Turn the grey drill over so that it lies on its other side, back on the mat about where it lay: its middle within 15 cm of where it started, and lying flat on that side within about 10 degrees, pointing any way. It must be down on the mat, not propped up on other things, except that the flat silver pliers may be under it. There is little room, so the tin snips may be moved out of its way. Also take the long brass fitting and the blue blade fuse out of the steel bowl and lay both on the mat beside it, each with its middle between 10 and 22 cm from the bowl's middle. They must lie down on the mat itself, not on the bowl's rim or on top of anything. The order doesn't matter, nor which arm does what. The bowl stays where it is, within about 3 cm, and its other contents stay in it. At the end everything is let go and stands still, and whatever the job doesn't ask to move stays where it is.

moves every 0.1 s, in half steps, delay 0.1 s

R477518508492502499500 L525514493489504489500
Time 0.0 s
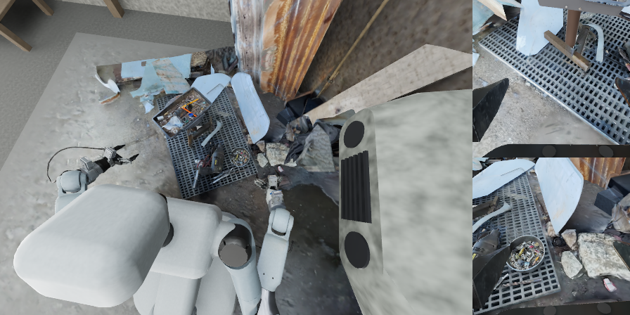C575 R545728292490555583599498513102e527683143 L355729320542557570585501448101e346686180

R454534519484504500500 L551530485478508478500
R417546535476502500500 L570542479471510469500
R400558542470504499500e713468597 L580548476464510463500
R378568543466500499500 L584550475462512464500e447478550
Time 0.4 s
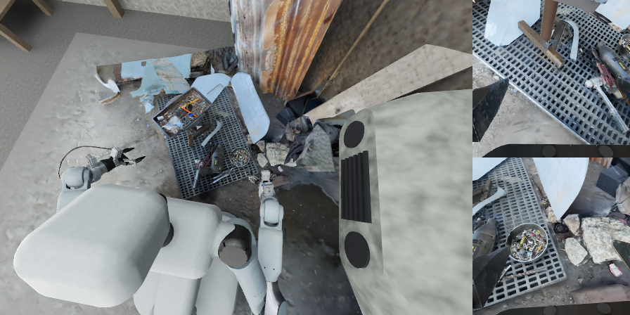C575 R536736297495566575600499508102e539686151 L366735317556560557581477446101e341685185

R371592537455504497500e729506758 L582550478464512463500e444472558
R363610534447504493500e661560811 L579560470462512464500
R364624530438504488500e593582842 L581558470462512464500
R367628534436502482500e512606835 L582554474462512464500e460496580
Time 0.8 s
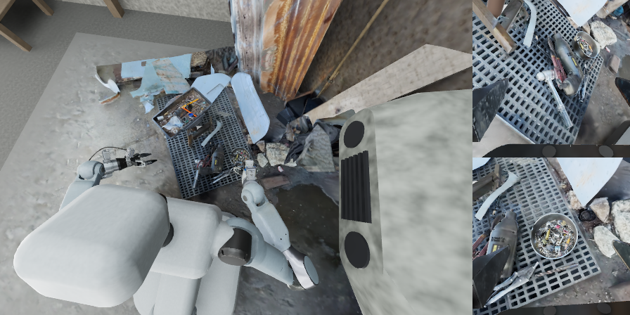C575 R514747306493578562600507503102e567690184 L384745312576554536564442450101e332683197

R368626542436500480500e444612815 L582552476462512462500e461494590
R359614555440498482500e410582803 L578560472460512466500
R364592566452498485500e419508794 L582558472460512464500
R394576569465502490500 L584554475464512463500e511548589
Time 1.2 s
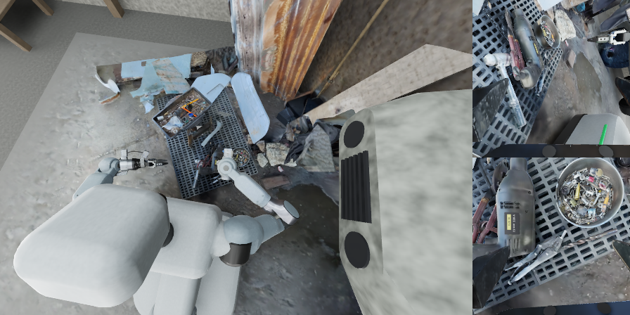C575 R487769311498597526600503497102e559707234 L402755306592537516540415465101e328686214

R420578558467506489500 L582554480464512463500e521554590
R432580543471506493500e409486612 L578556476462512466500
R454580537479504494500 L578554480462510466500
R486574520489504495500 L561544484471508473500
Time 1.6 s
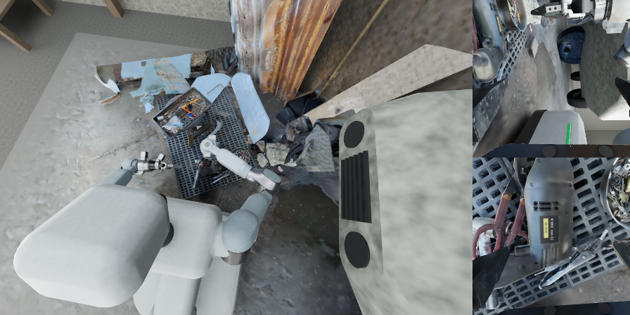C575 R468785321502600503600498495102e543703267 L419764301599512501512401488101e333697230

R500564504e488490519 L543538488478508482500
R508538495e503486514 L522522496489504491500e518514538
R508512501 L506510499
R502500504
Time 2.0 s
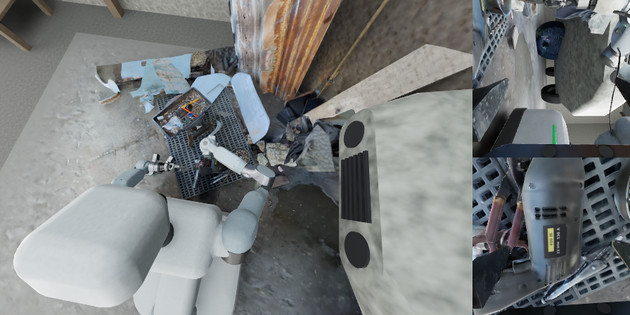C575 R467795322504600500600496494102e538703271 L427769299600500496500400500101e340704241

hold
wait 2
R504526498495502515500
R507552493491506527500
R521566490490508517500
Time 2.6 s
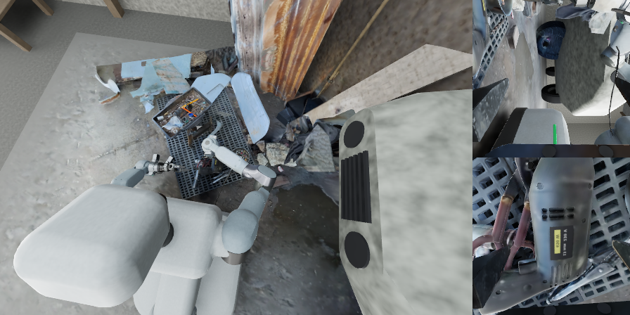C575 R466798322495600498600504493102e539703270 L427770299600500496500400500101e339704241

R509566489495504509500e507492505 Le484482524
R495564490e494488519 Le483476530
R506564495 L501506494
R502550498
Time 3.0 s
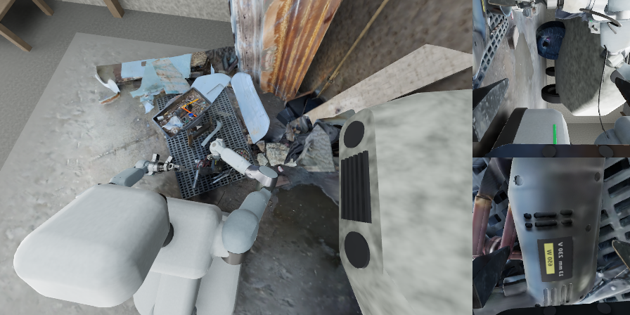C575 R467811321488599496599511491102e541702270 L427769299600500496500400500101e338702244

R499540494
R499522494498500500460e493494513 Le486480524
R501510494498500500460e499490512 Le488482523
R506500501500500498460 L498502496
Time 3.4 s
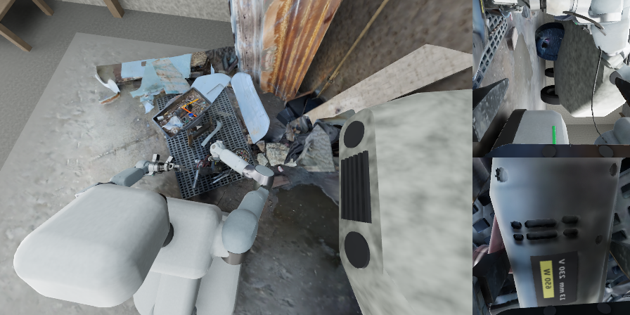C575 R466817320488599495599511490090e538703271 L427769299600499497499400500101e337701246

R506500503500500498460
R506500503500500498460
R506500503500500498460
R504482504
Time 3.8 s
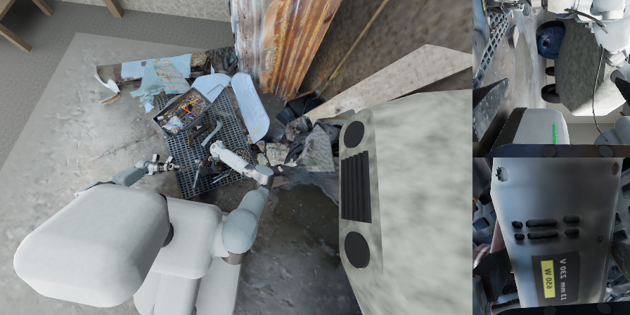C575 R466817319488599494599511491089e538702271 L427769299600500496500400500101e337700247

R504464504
R494440503503500510490
R476420502504500520490e557460502 Le492484523
R467420495506500538490e579456484 Le491480529
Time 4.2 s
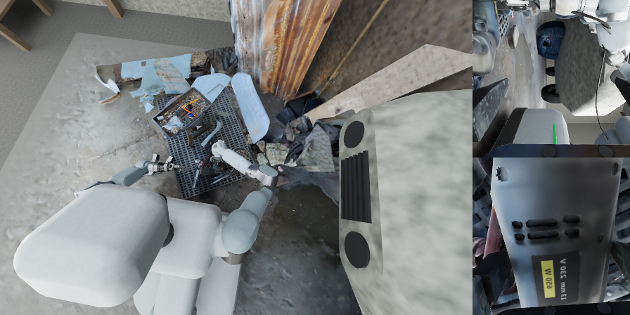C575 R470812318488599494599511489089e544700269 L427769299600499497499400500101e336699247

R471426491509498549490 L501504494
R484440478507498552490
R477444474505500554490
R469440473506500556490e560470454 L510502501e494486525
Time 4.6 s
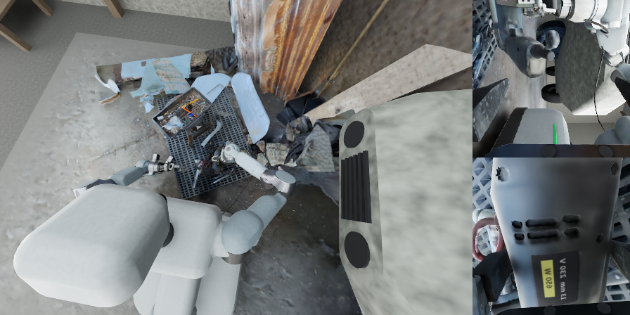C575 R469801315458591499590542491089e561693261 L427769299600500496500400500101e335698250

R471440475506500556490e550468463 L522502500e497488526
R479442476505498554490 L533502493
R480442478505500554490 L540500494500502500500
R481444476504502554490 L548498495
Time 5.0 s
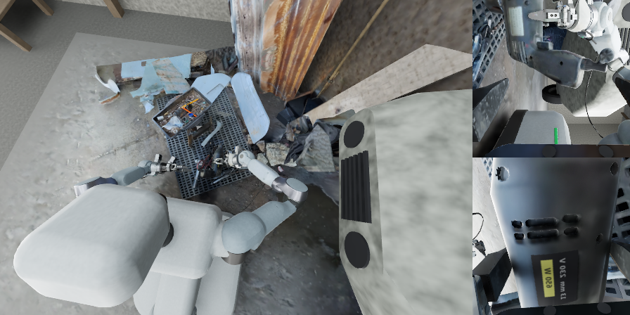C575 R466791310428569502569572494089e570688252 L432770299600500496500400500101e336697253

R480442480504502554490e507498489 L552500497500502500500
R482440484505502554490e498502500 L550500495e510504519
R486442481505500552490 L548498497e510504521
R486442481504502554490 L542500494500504500500
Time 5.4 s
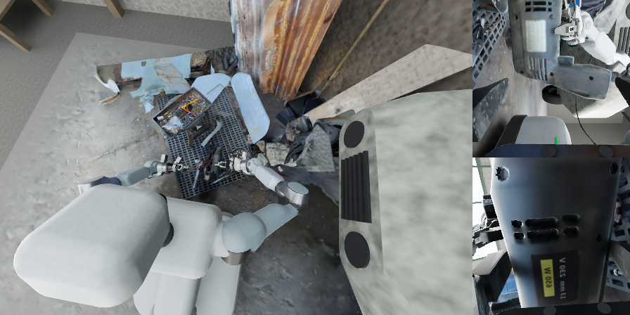C575 R465782305408539505539592497089e571690249 L442770298600501495501400500101e338699254

R484444480504502556490 L536500494
R488452483503502546490 L526500497
R491460489502502536490e469526513 L522500498
R492468497502502524490e483512514 L512500499e502496516
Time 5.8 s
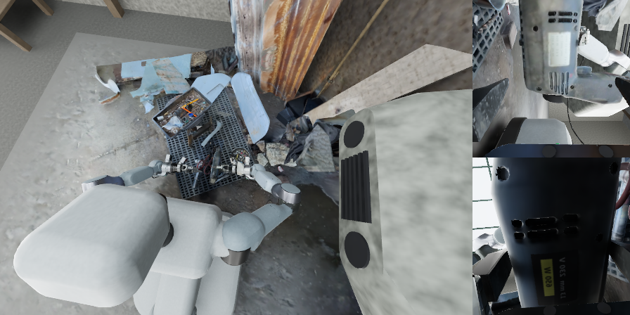C575 R464774300400508506508600500089e566696248 L449771297600501494501400499101e340700256

R490476503501502512490 Le500494516
R491474509501502508490
R491472511501502508490
R489472509501500508490
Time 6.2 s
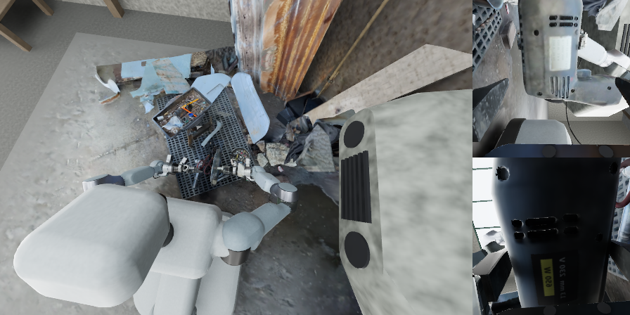C575 R464774299400504506504600500089e564697249 L450770297600500494500400500101e340700257

R489472509501500508490
R491476509501500508490
R494486505
R498494504
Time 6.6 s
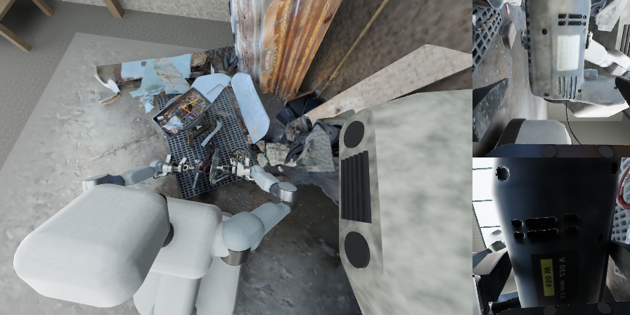C575 R462771300400501506501600500089e564698250 L450771297600500494500400500101e340700257

hold
hold
hold
hold
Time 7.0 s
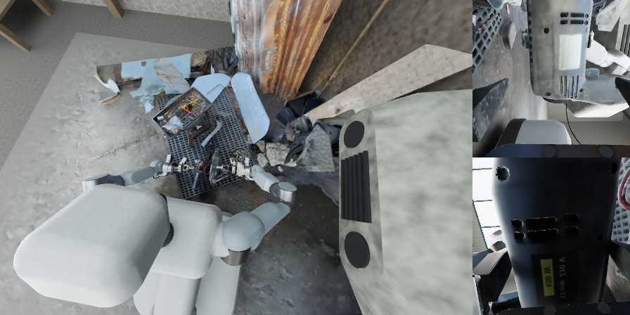C575 R463771300400500506500600500089e564698250 L450771297600500494500400500101e340700257

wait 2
L528502501502500498500
L558502500506500495500
L576498496506502495500
L572500497
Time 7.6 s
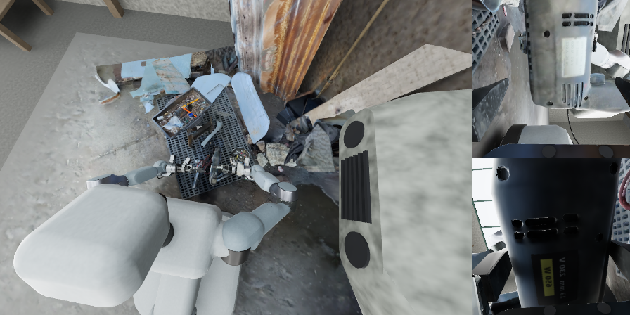C575 R462771300400500506500600500089e564698250 L457771297600499494499400498101e343703258

Re503490512 L570496497
Re501488514 L568494497
R499502494 L552492497
R499504494 L540494498
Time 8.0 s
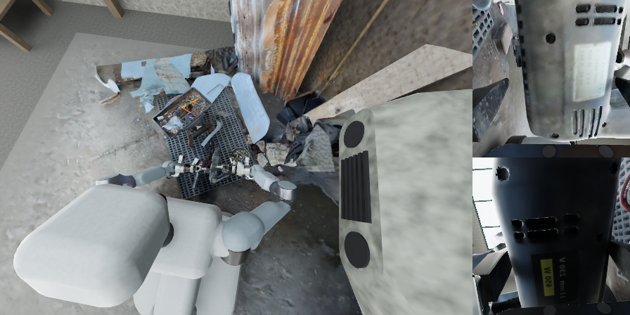C575 R463771301400500506500600500089e564697252 L472771296600499493499400497101e349707259

R500502496 L520496500502500498460e507502511
R500502496 L508496501502500498460e503498512
L500504498500500502460
L500504500500500502460
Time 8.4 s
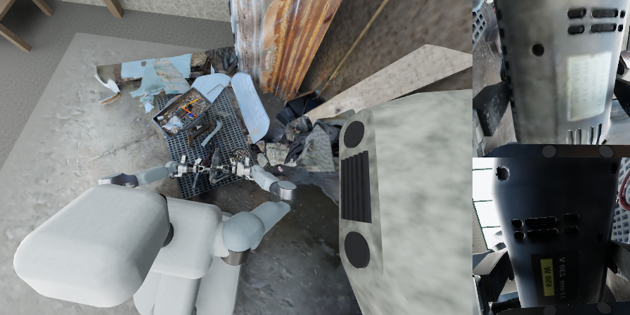C575 R463771300400500506500600500089e564697252 L474770296600498493498400496090e350708260

L500504500500500500460
L500504500500500500460
R500502500500500500514
R500504500500500500513
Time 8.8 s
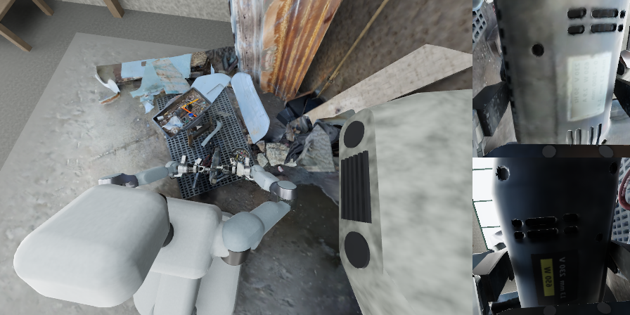C575 R463771300400500506500600500089e564697252 L474770296600498493497400496090e350708260

R500508500500500500511
R504514502e495496513 L498496502
R508514501e497496510 L500494500e497492512
R510514499 L502492500e497492512
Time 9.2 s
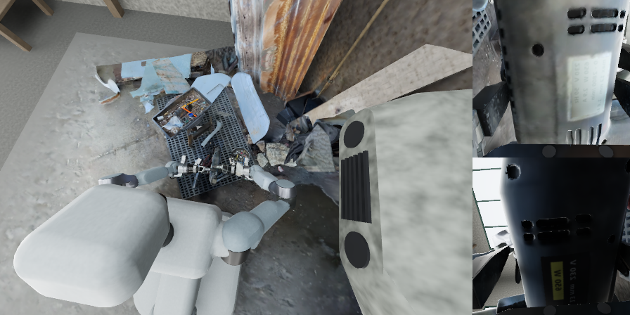C575 R461771300400498506498600500102e563697253 L474772296600499494499400497090e350708260

R510512499 L502492500
R510514499 L502494500
R508514499 L502494500
R508512499 L502494500
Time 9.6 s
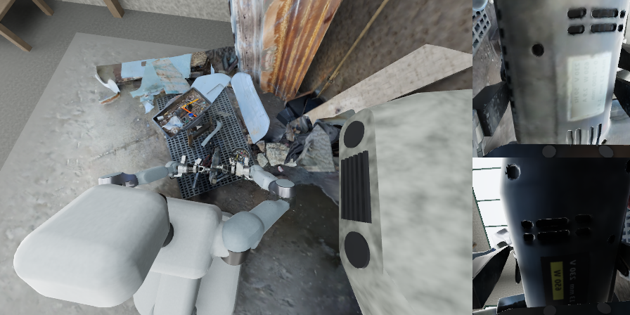C575 R461771300400498506498600500102e563697254 L474772296600499493499400496090e350707261

R506512499 L502494502
R506510499 L502494502
R504508500 L502494504
R502506498 L503492506
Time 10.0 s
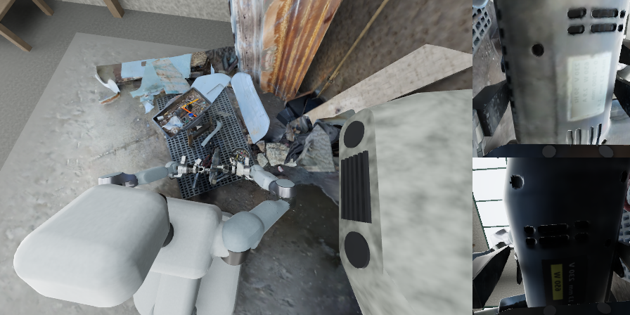C575 R462771301400499506499600500102e563696254 L474772295600499493499400497090e350707262

R500506496 L502492504
R500504496 L502494502
R500504498 L502494500
L502496500
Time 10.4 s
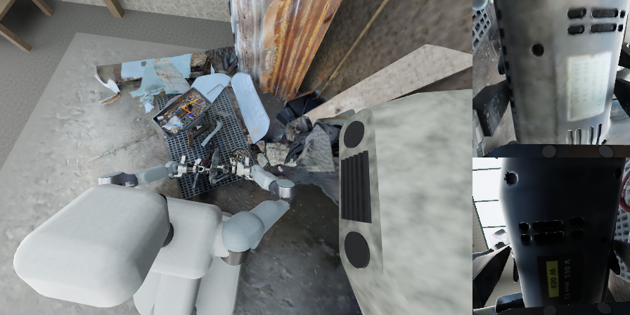C575 R462772301400500507500600500102e563696254 L474772296600499493499400497090e350707262

L502496500
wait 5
R520500498
R538500496
R559502502 L488500501
R567500507 L476500500
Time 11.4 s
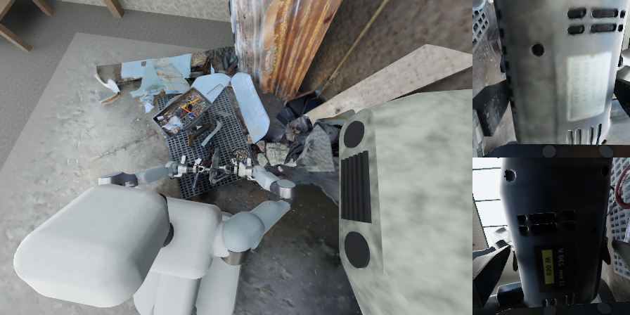C575 R467772300400499506499600500102e564695253 L474771296600498493498400497090e350707262

R559508528498506484460 L458504500
R546518541497510470460 L447506497
R522510554498512462460 L439510496
R500510560497516454460 L437510494
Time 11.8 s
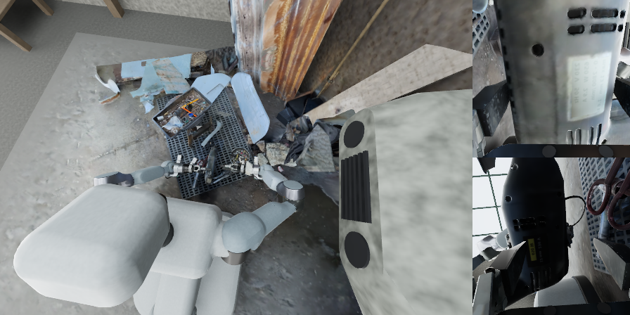C575 R478777305402516511516599497065e570689251 L466770297600497494497400496090e346704261

R490504561497516452460 L445510494
R488502558495514452460 L453510495
R488504560495514452469 L473510495e489486507
R488504562497514452484 L489510495e495490511
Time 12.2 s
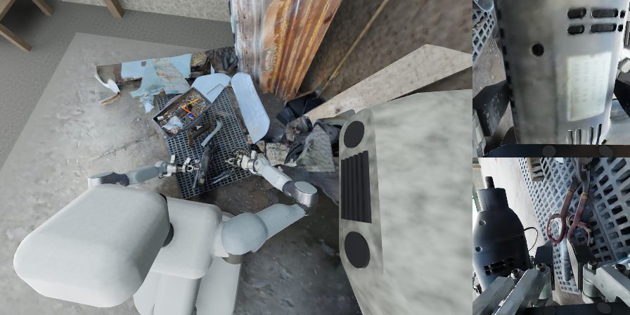C575 R480783317418553521552585488009e577679249 L456770296600498494497400496090e343701261

R488506560497514452500 L498506496
R486508560497514452500 L496504498
R482518560497514454500 L496504500
R480526562496512456500 L496504500
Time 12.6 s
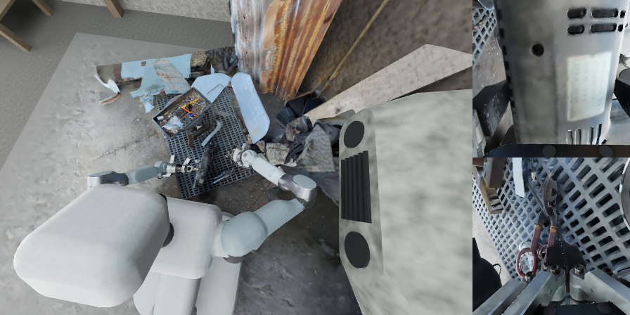C575 R480789329447581526577559477000e574678257 L456771296600498493498400496090e342700262

R475542551497508470500 L498504500
R474554545500506484500 L498504498
R487562526499504492500e453546517
R487558515e462544504 Le499492510
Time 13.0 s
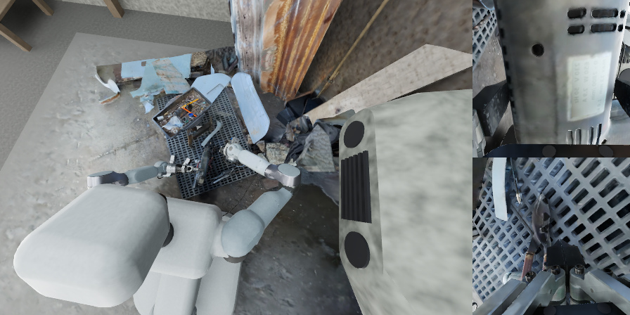C575 R474798338464589527586543472000e562683269 L455771296600498493498400496090e342700262

R497532508 Le499492510
R501508506
R501498506
R500498504
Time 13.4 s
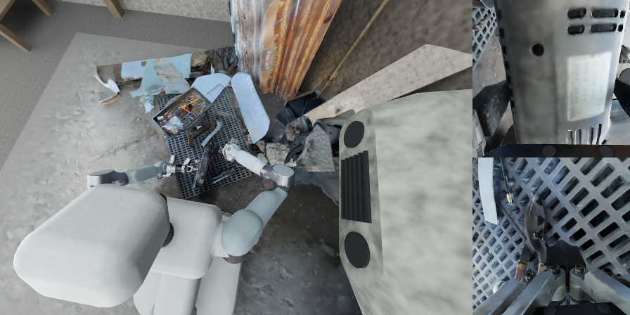C575 R473804339465590527586542471000e558688269 L455771296600498493498400496090e342700263

R498498504
R498496504
hold
hold
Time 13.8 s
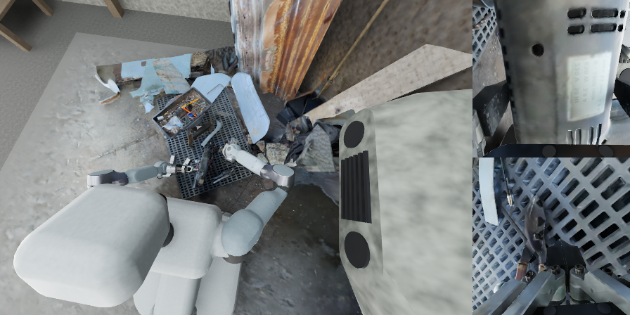C575 R473804340465590527586542471000e558688269 L455771295600498493498400497090e342700263

hold
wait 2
R494514505
R489530509
R489544509
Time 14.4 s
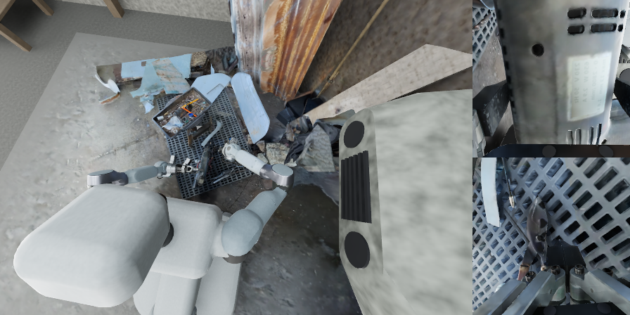C575 R472805341464589527586543471000e557689270 L455771296600498493498400497090e342700263

R491552507
R491552509
R489550509
R487534509
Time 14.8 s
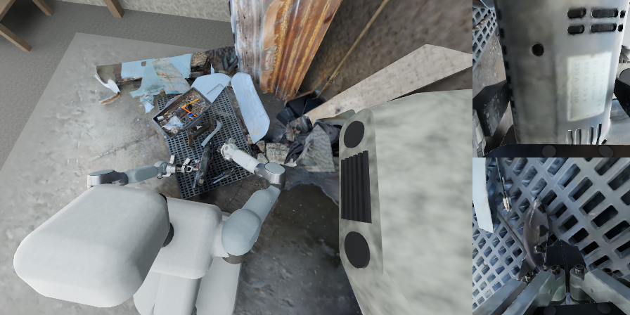C575 R468814344464589527586543471000e549694272 L455771296600498493498400497090e342700263

R483522510e472522501
R479510510e474520501
R477506510
R479504512
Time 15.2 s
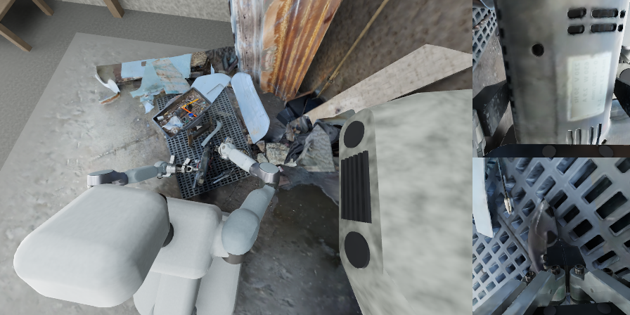C575 R464816346464589527586543471000e544697273 L455771296600498493498400497090e342700263

R477504512
R479504510
R481504510
R506496495
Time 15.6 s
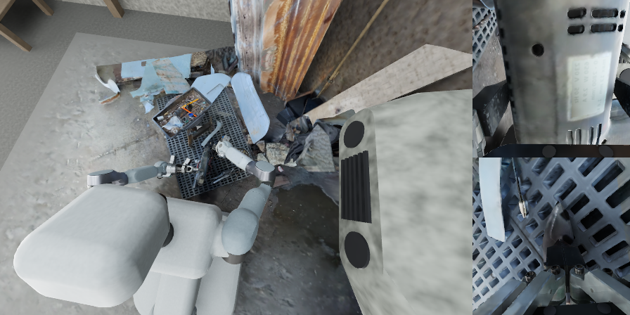C575 R459816349464589527586543472000e540698275 L455771296600498493498400497090e342700263

R500500500500500500500
R500500500
hold
R506502499
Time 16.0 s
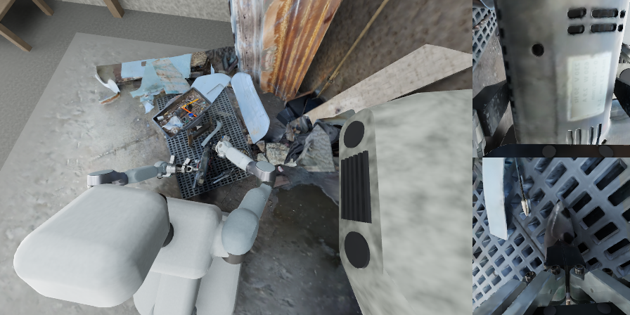C575 R460816348464589527585543472000e540697275 L455771296600498493498400497090e342700263

hold
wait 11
R511498485498500498500
R521494468
R524498463
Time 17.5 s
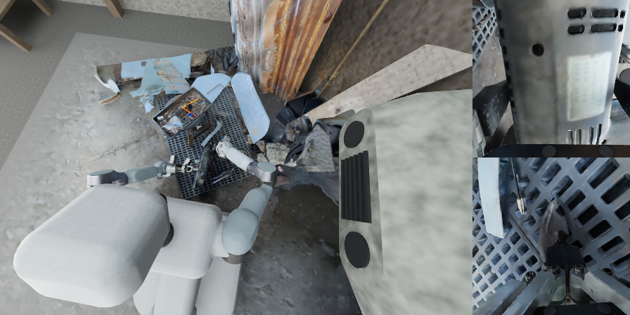C575 R461815347464590527586543472000e542697274 L455771296600498493498400497090e342700263

R518504464
R507514473
R503522486
R501516494
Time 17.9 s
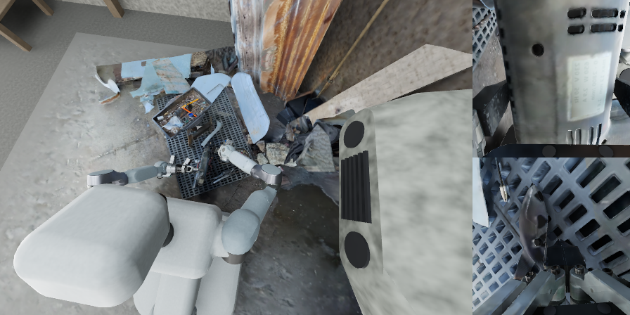C575 R464817341464590527586542472000e547697271 L455771296600498493498400497090e342700263

R504508498
hold
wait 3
R494500501
R490500505
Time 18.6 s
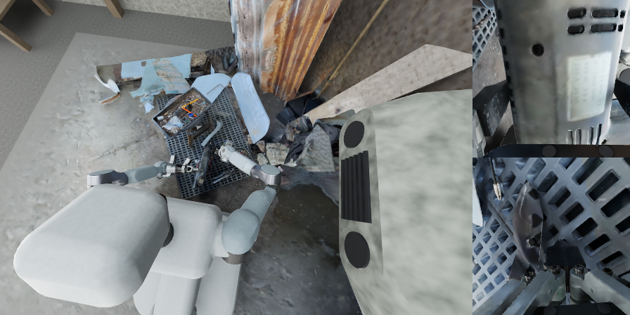C575 R465818341465590526586542471000e546698271 L455771296600498493498400497090e342700263

R490500505
R495500507
R493500507
R493500507
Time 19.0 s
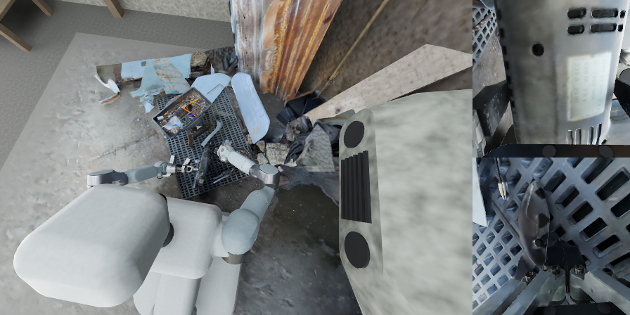C575 R462818342465590527586542472000e544698272 L455771296600498493498400497090e342700263

R493498509
R493498509
R493498509
R491498509
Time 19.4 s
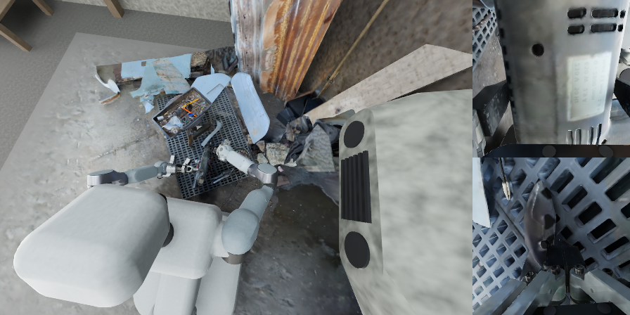C575 R461819343465590526586542472000e542699272 L455771296600498493498400497090e342700263

R489496511
R489496509
R489496511
R489494511
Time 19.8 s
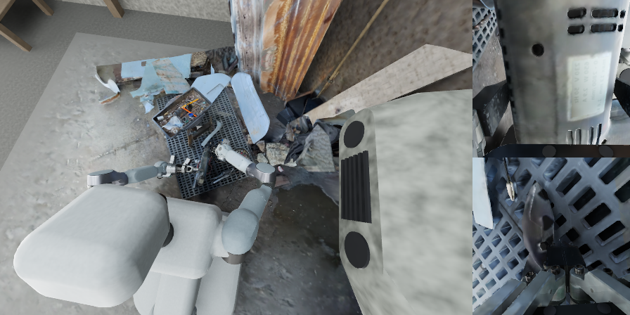C575 R459819344465590526586542471000e540699273 L455771296600498493498400497090e342700263

R489494511
R495494509
R499496506
R498496504
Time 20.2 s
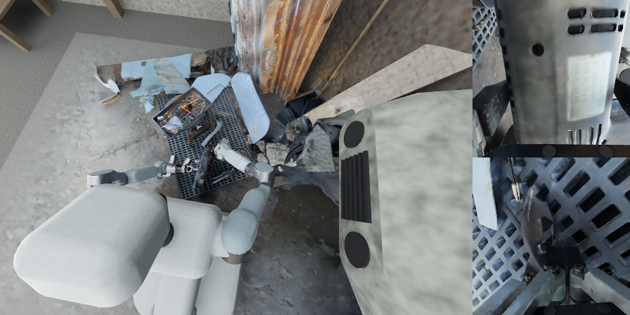C575 R458819344465590526586542471000e539699274 L455771296600498493498400497090e342700263

R498496504
R498496504
R500496504
R500496504
R500496504
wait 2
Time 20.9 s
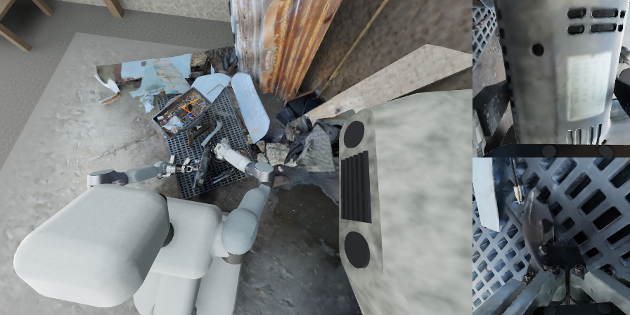C575 R458818345465590526586542471000e540699274 L455771296600498493498400497090e342700263

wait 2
R515490492
R529480487
R541454484
R538430480
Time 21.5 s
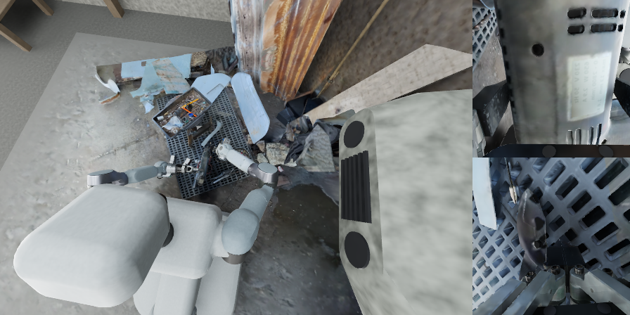C575 R462815343465590526586542471000e545697272 L455771296600498493498400497090e342699263

R548418477501500494540 L504504504501502512490
R560418474501500490540e571466465 L509510505502502524490
R577432470500498482540e562470461 L519508506506506538490
R595450470499498474540 L529504507507508546490
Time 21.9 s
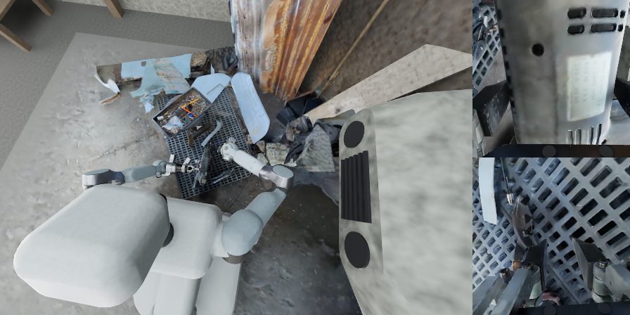C575 R475800338472592526589535470034e559689267 L455776296599514492513401496090e339695264

R601460470499496470540 L533496507507508548490
R606462473501496470540 L535494506507510548490
R605466469499496470532e537480466 L535498506507512548490
R601468470499496470518e533486465 L533500511507510550490e517486549
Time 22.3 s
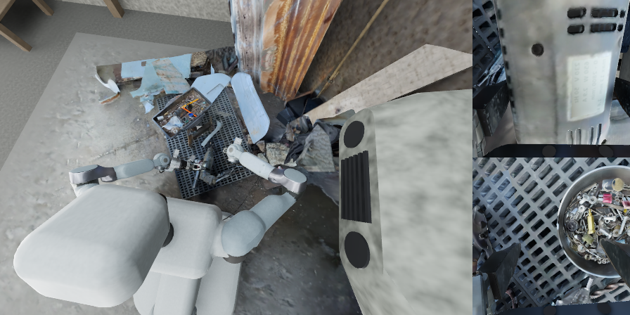C575 R498792332493596525595515472088e568682262 L459780298585551488550414491090e335688267

R574476476500498478507 L534504523511514549490e537496565
R554482480500500484500 L537508526513520549490
R529490491499500492500 L539516546515524545490
R510500497 L537522567516528543490
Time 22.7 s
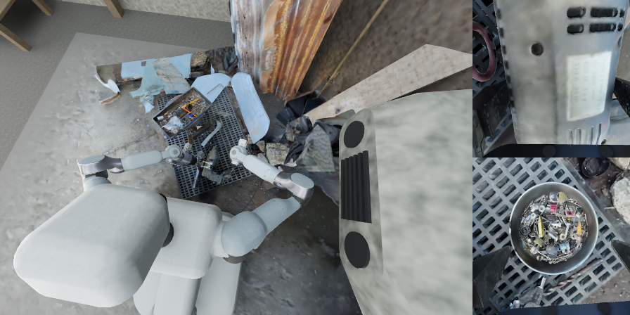C575 R512787328507597525596500473100e573679258 L464784303559579485577439479090e344687281

L530530599520532536490e616482613
L524534620523538532490e633418643
L514538633523540530490
L507540642525540528490
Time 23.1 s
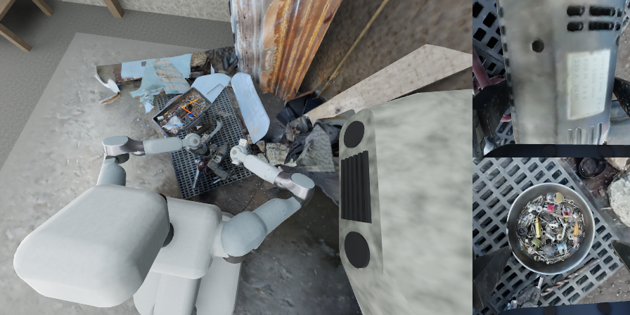C575 R513787328507597525596500473100e573679257 L475791320534592482577462449090e374679305

L496540641525536528490
L492540638523534526490e685418537
L489548610520524520490
L483556588518512514490
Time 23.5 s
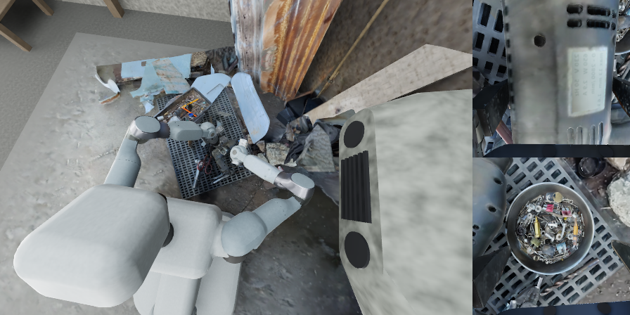C575 R513787328507597524596500473100e573679258 L479797337520597485566476429090e404663318

L477558553509504509490
L485550528507500505490
L488526521506498503490
L488508523506498503490
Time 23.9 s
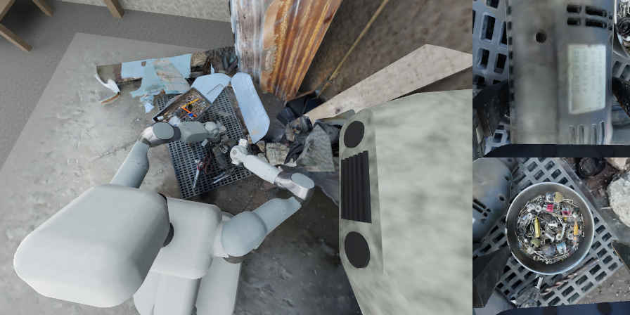C575 R513787328507597524596500473100e573679258 L478807343516598488564481425090e414668315

L489500525504500504490
L489500525504500504490
L490500523506498503490
L490500521506498503490
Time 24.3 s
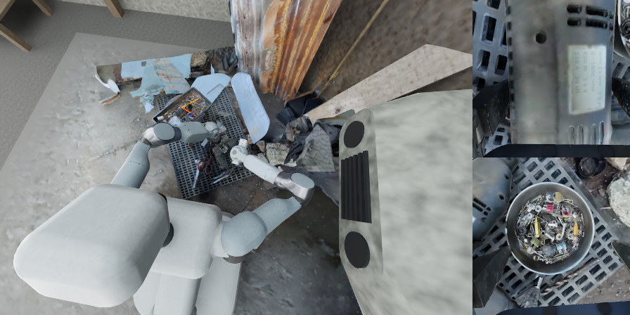C575 R513787328507597524596500473100e573679258 L478808344515598488564481425090e415669315

L495498513
L497498510
L497498508
L499498506
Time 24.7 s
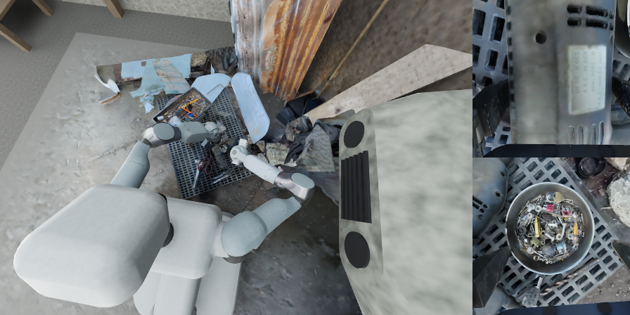C575 R513787328507597524596500473100e573679258 L477808345514598490564483425090e415669315

L498498504
hold
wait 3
L504504500503500494490
L506506501507498487490
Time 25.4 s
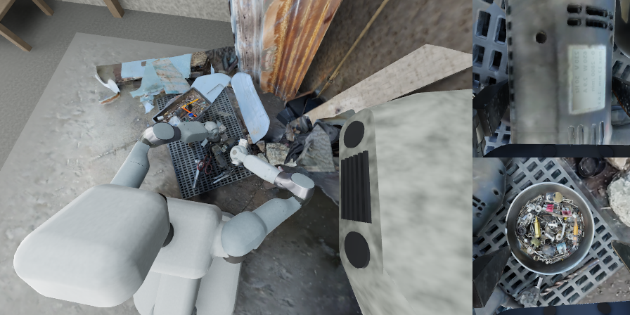C575 R513787328507597524596500473100e573679258 L477808346515598491564483425090e414669315

L504508500509496485490
L504508498509496485490
L508512495508496483490
L509518493508496483490
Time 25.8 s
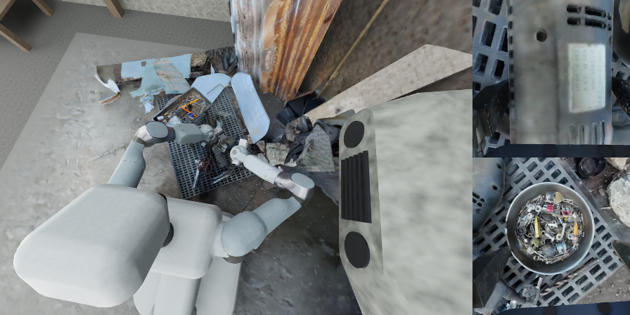C575 R513787328507597524596500473100e573679258 L478809348526597499565482426090e407669316

L503524490505496487490
L503524490503498490490
L503514494501500494490e481524492
L503506494e485516493
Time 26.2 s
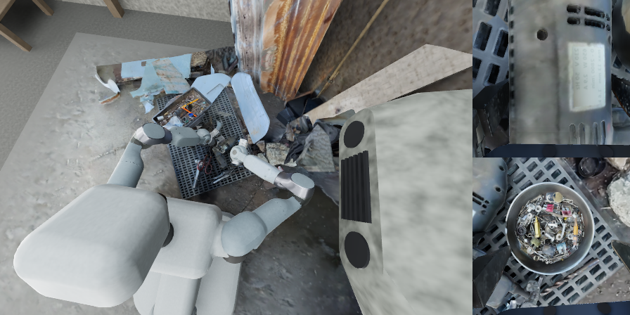C575 R513787328507597524596500473100e573679258 L478813348534594504565480426090e402672315

L506502495
L504502496
L502502496
L502502496
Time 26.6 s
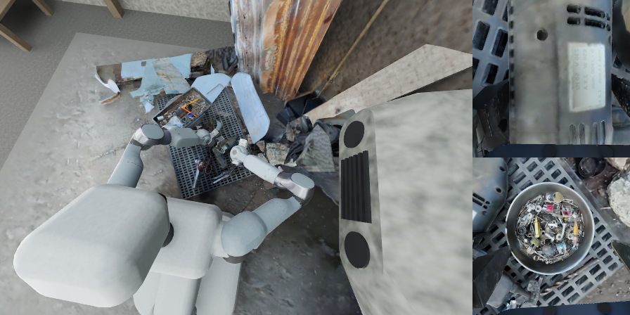C575 R513787328507597524596500473100e573679258 L478813348534594504565479427090e401674314

L502502498
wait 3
L502506498
L502510498
L500512498
L500508500
L498510500e493516493
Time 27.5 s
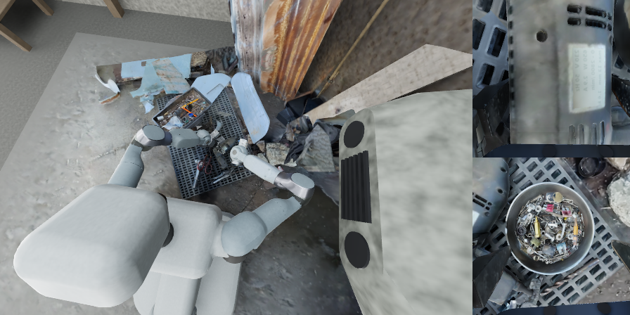C575 R513787328507597524596500473100e573679258 L479815347535594503565479427090e401676314

L498512502e493520491
L498514500
L498510502
L500500500
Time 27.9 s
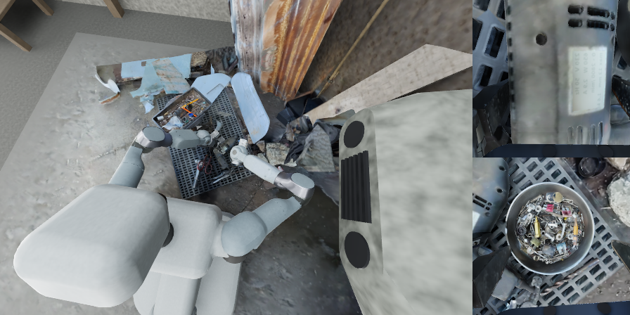C575 R513787328507597524596500473100e573679258 L479816347535594503564478427090e401678313

L500500500500500500490
hold
hold
L498502498500500500514
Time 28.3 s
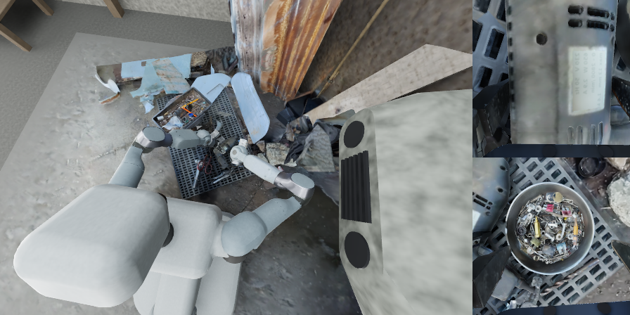C575 R513787328507597524596500473100e573679258 L479816347535594503564478427090e401678313

L498502498500500500513
L498502498500500500511
L489508495
L491508495
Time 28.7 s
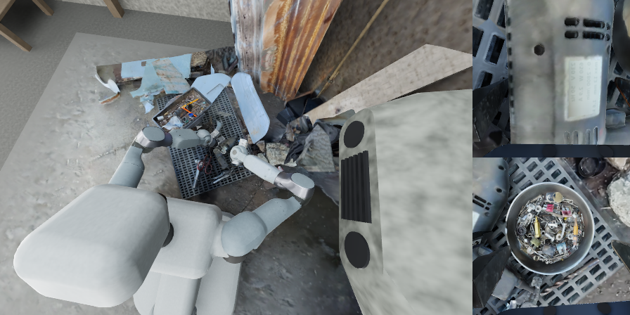C575 R513787328507597524596500473100e573679258 L480815348536593503564478427101e401678313

L491506495
L494504499
L496502500
hold
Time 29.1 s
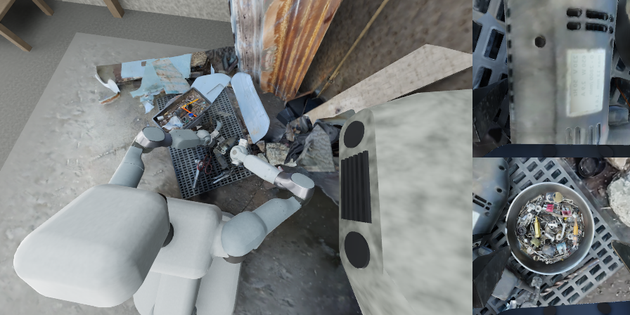C575 R513787328507597524596500473100e573679258 L479816347536593503564478427101e401678313

hold
hold
R492508505500500500460 L492486501
R487518509500498500460 L484470504
R481530510500498500460 L480448504
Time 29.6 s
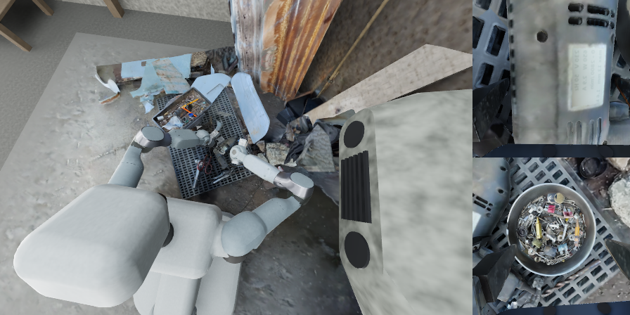C575 R511788329507597525596500474070e572680259 L477814348535594503565478427101e397675314

R481536510500500498460 L480434500
R479538510500500500464 L477418490502500498500
R479540512500500500478 L472408483504498496500
R487540509498500498492 L461410456515494488500e376452485
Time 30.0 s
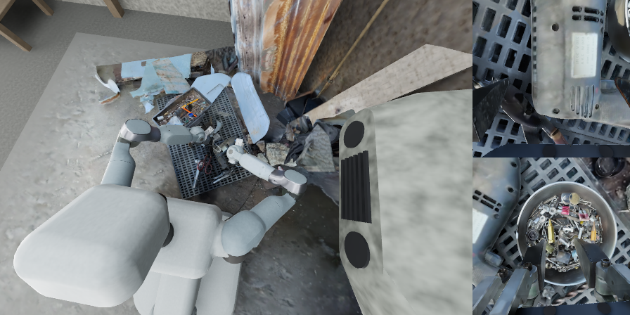C575 R507795332507596525597500474028e567684262 L471802348535594505565479427101e386667315

R488538505 L453418432524490483500e351472461
R498536502e483526496 L454428400522488480500
R500536498e487526491 L460430402522490480500
R500530496 L465448417514492484500
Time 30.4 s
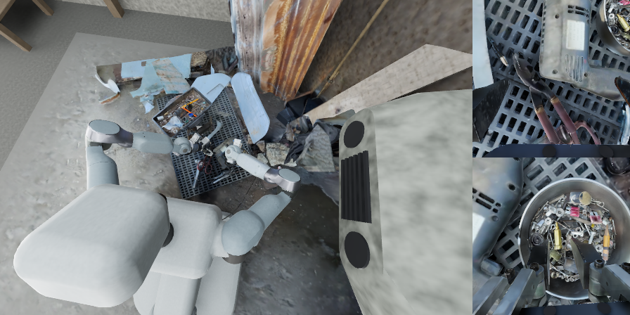C575 R505802333507597525597499475024e563688264 L459786339543586526570486430101e361660309

R500524500 L475464436511494489500e435504456
R502514500 L491480469505496493500e465508473
R502506498 L502494482
L506494499
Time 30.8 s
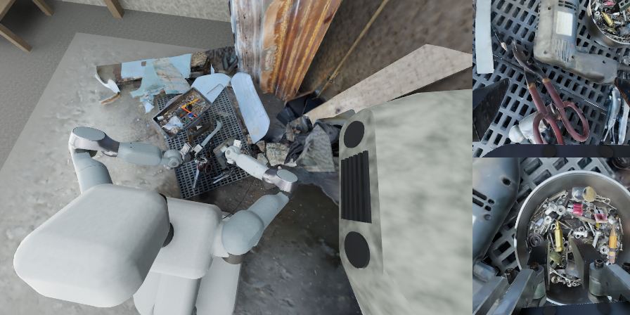C575 R505806333507597525597499474024e561690263 L454780328547582534572486432101e349660301

L502496502
hold
L502498502
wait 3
R500512500500498500500
R500524500500496500500
R502532496
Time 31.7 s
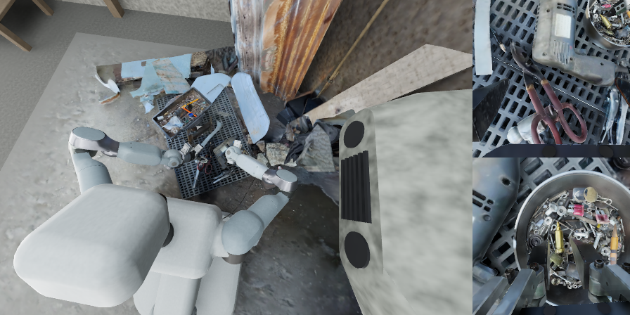C575 R505807334507597525597500475024e561691263 L454780328547581534572486432101e349660301

R502532498
R502524498
R502516500
R502512500
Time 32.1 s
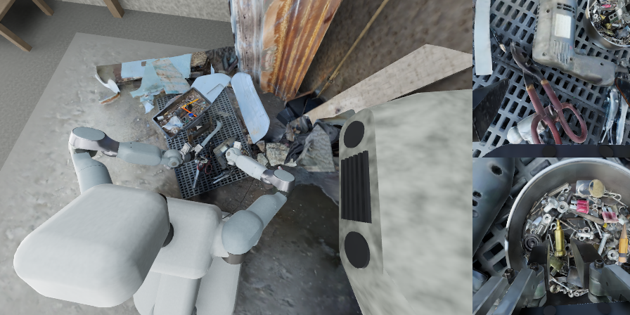C575 R506813333507597525597499476024e559693264 L454780328547581534572486432101e349660301

R500512500
R500508500
hold
R500500500500498500476
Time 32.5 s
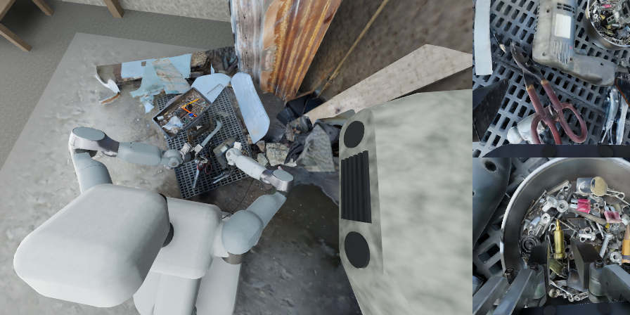C575 R506815333507597525597499476024e558693264 L454780328547581534572486432101e349660301

R498498500500498500476
R500498500500500500487
R500498500500500500491
R500498500500500500491
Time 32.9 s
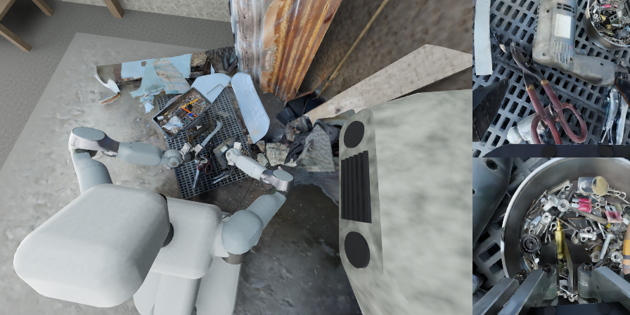C575 R505815333507597525597499477010e558693264 L454780329547581534572486432101e349660301

R500498500500500500491
R500492502
R500486502
R500488504e505502491
R498494504e503504492
hold
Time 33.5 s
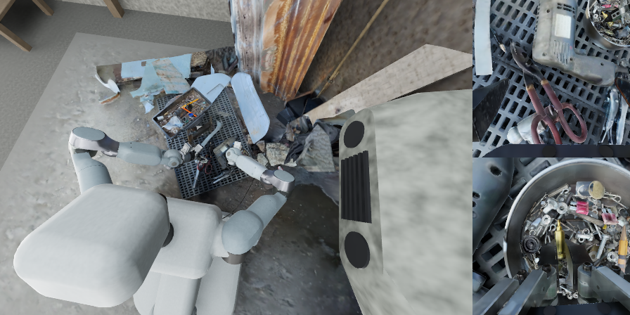C575 R506813334507597525597499476010e559693263 L454780329547581534572486432101e349660301

hold
hold
hold
hold
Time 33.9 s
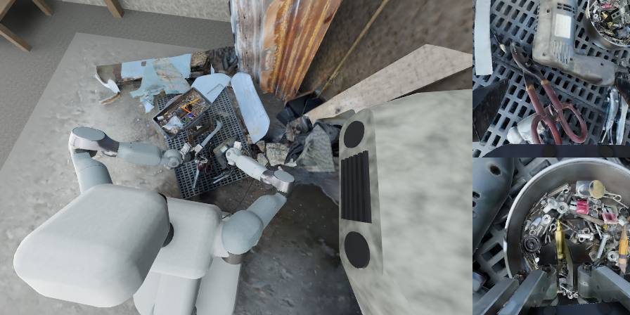C575 R506813333507597525597499476010e559693263 L454780329547581534572486432101e349660301

hold
hold
R500478500
R500456500
R505444528502484502491
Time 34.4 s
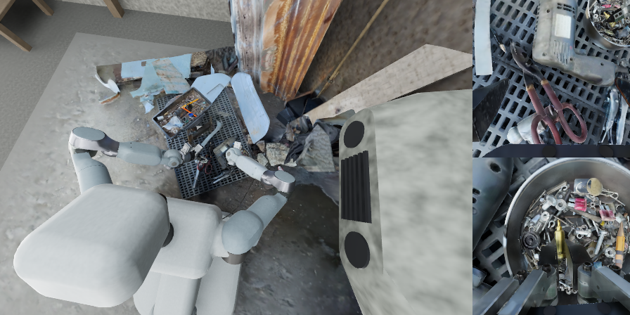C575 R506811332507597524597499476010e560692263 L454780329547581534572486432101e349660301

R511442551502468502491
R531464583502450500491
R537486603502434500491
R551504603502436498491
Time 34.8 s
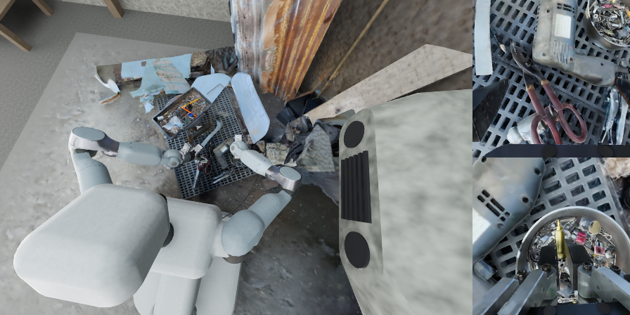C575 R507802344497597525600501508010e563685267 L454780329547581534572486432101e349660301

R554510599500442496491
R543538566500464496491
R536560541502484496491e444500546
R521566508500494496491e453510531
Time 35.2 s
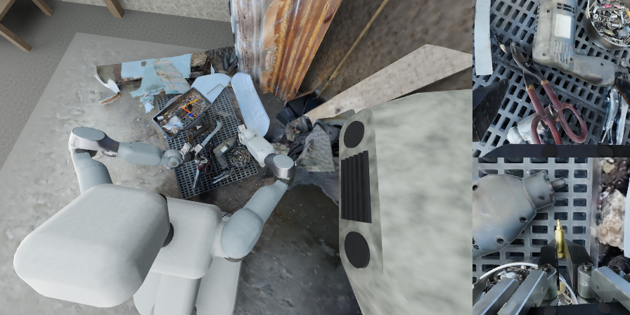C575 R513807360488596524590501543010e556679278 L454780329547581534572486432101e349660301

R519550504
R510534503
R506528497
R504514500498500500518
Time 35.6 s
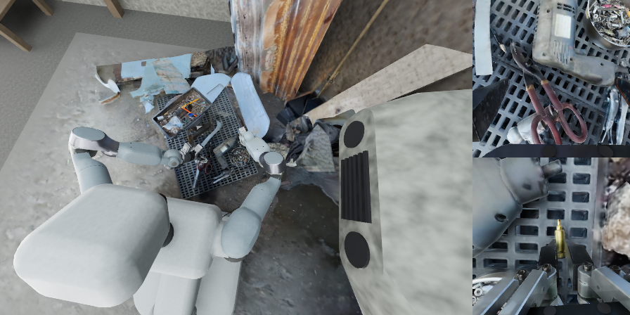C575 R515817361489597523590499544010e549682282 L454779329547581534572486432101e349660301

R504506500498500500518
R504502500500500500515e495490511
Re497488508
R504498504
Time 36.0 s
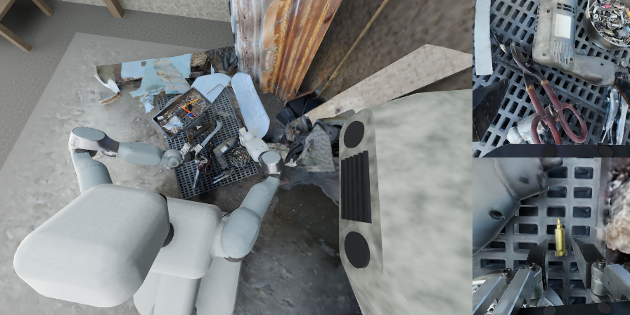C575 R515818360489597523590500544027e547682282 L454779329547581534572486432101e349660301

R501496506
hold
hold
hold
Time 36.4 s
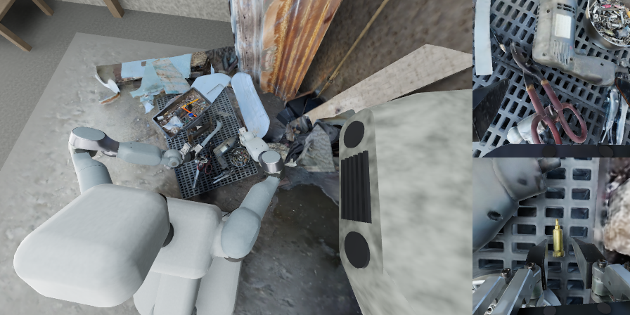C575 R515818361489597523590500544027e547681283 L454779329547581534572486432101e349660301

hold
R500480500
R500458500
R500432496500496500500
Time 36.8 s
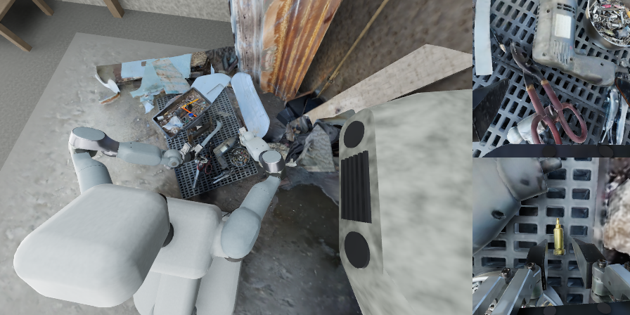C575 R515816360489597523590500544027e549679283 L454779329547581534572486432101e349660301

R493416493500490502500
R488434463502468502500
R489458431502448500500e542428496
R490488399496438500500e532436497
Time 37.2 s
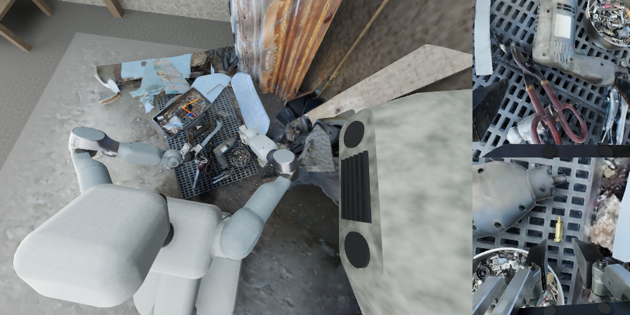C575 R515802356485596522581499558027e558668281 L454779329547581534572486432101e349660301

R493496396498432498500
R497502394498432498500
R495502392496432500500
R496502402498436500500
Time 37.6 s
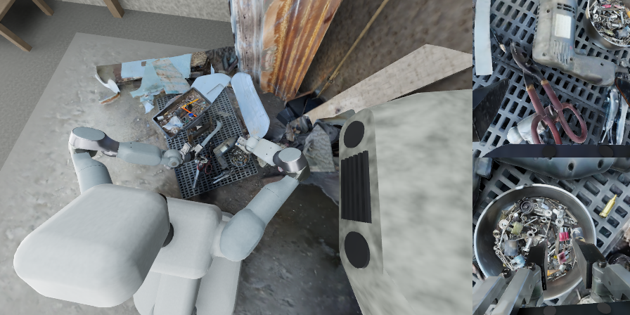C575 R512801333476597510537500593027e564658280 L454779329547581534572486432101e349660301

R499504410498442500500e513486491
R498520440498464500500e505510493
R497536470498486500500
R498528484
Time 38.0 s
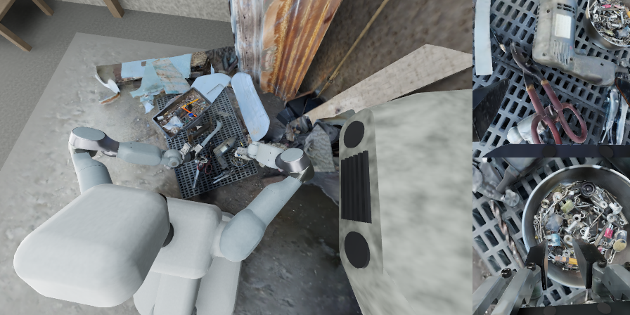C575 R512803322474597503511500599027e565656279 L454779329547581534572486432101e349660301

R503512494
R504502500
hold
hold
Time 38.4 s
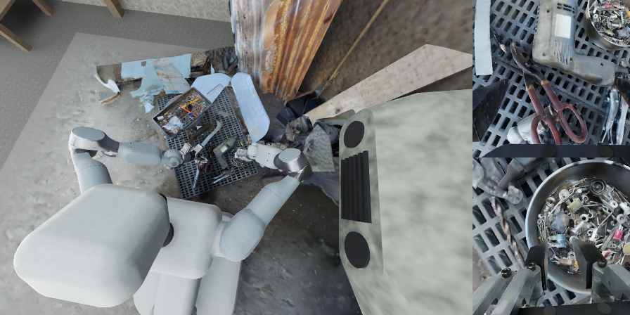C575 R512806321475597502509500600027e564658280 L454779329547581534572486432101e349660301

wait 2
R502516498
R502530500500498500500
R502536500
R504536502
R502528502
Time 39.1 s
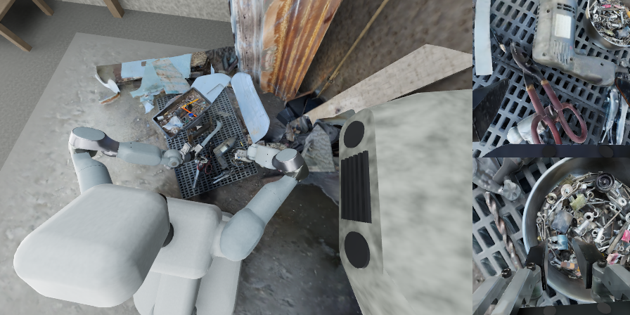C575 R512811320474597502508500600027e562661281 L454779329547581534572486432101e349660301

R500520502
R498514504
R498512502
R498506504
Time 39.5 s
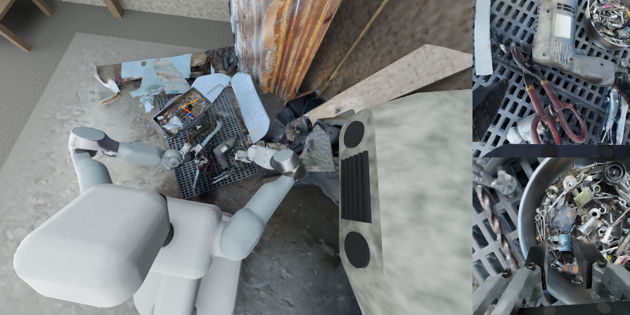C575 R513815320475597502508500600027e560665281 L454779329547581534572486432101e349660301

hold
R498500502500498500493
R498500500500498500493
Re503506494
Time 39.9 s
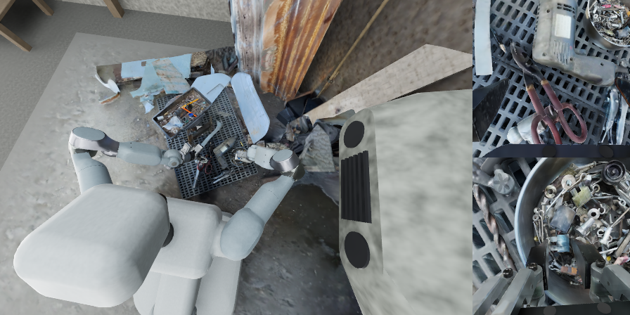C575 R513816320475597502508500600024e560665281 L454779329547581534572486432101e349660301

hold
hold
hold
R500500502500500500489
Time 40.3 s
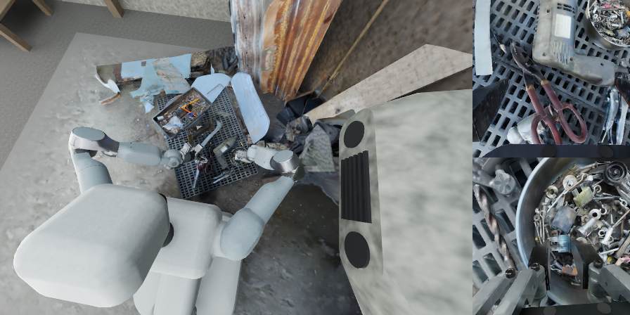C575 R513816320475597502507500600023e560666281 L454779329547581534572486432101e349660301

R500500502500500500489
R500500500500500500490
R502500500500500500491
R502500500500500500492
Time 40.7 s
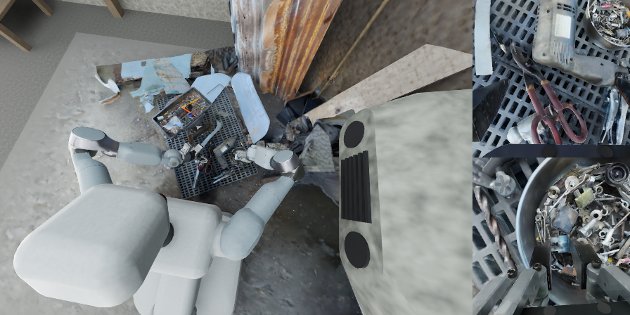C575 R512816320474597501507501600019e560666281 L454779329547581534572486432101e349660301

R502500502500500500494
R502500502500500500494
R502500502500500500494
R502492502500500500504
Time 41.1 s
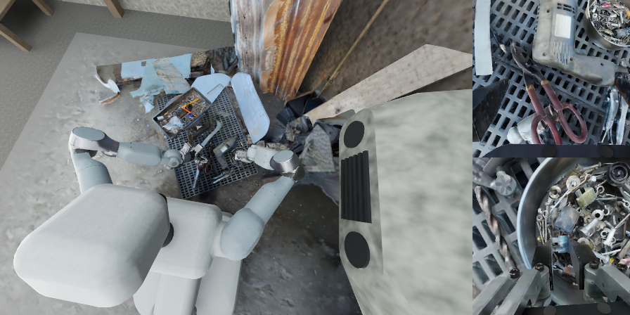C575 R512816320474597501507501600018e560666281 L454779329547581534572486432101e349660301

R500486502
R498488502
R496494500
R496496498
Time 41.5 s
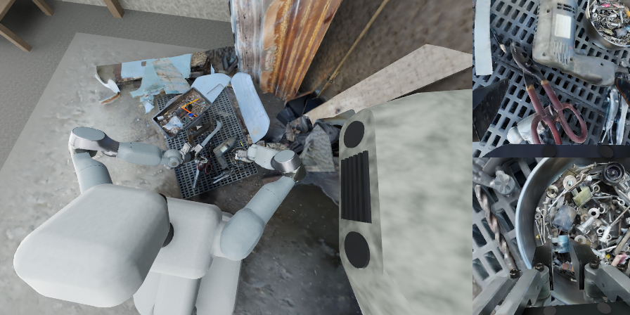C575 R513814321475597502508500600018e561665280 L454779329547581534572486432101e349660301

R496498498
R496498498
R496498498
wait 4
R500480500
R500460500
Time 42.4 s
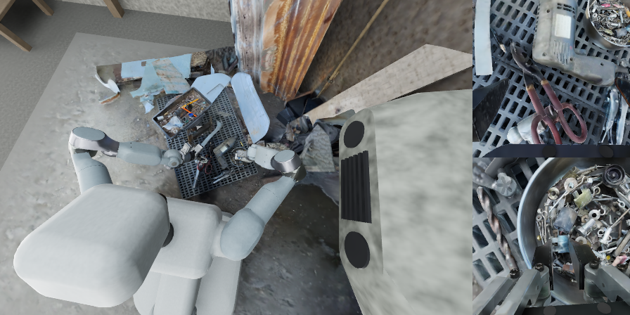C575 R512813320474597501507501600018e562663280 L454779329547581534572486432101e349660301

R519442494
R537436484
R569460471
R589486463500502500500e556486438
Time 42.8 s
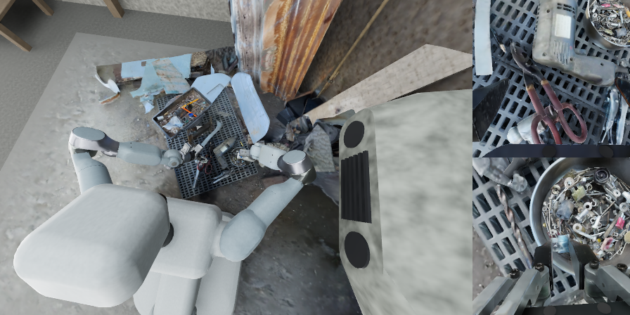C575 R518802319474597501507500600018e568656276 L454779329547581534572486432101e349660301

R594514456e548506439
R579526464
R548548477
R529570487
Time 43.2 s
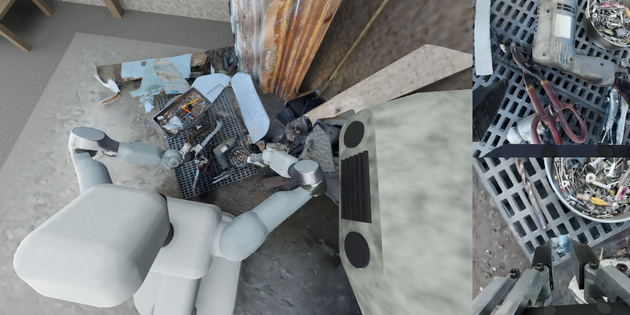C575 R534805312474596502508500600018e575656267 L454779329547581534572486432101e349660301

R509564491
R506550495e488542499
R504534502e493532495
R502526498
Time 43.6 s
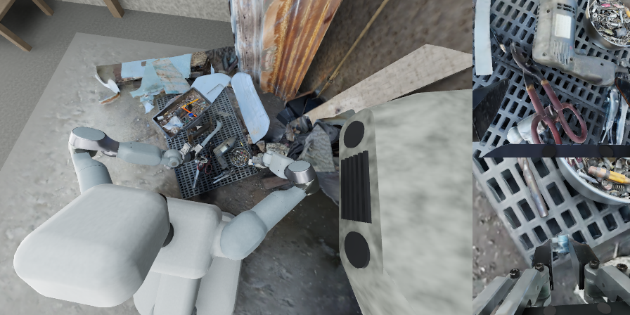C575 R536816311474597501508501600018e573664268 L454779329547581534572486432101e349660301

R502514498500502500514
R502508498500502500512
R502504500502500500508
hold
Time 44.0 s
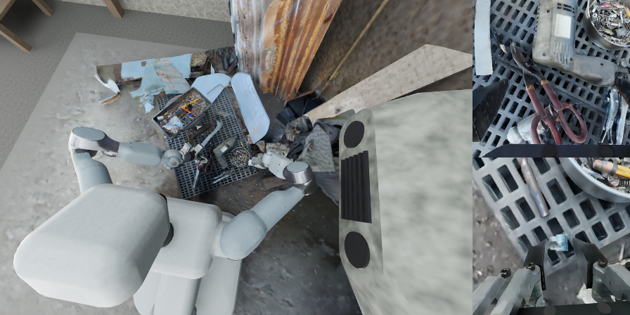C575 R536818311474597502509501600028e572666268 L454779329547581534572486432101e349660301

hold
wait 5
R500478500
R500456500
R497428508500504500500
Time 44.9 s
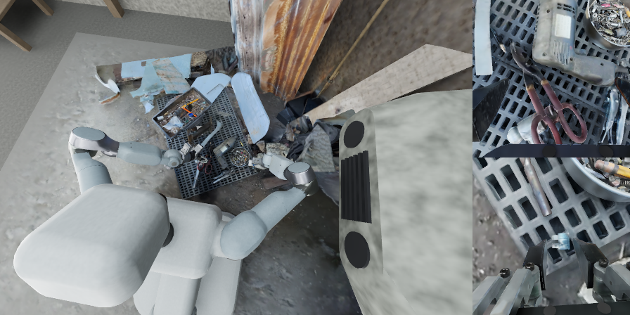C575 R536816310474597502509500600029e573664267 L454779329547581534572486432101e349660301

R491410511500506500500
R477404529500522500540
R466406546500536502540e528468461
R450410563502548502540e523486466
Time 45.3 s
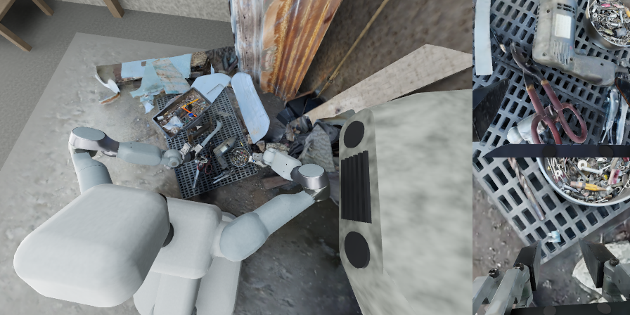C575 R535799313476597504521501598050e579654262 L454779329547581534572486432101e349660301

R443414574502558502540
R437416575504558504530
R447418574504558502516
R457436555502544502500
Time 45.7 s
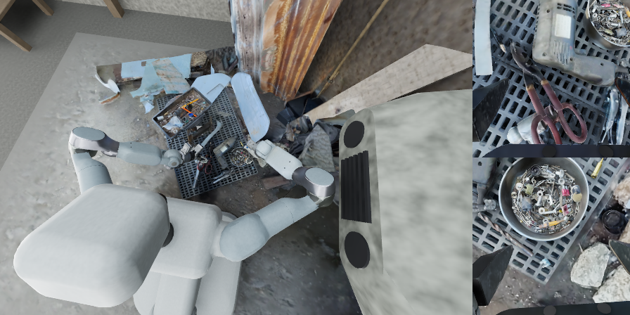C575 R526783328481597515561500579099e581653258 L454779329547581534572486432101e349660301

R462452542502530502500
R478476520500516500500e489472527
R495490509e494480517
R504500502
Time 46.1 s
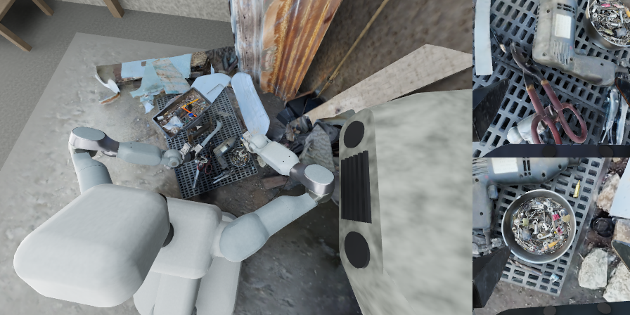C575 R520775334483597519575500566101e580651261 L454779329547581534572486432101e349660301

hold
R500498504
hold
hold
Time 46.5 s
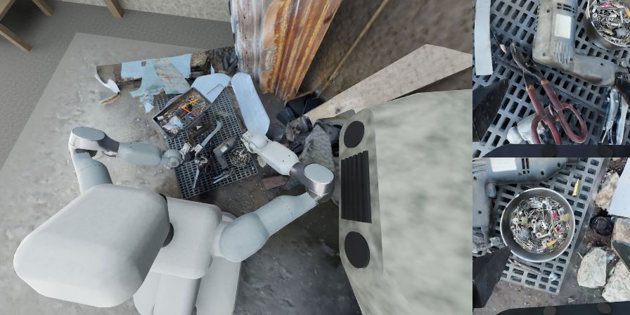C575 R520775334484597519575500566101e580651262 L454779329547581534572486432101e349660301

hold
hold
hold
hold
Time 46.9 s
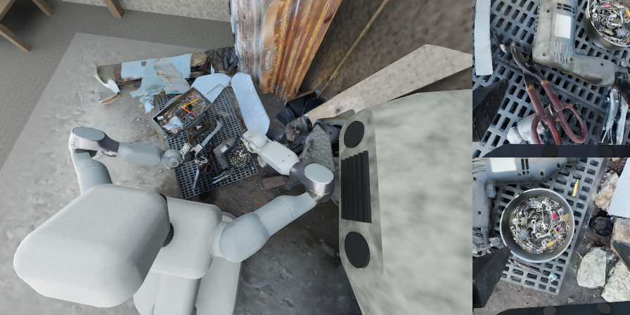C575 R520775335484597519575500566101e580651262 L454779329547581534572486432101e349660301

hold
hold
hold
hold
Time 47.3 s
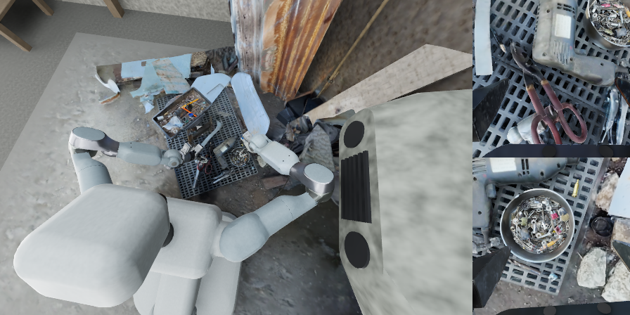C575 R520775335484597519575500566101e580651262 L454779329547581534572486432101e349660301

hold
hold
hold
hold
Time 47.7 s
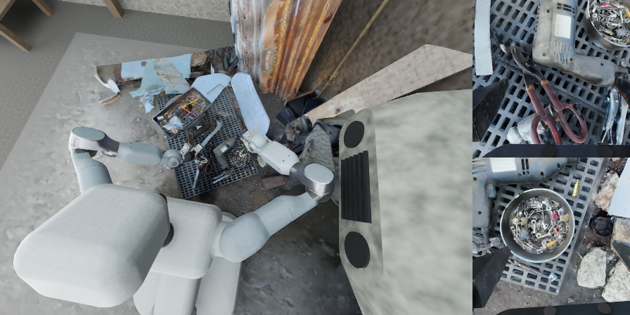C575 R520775335484597519575500566101e580651262 L454779329547581534572486432101e349660301

done
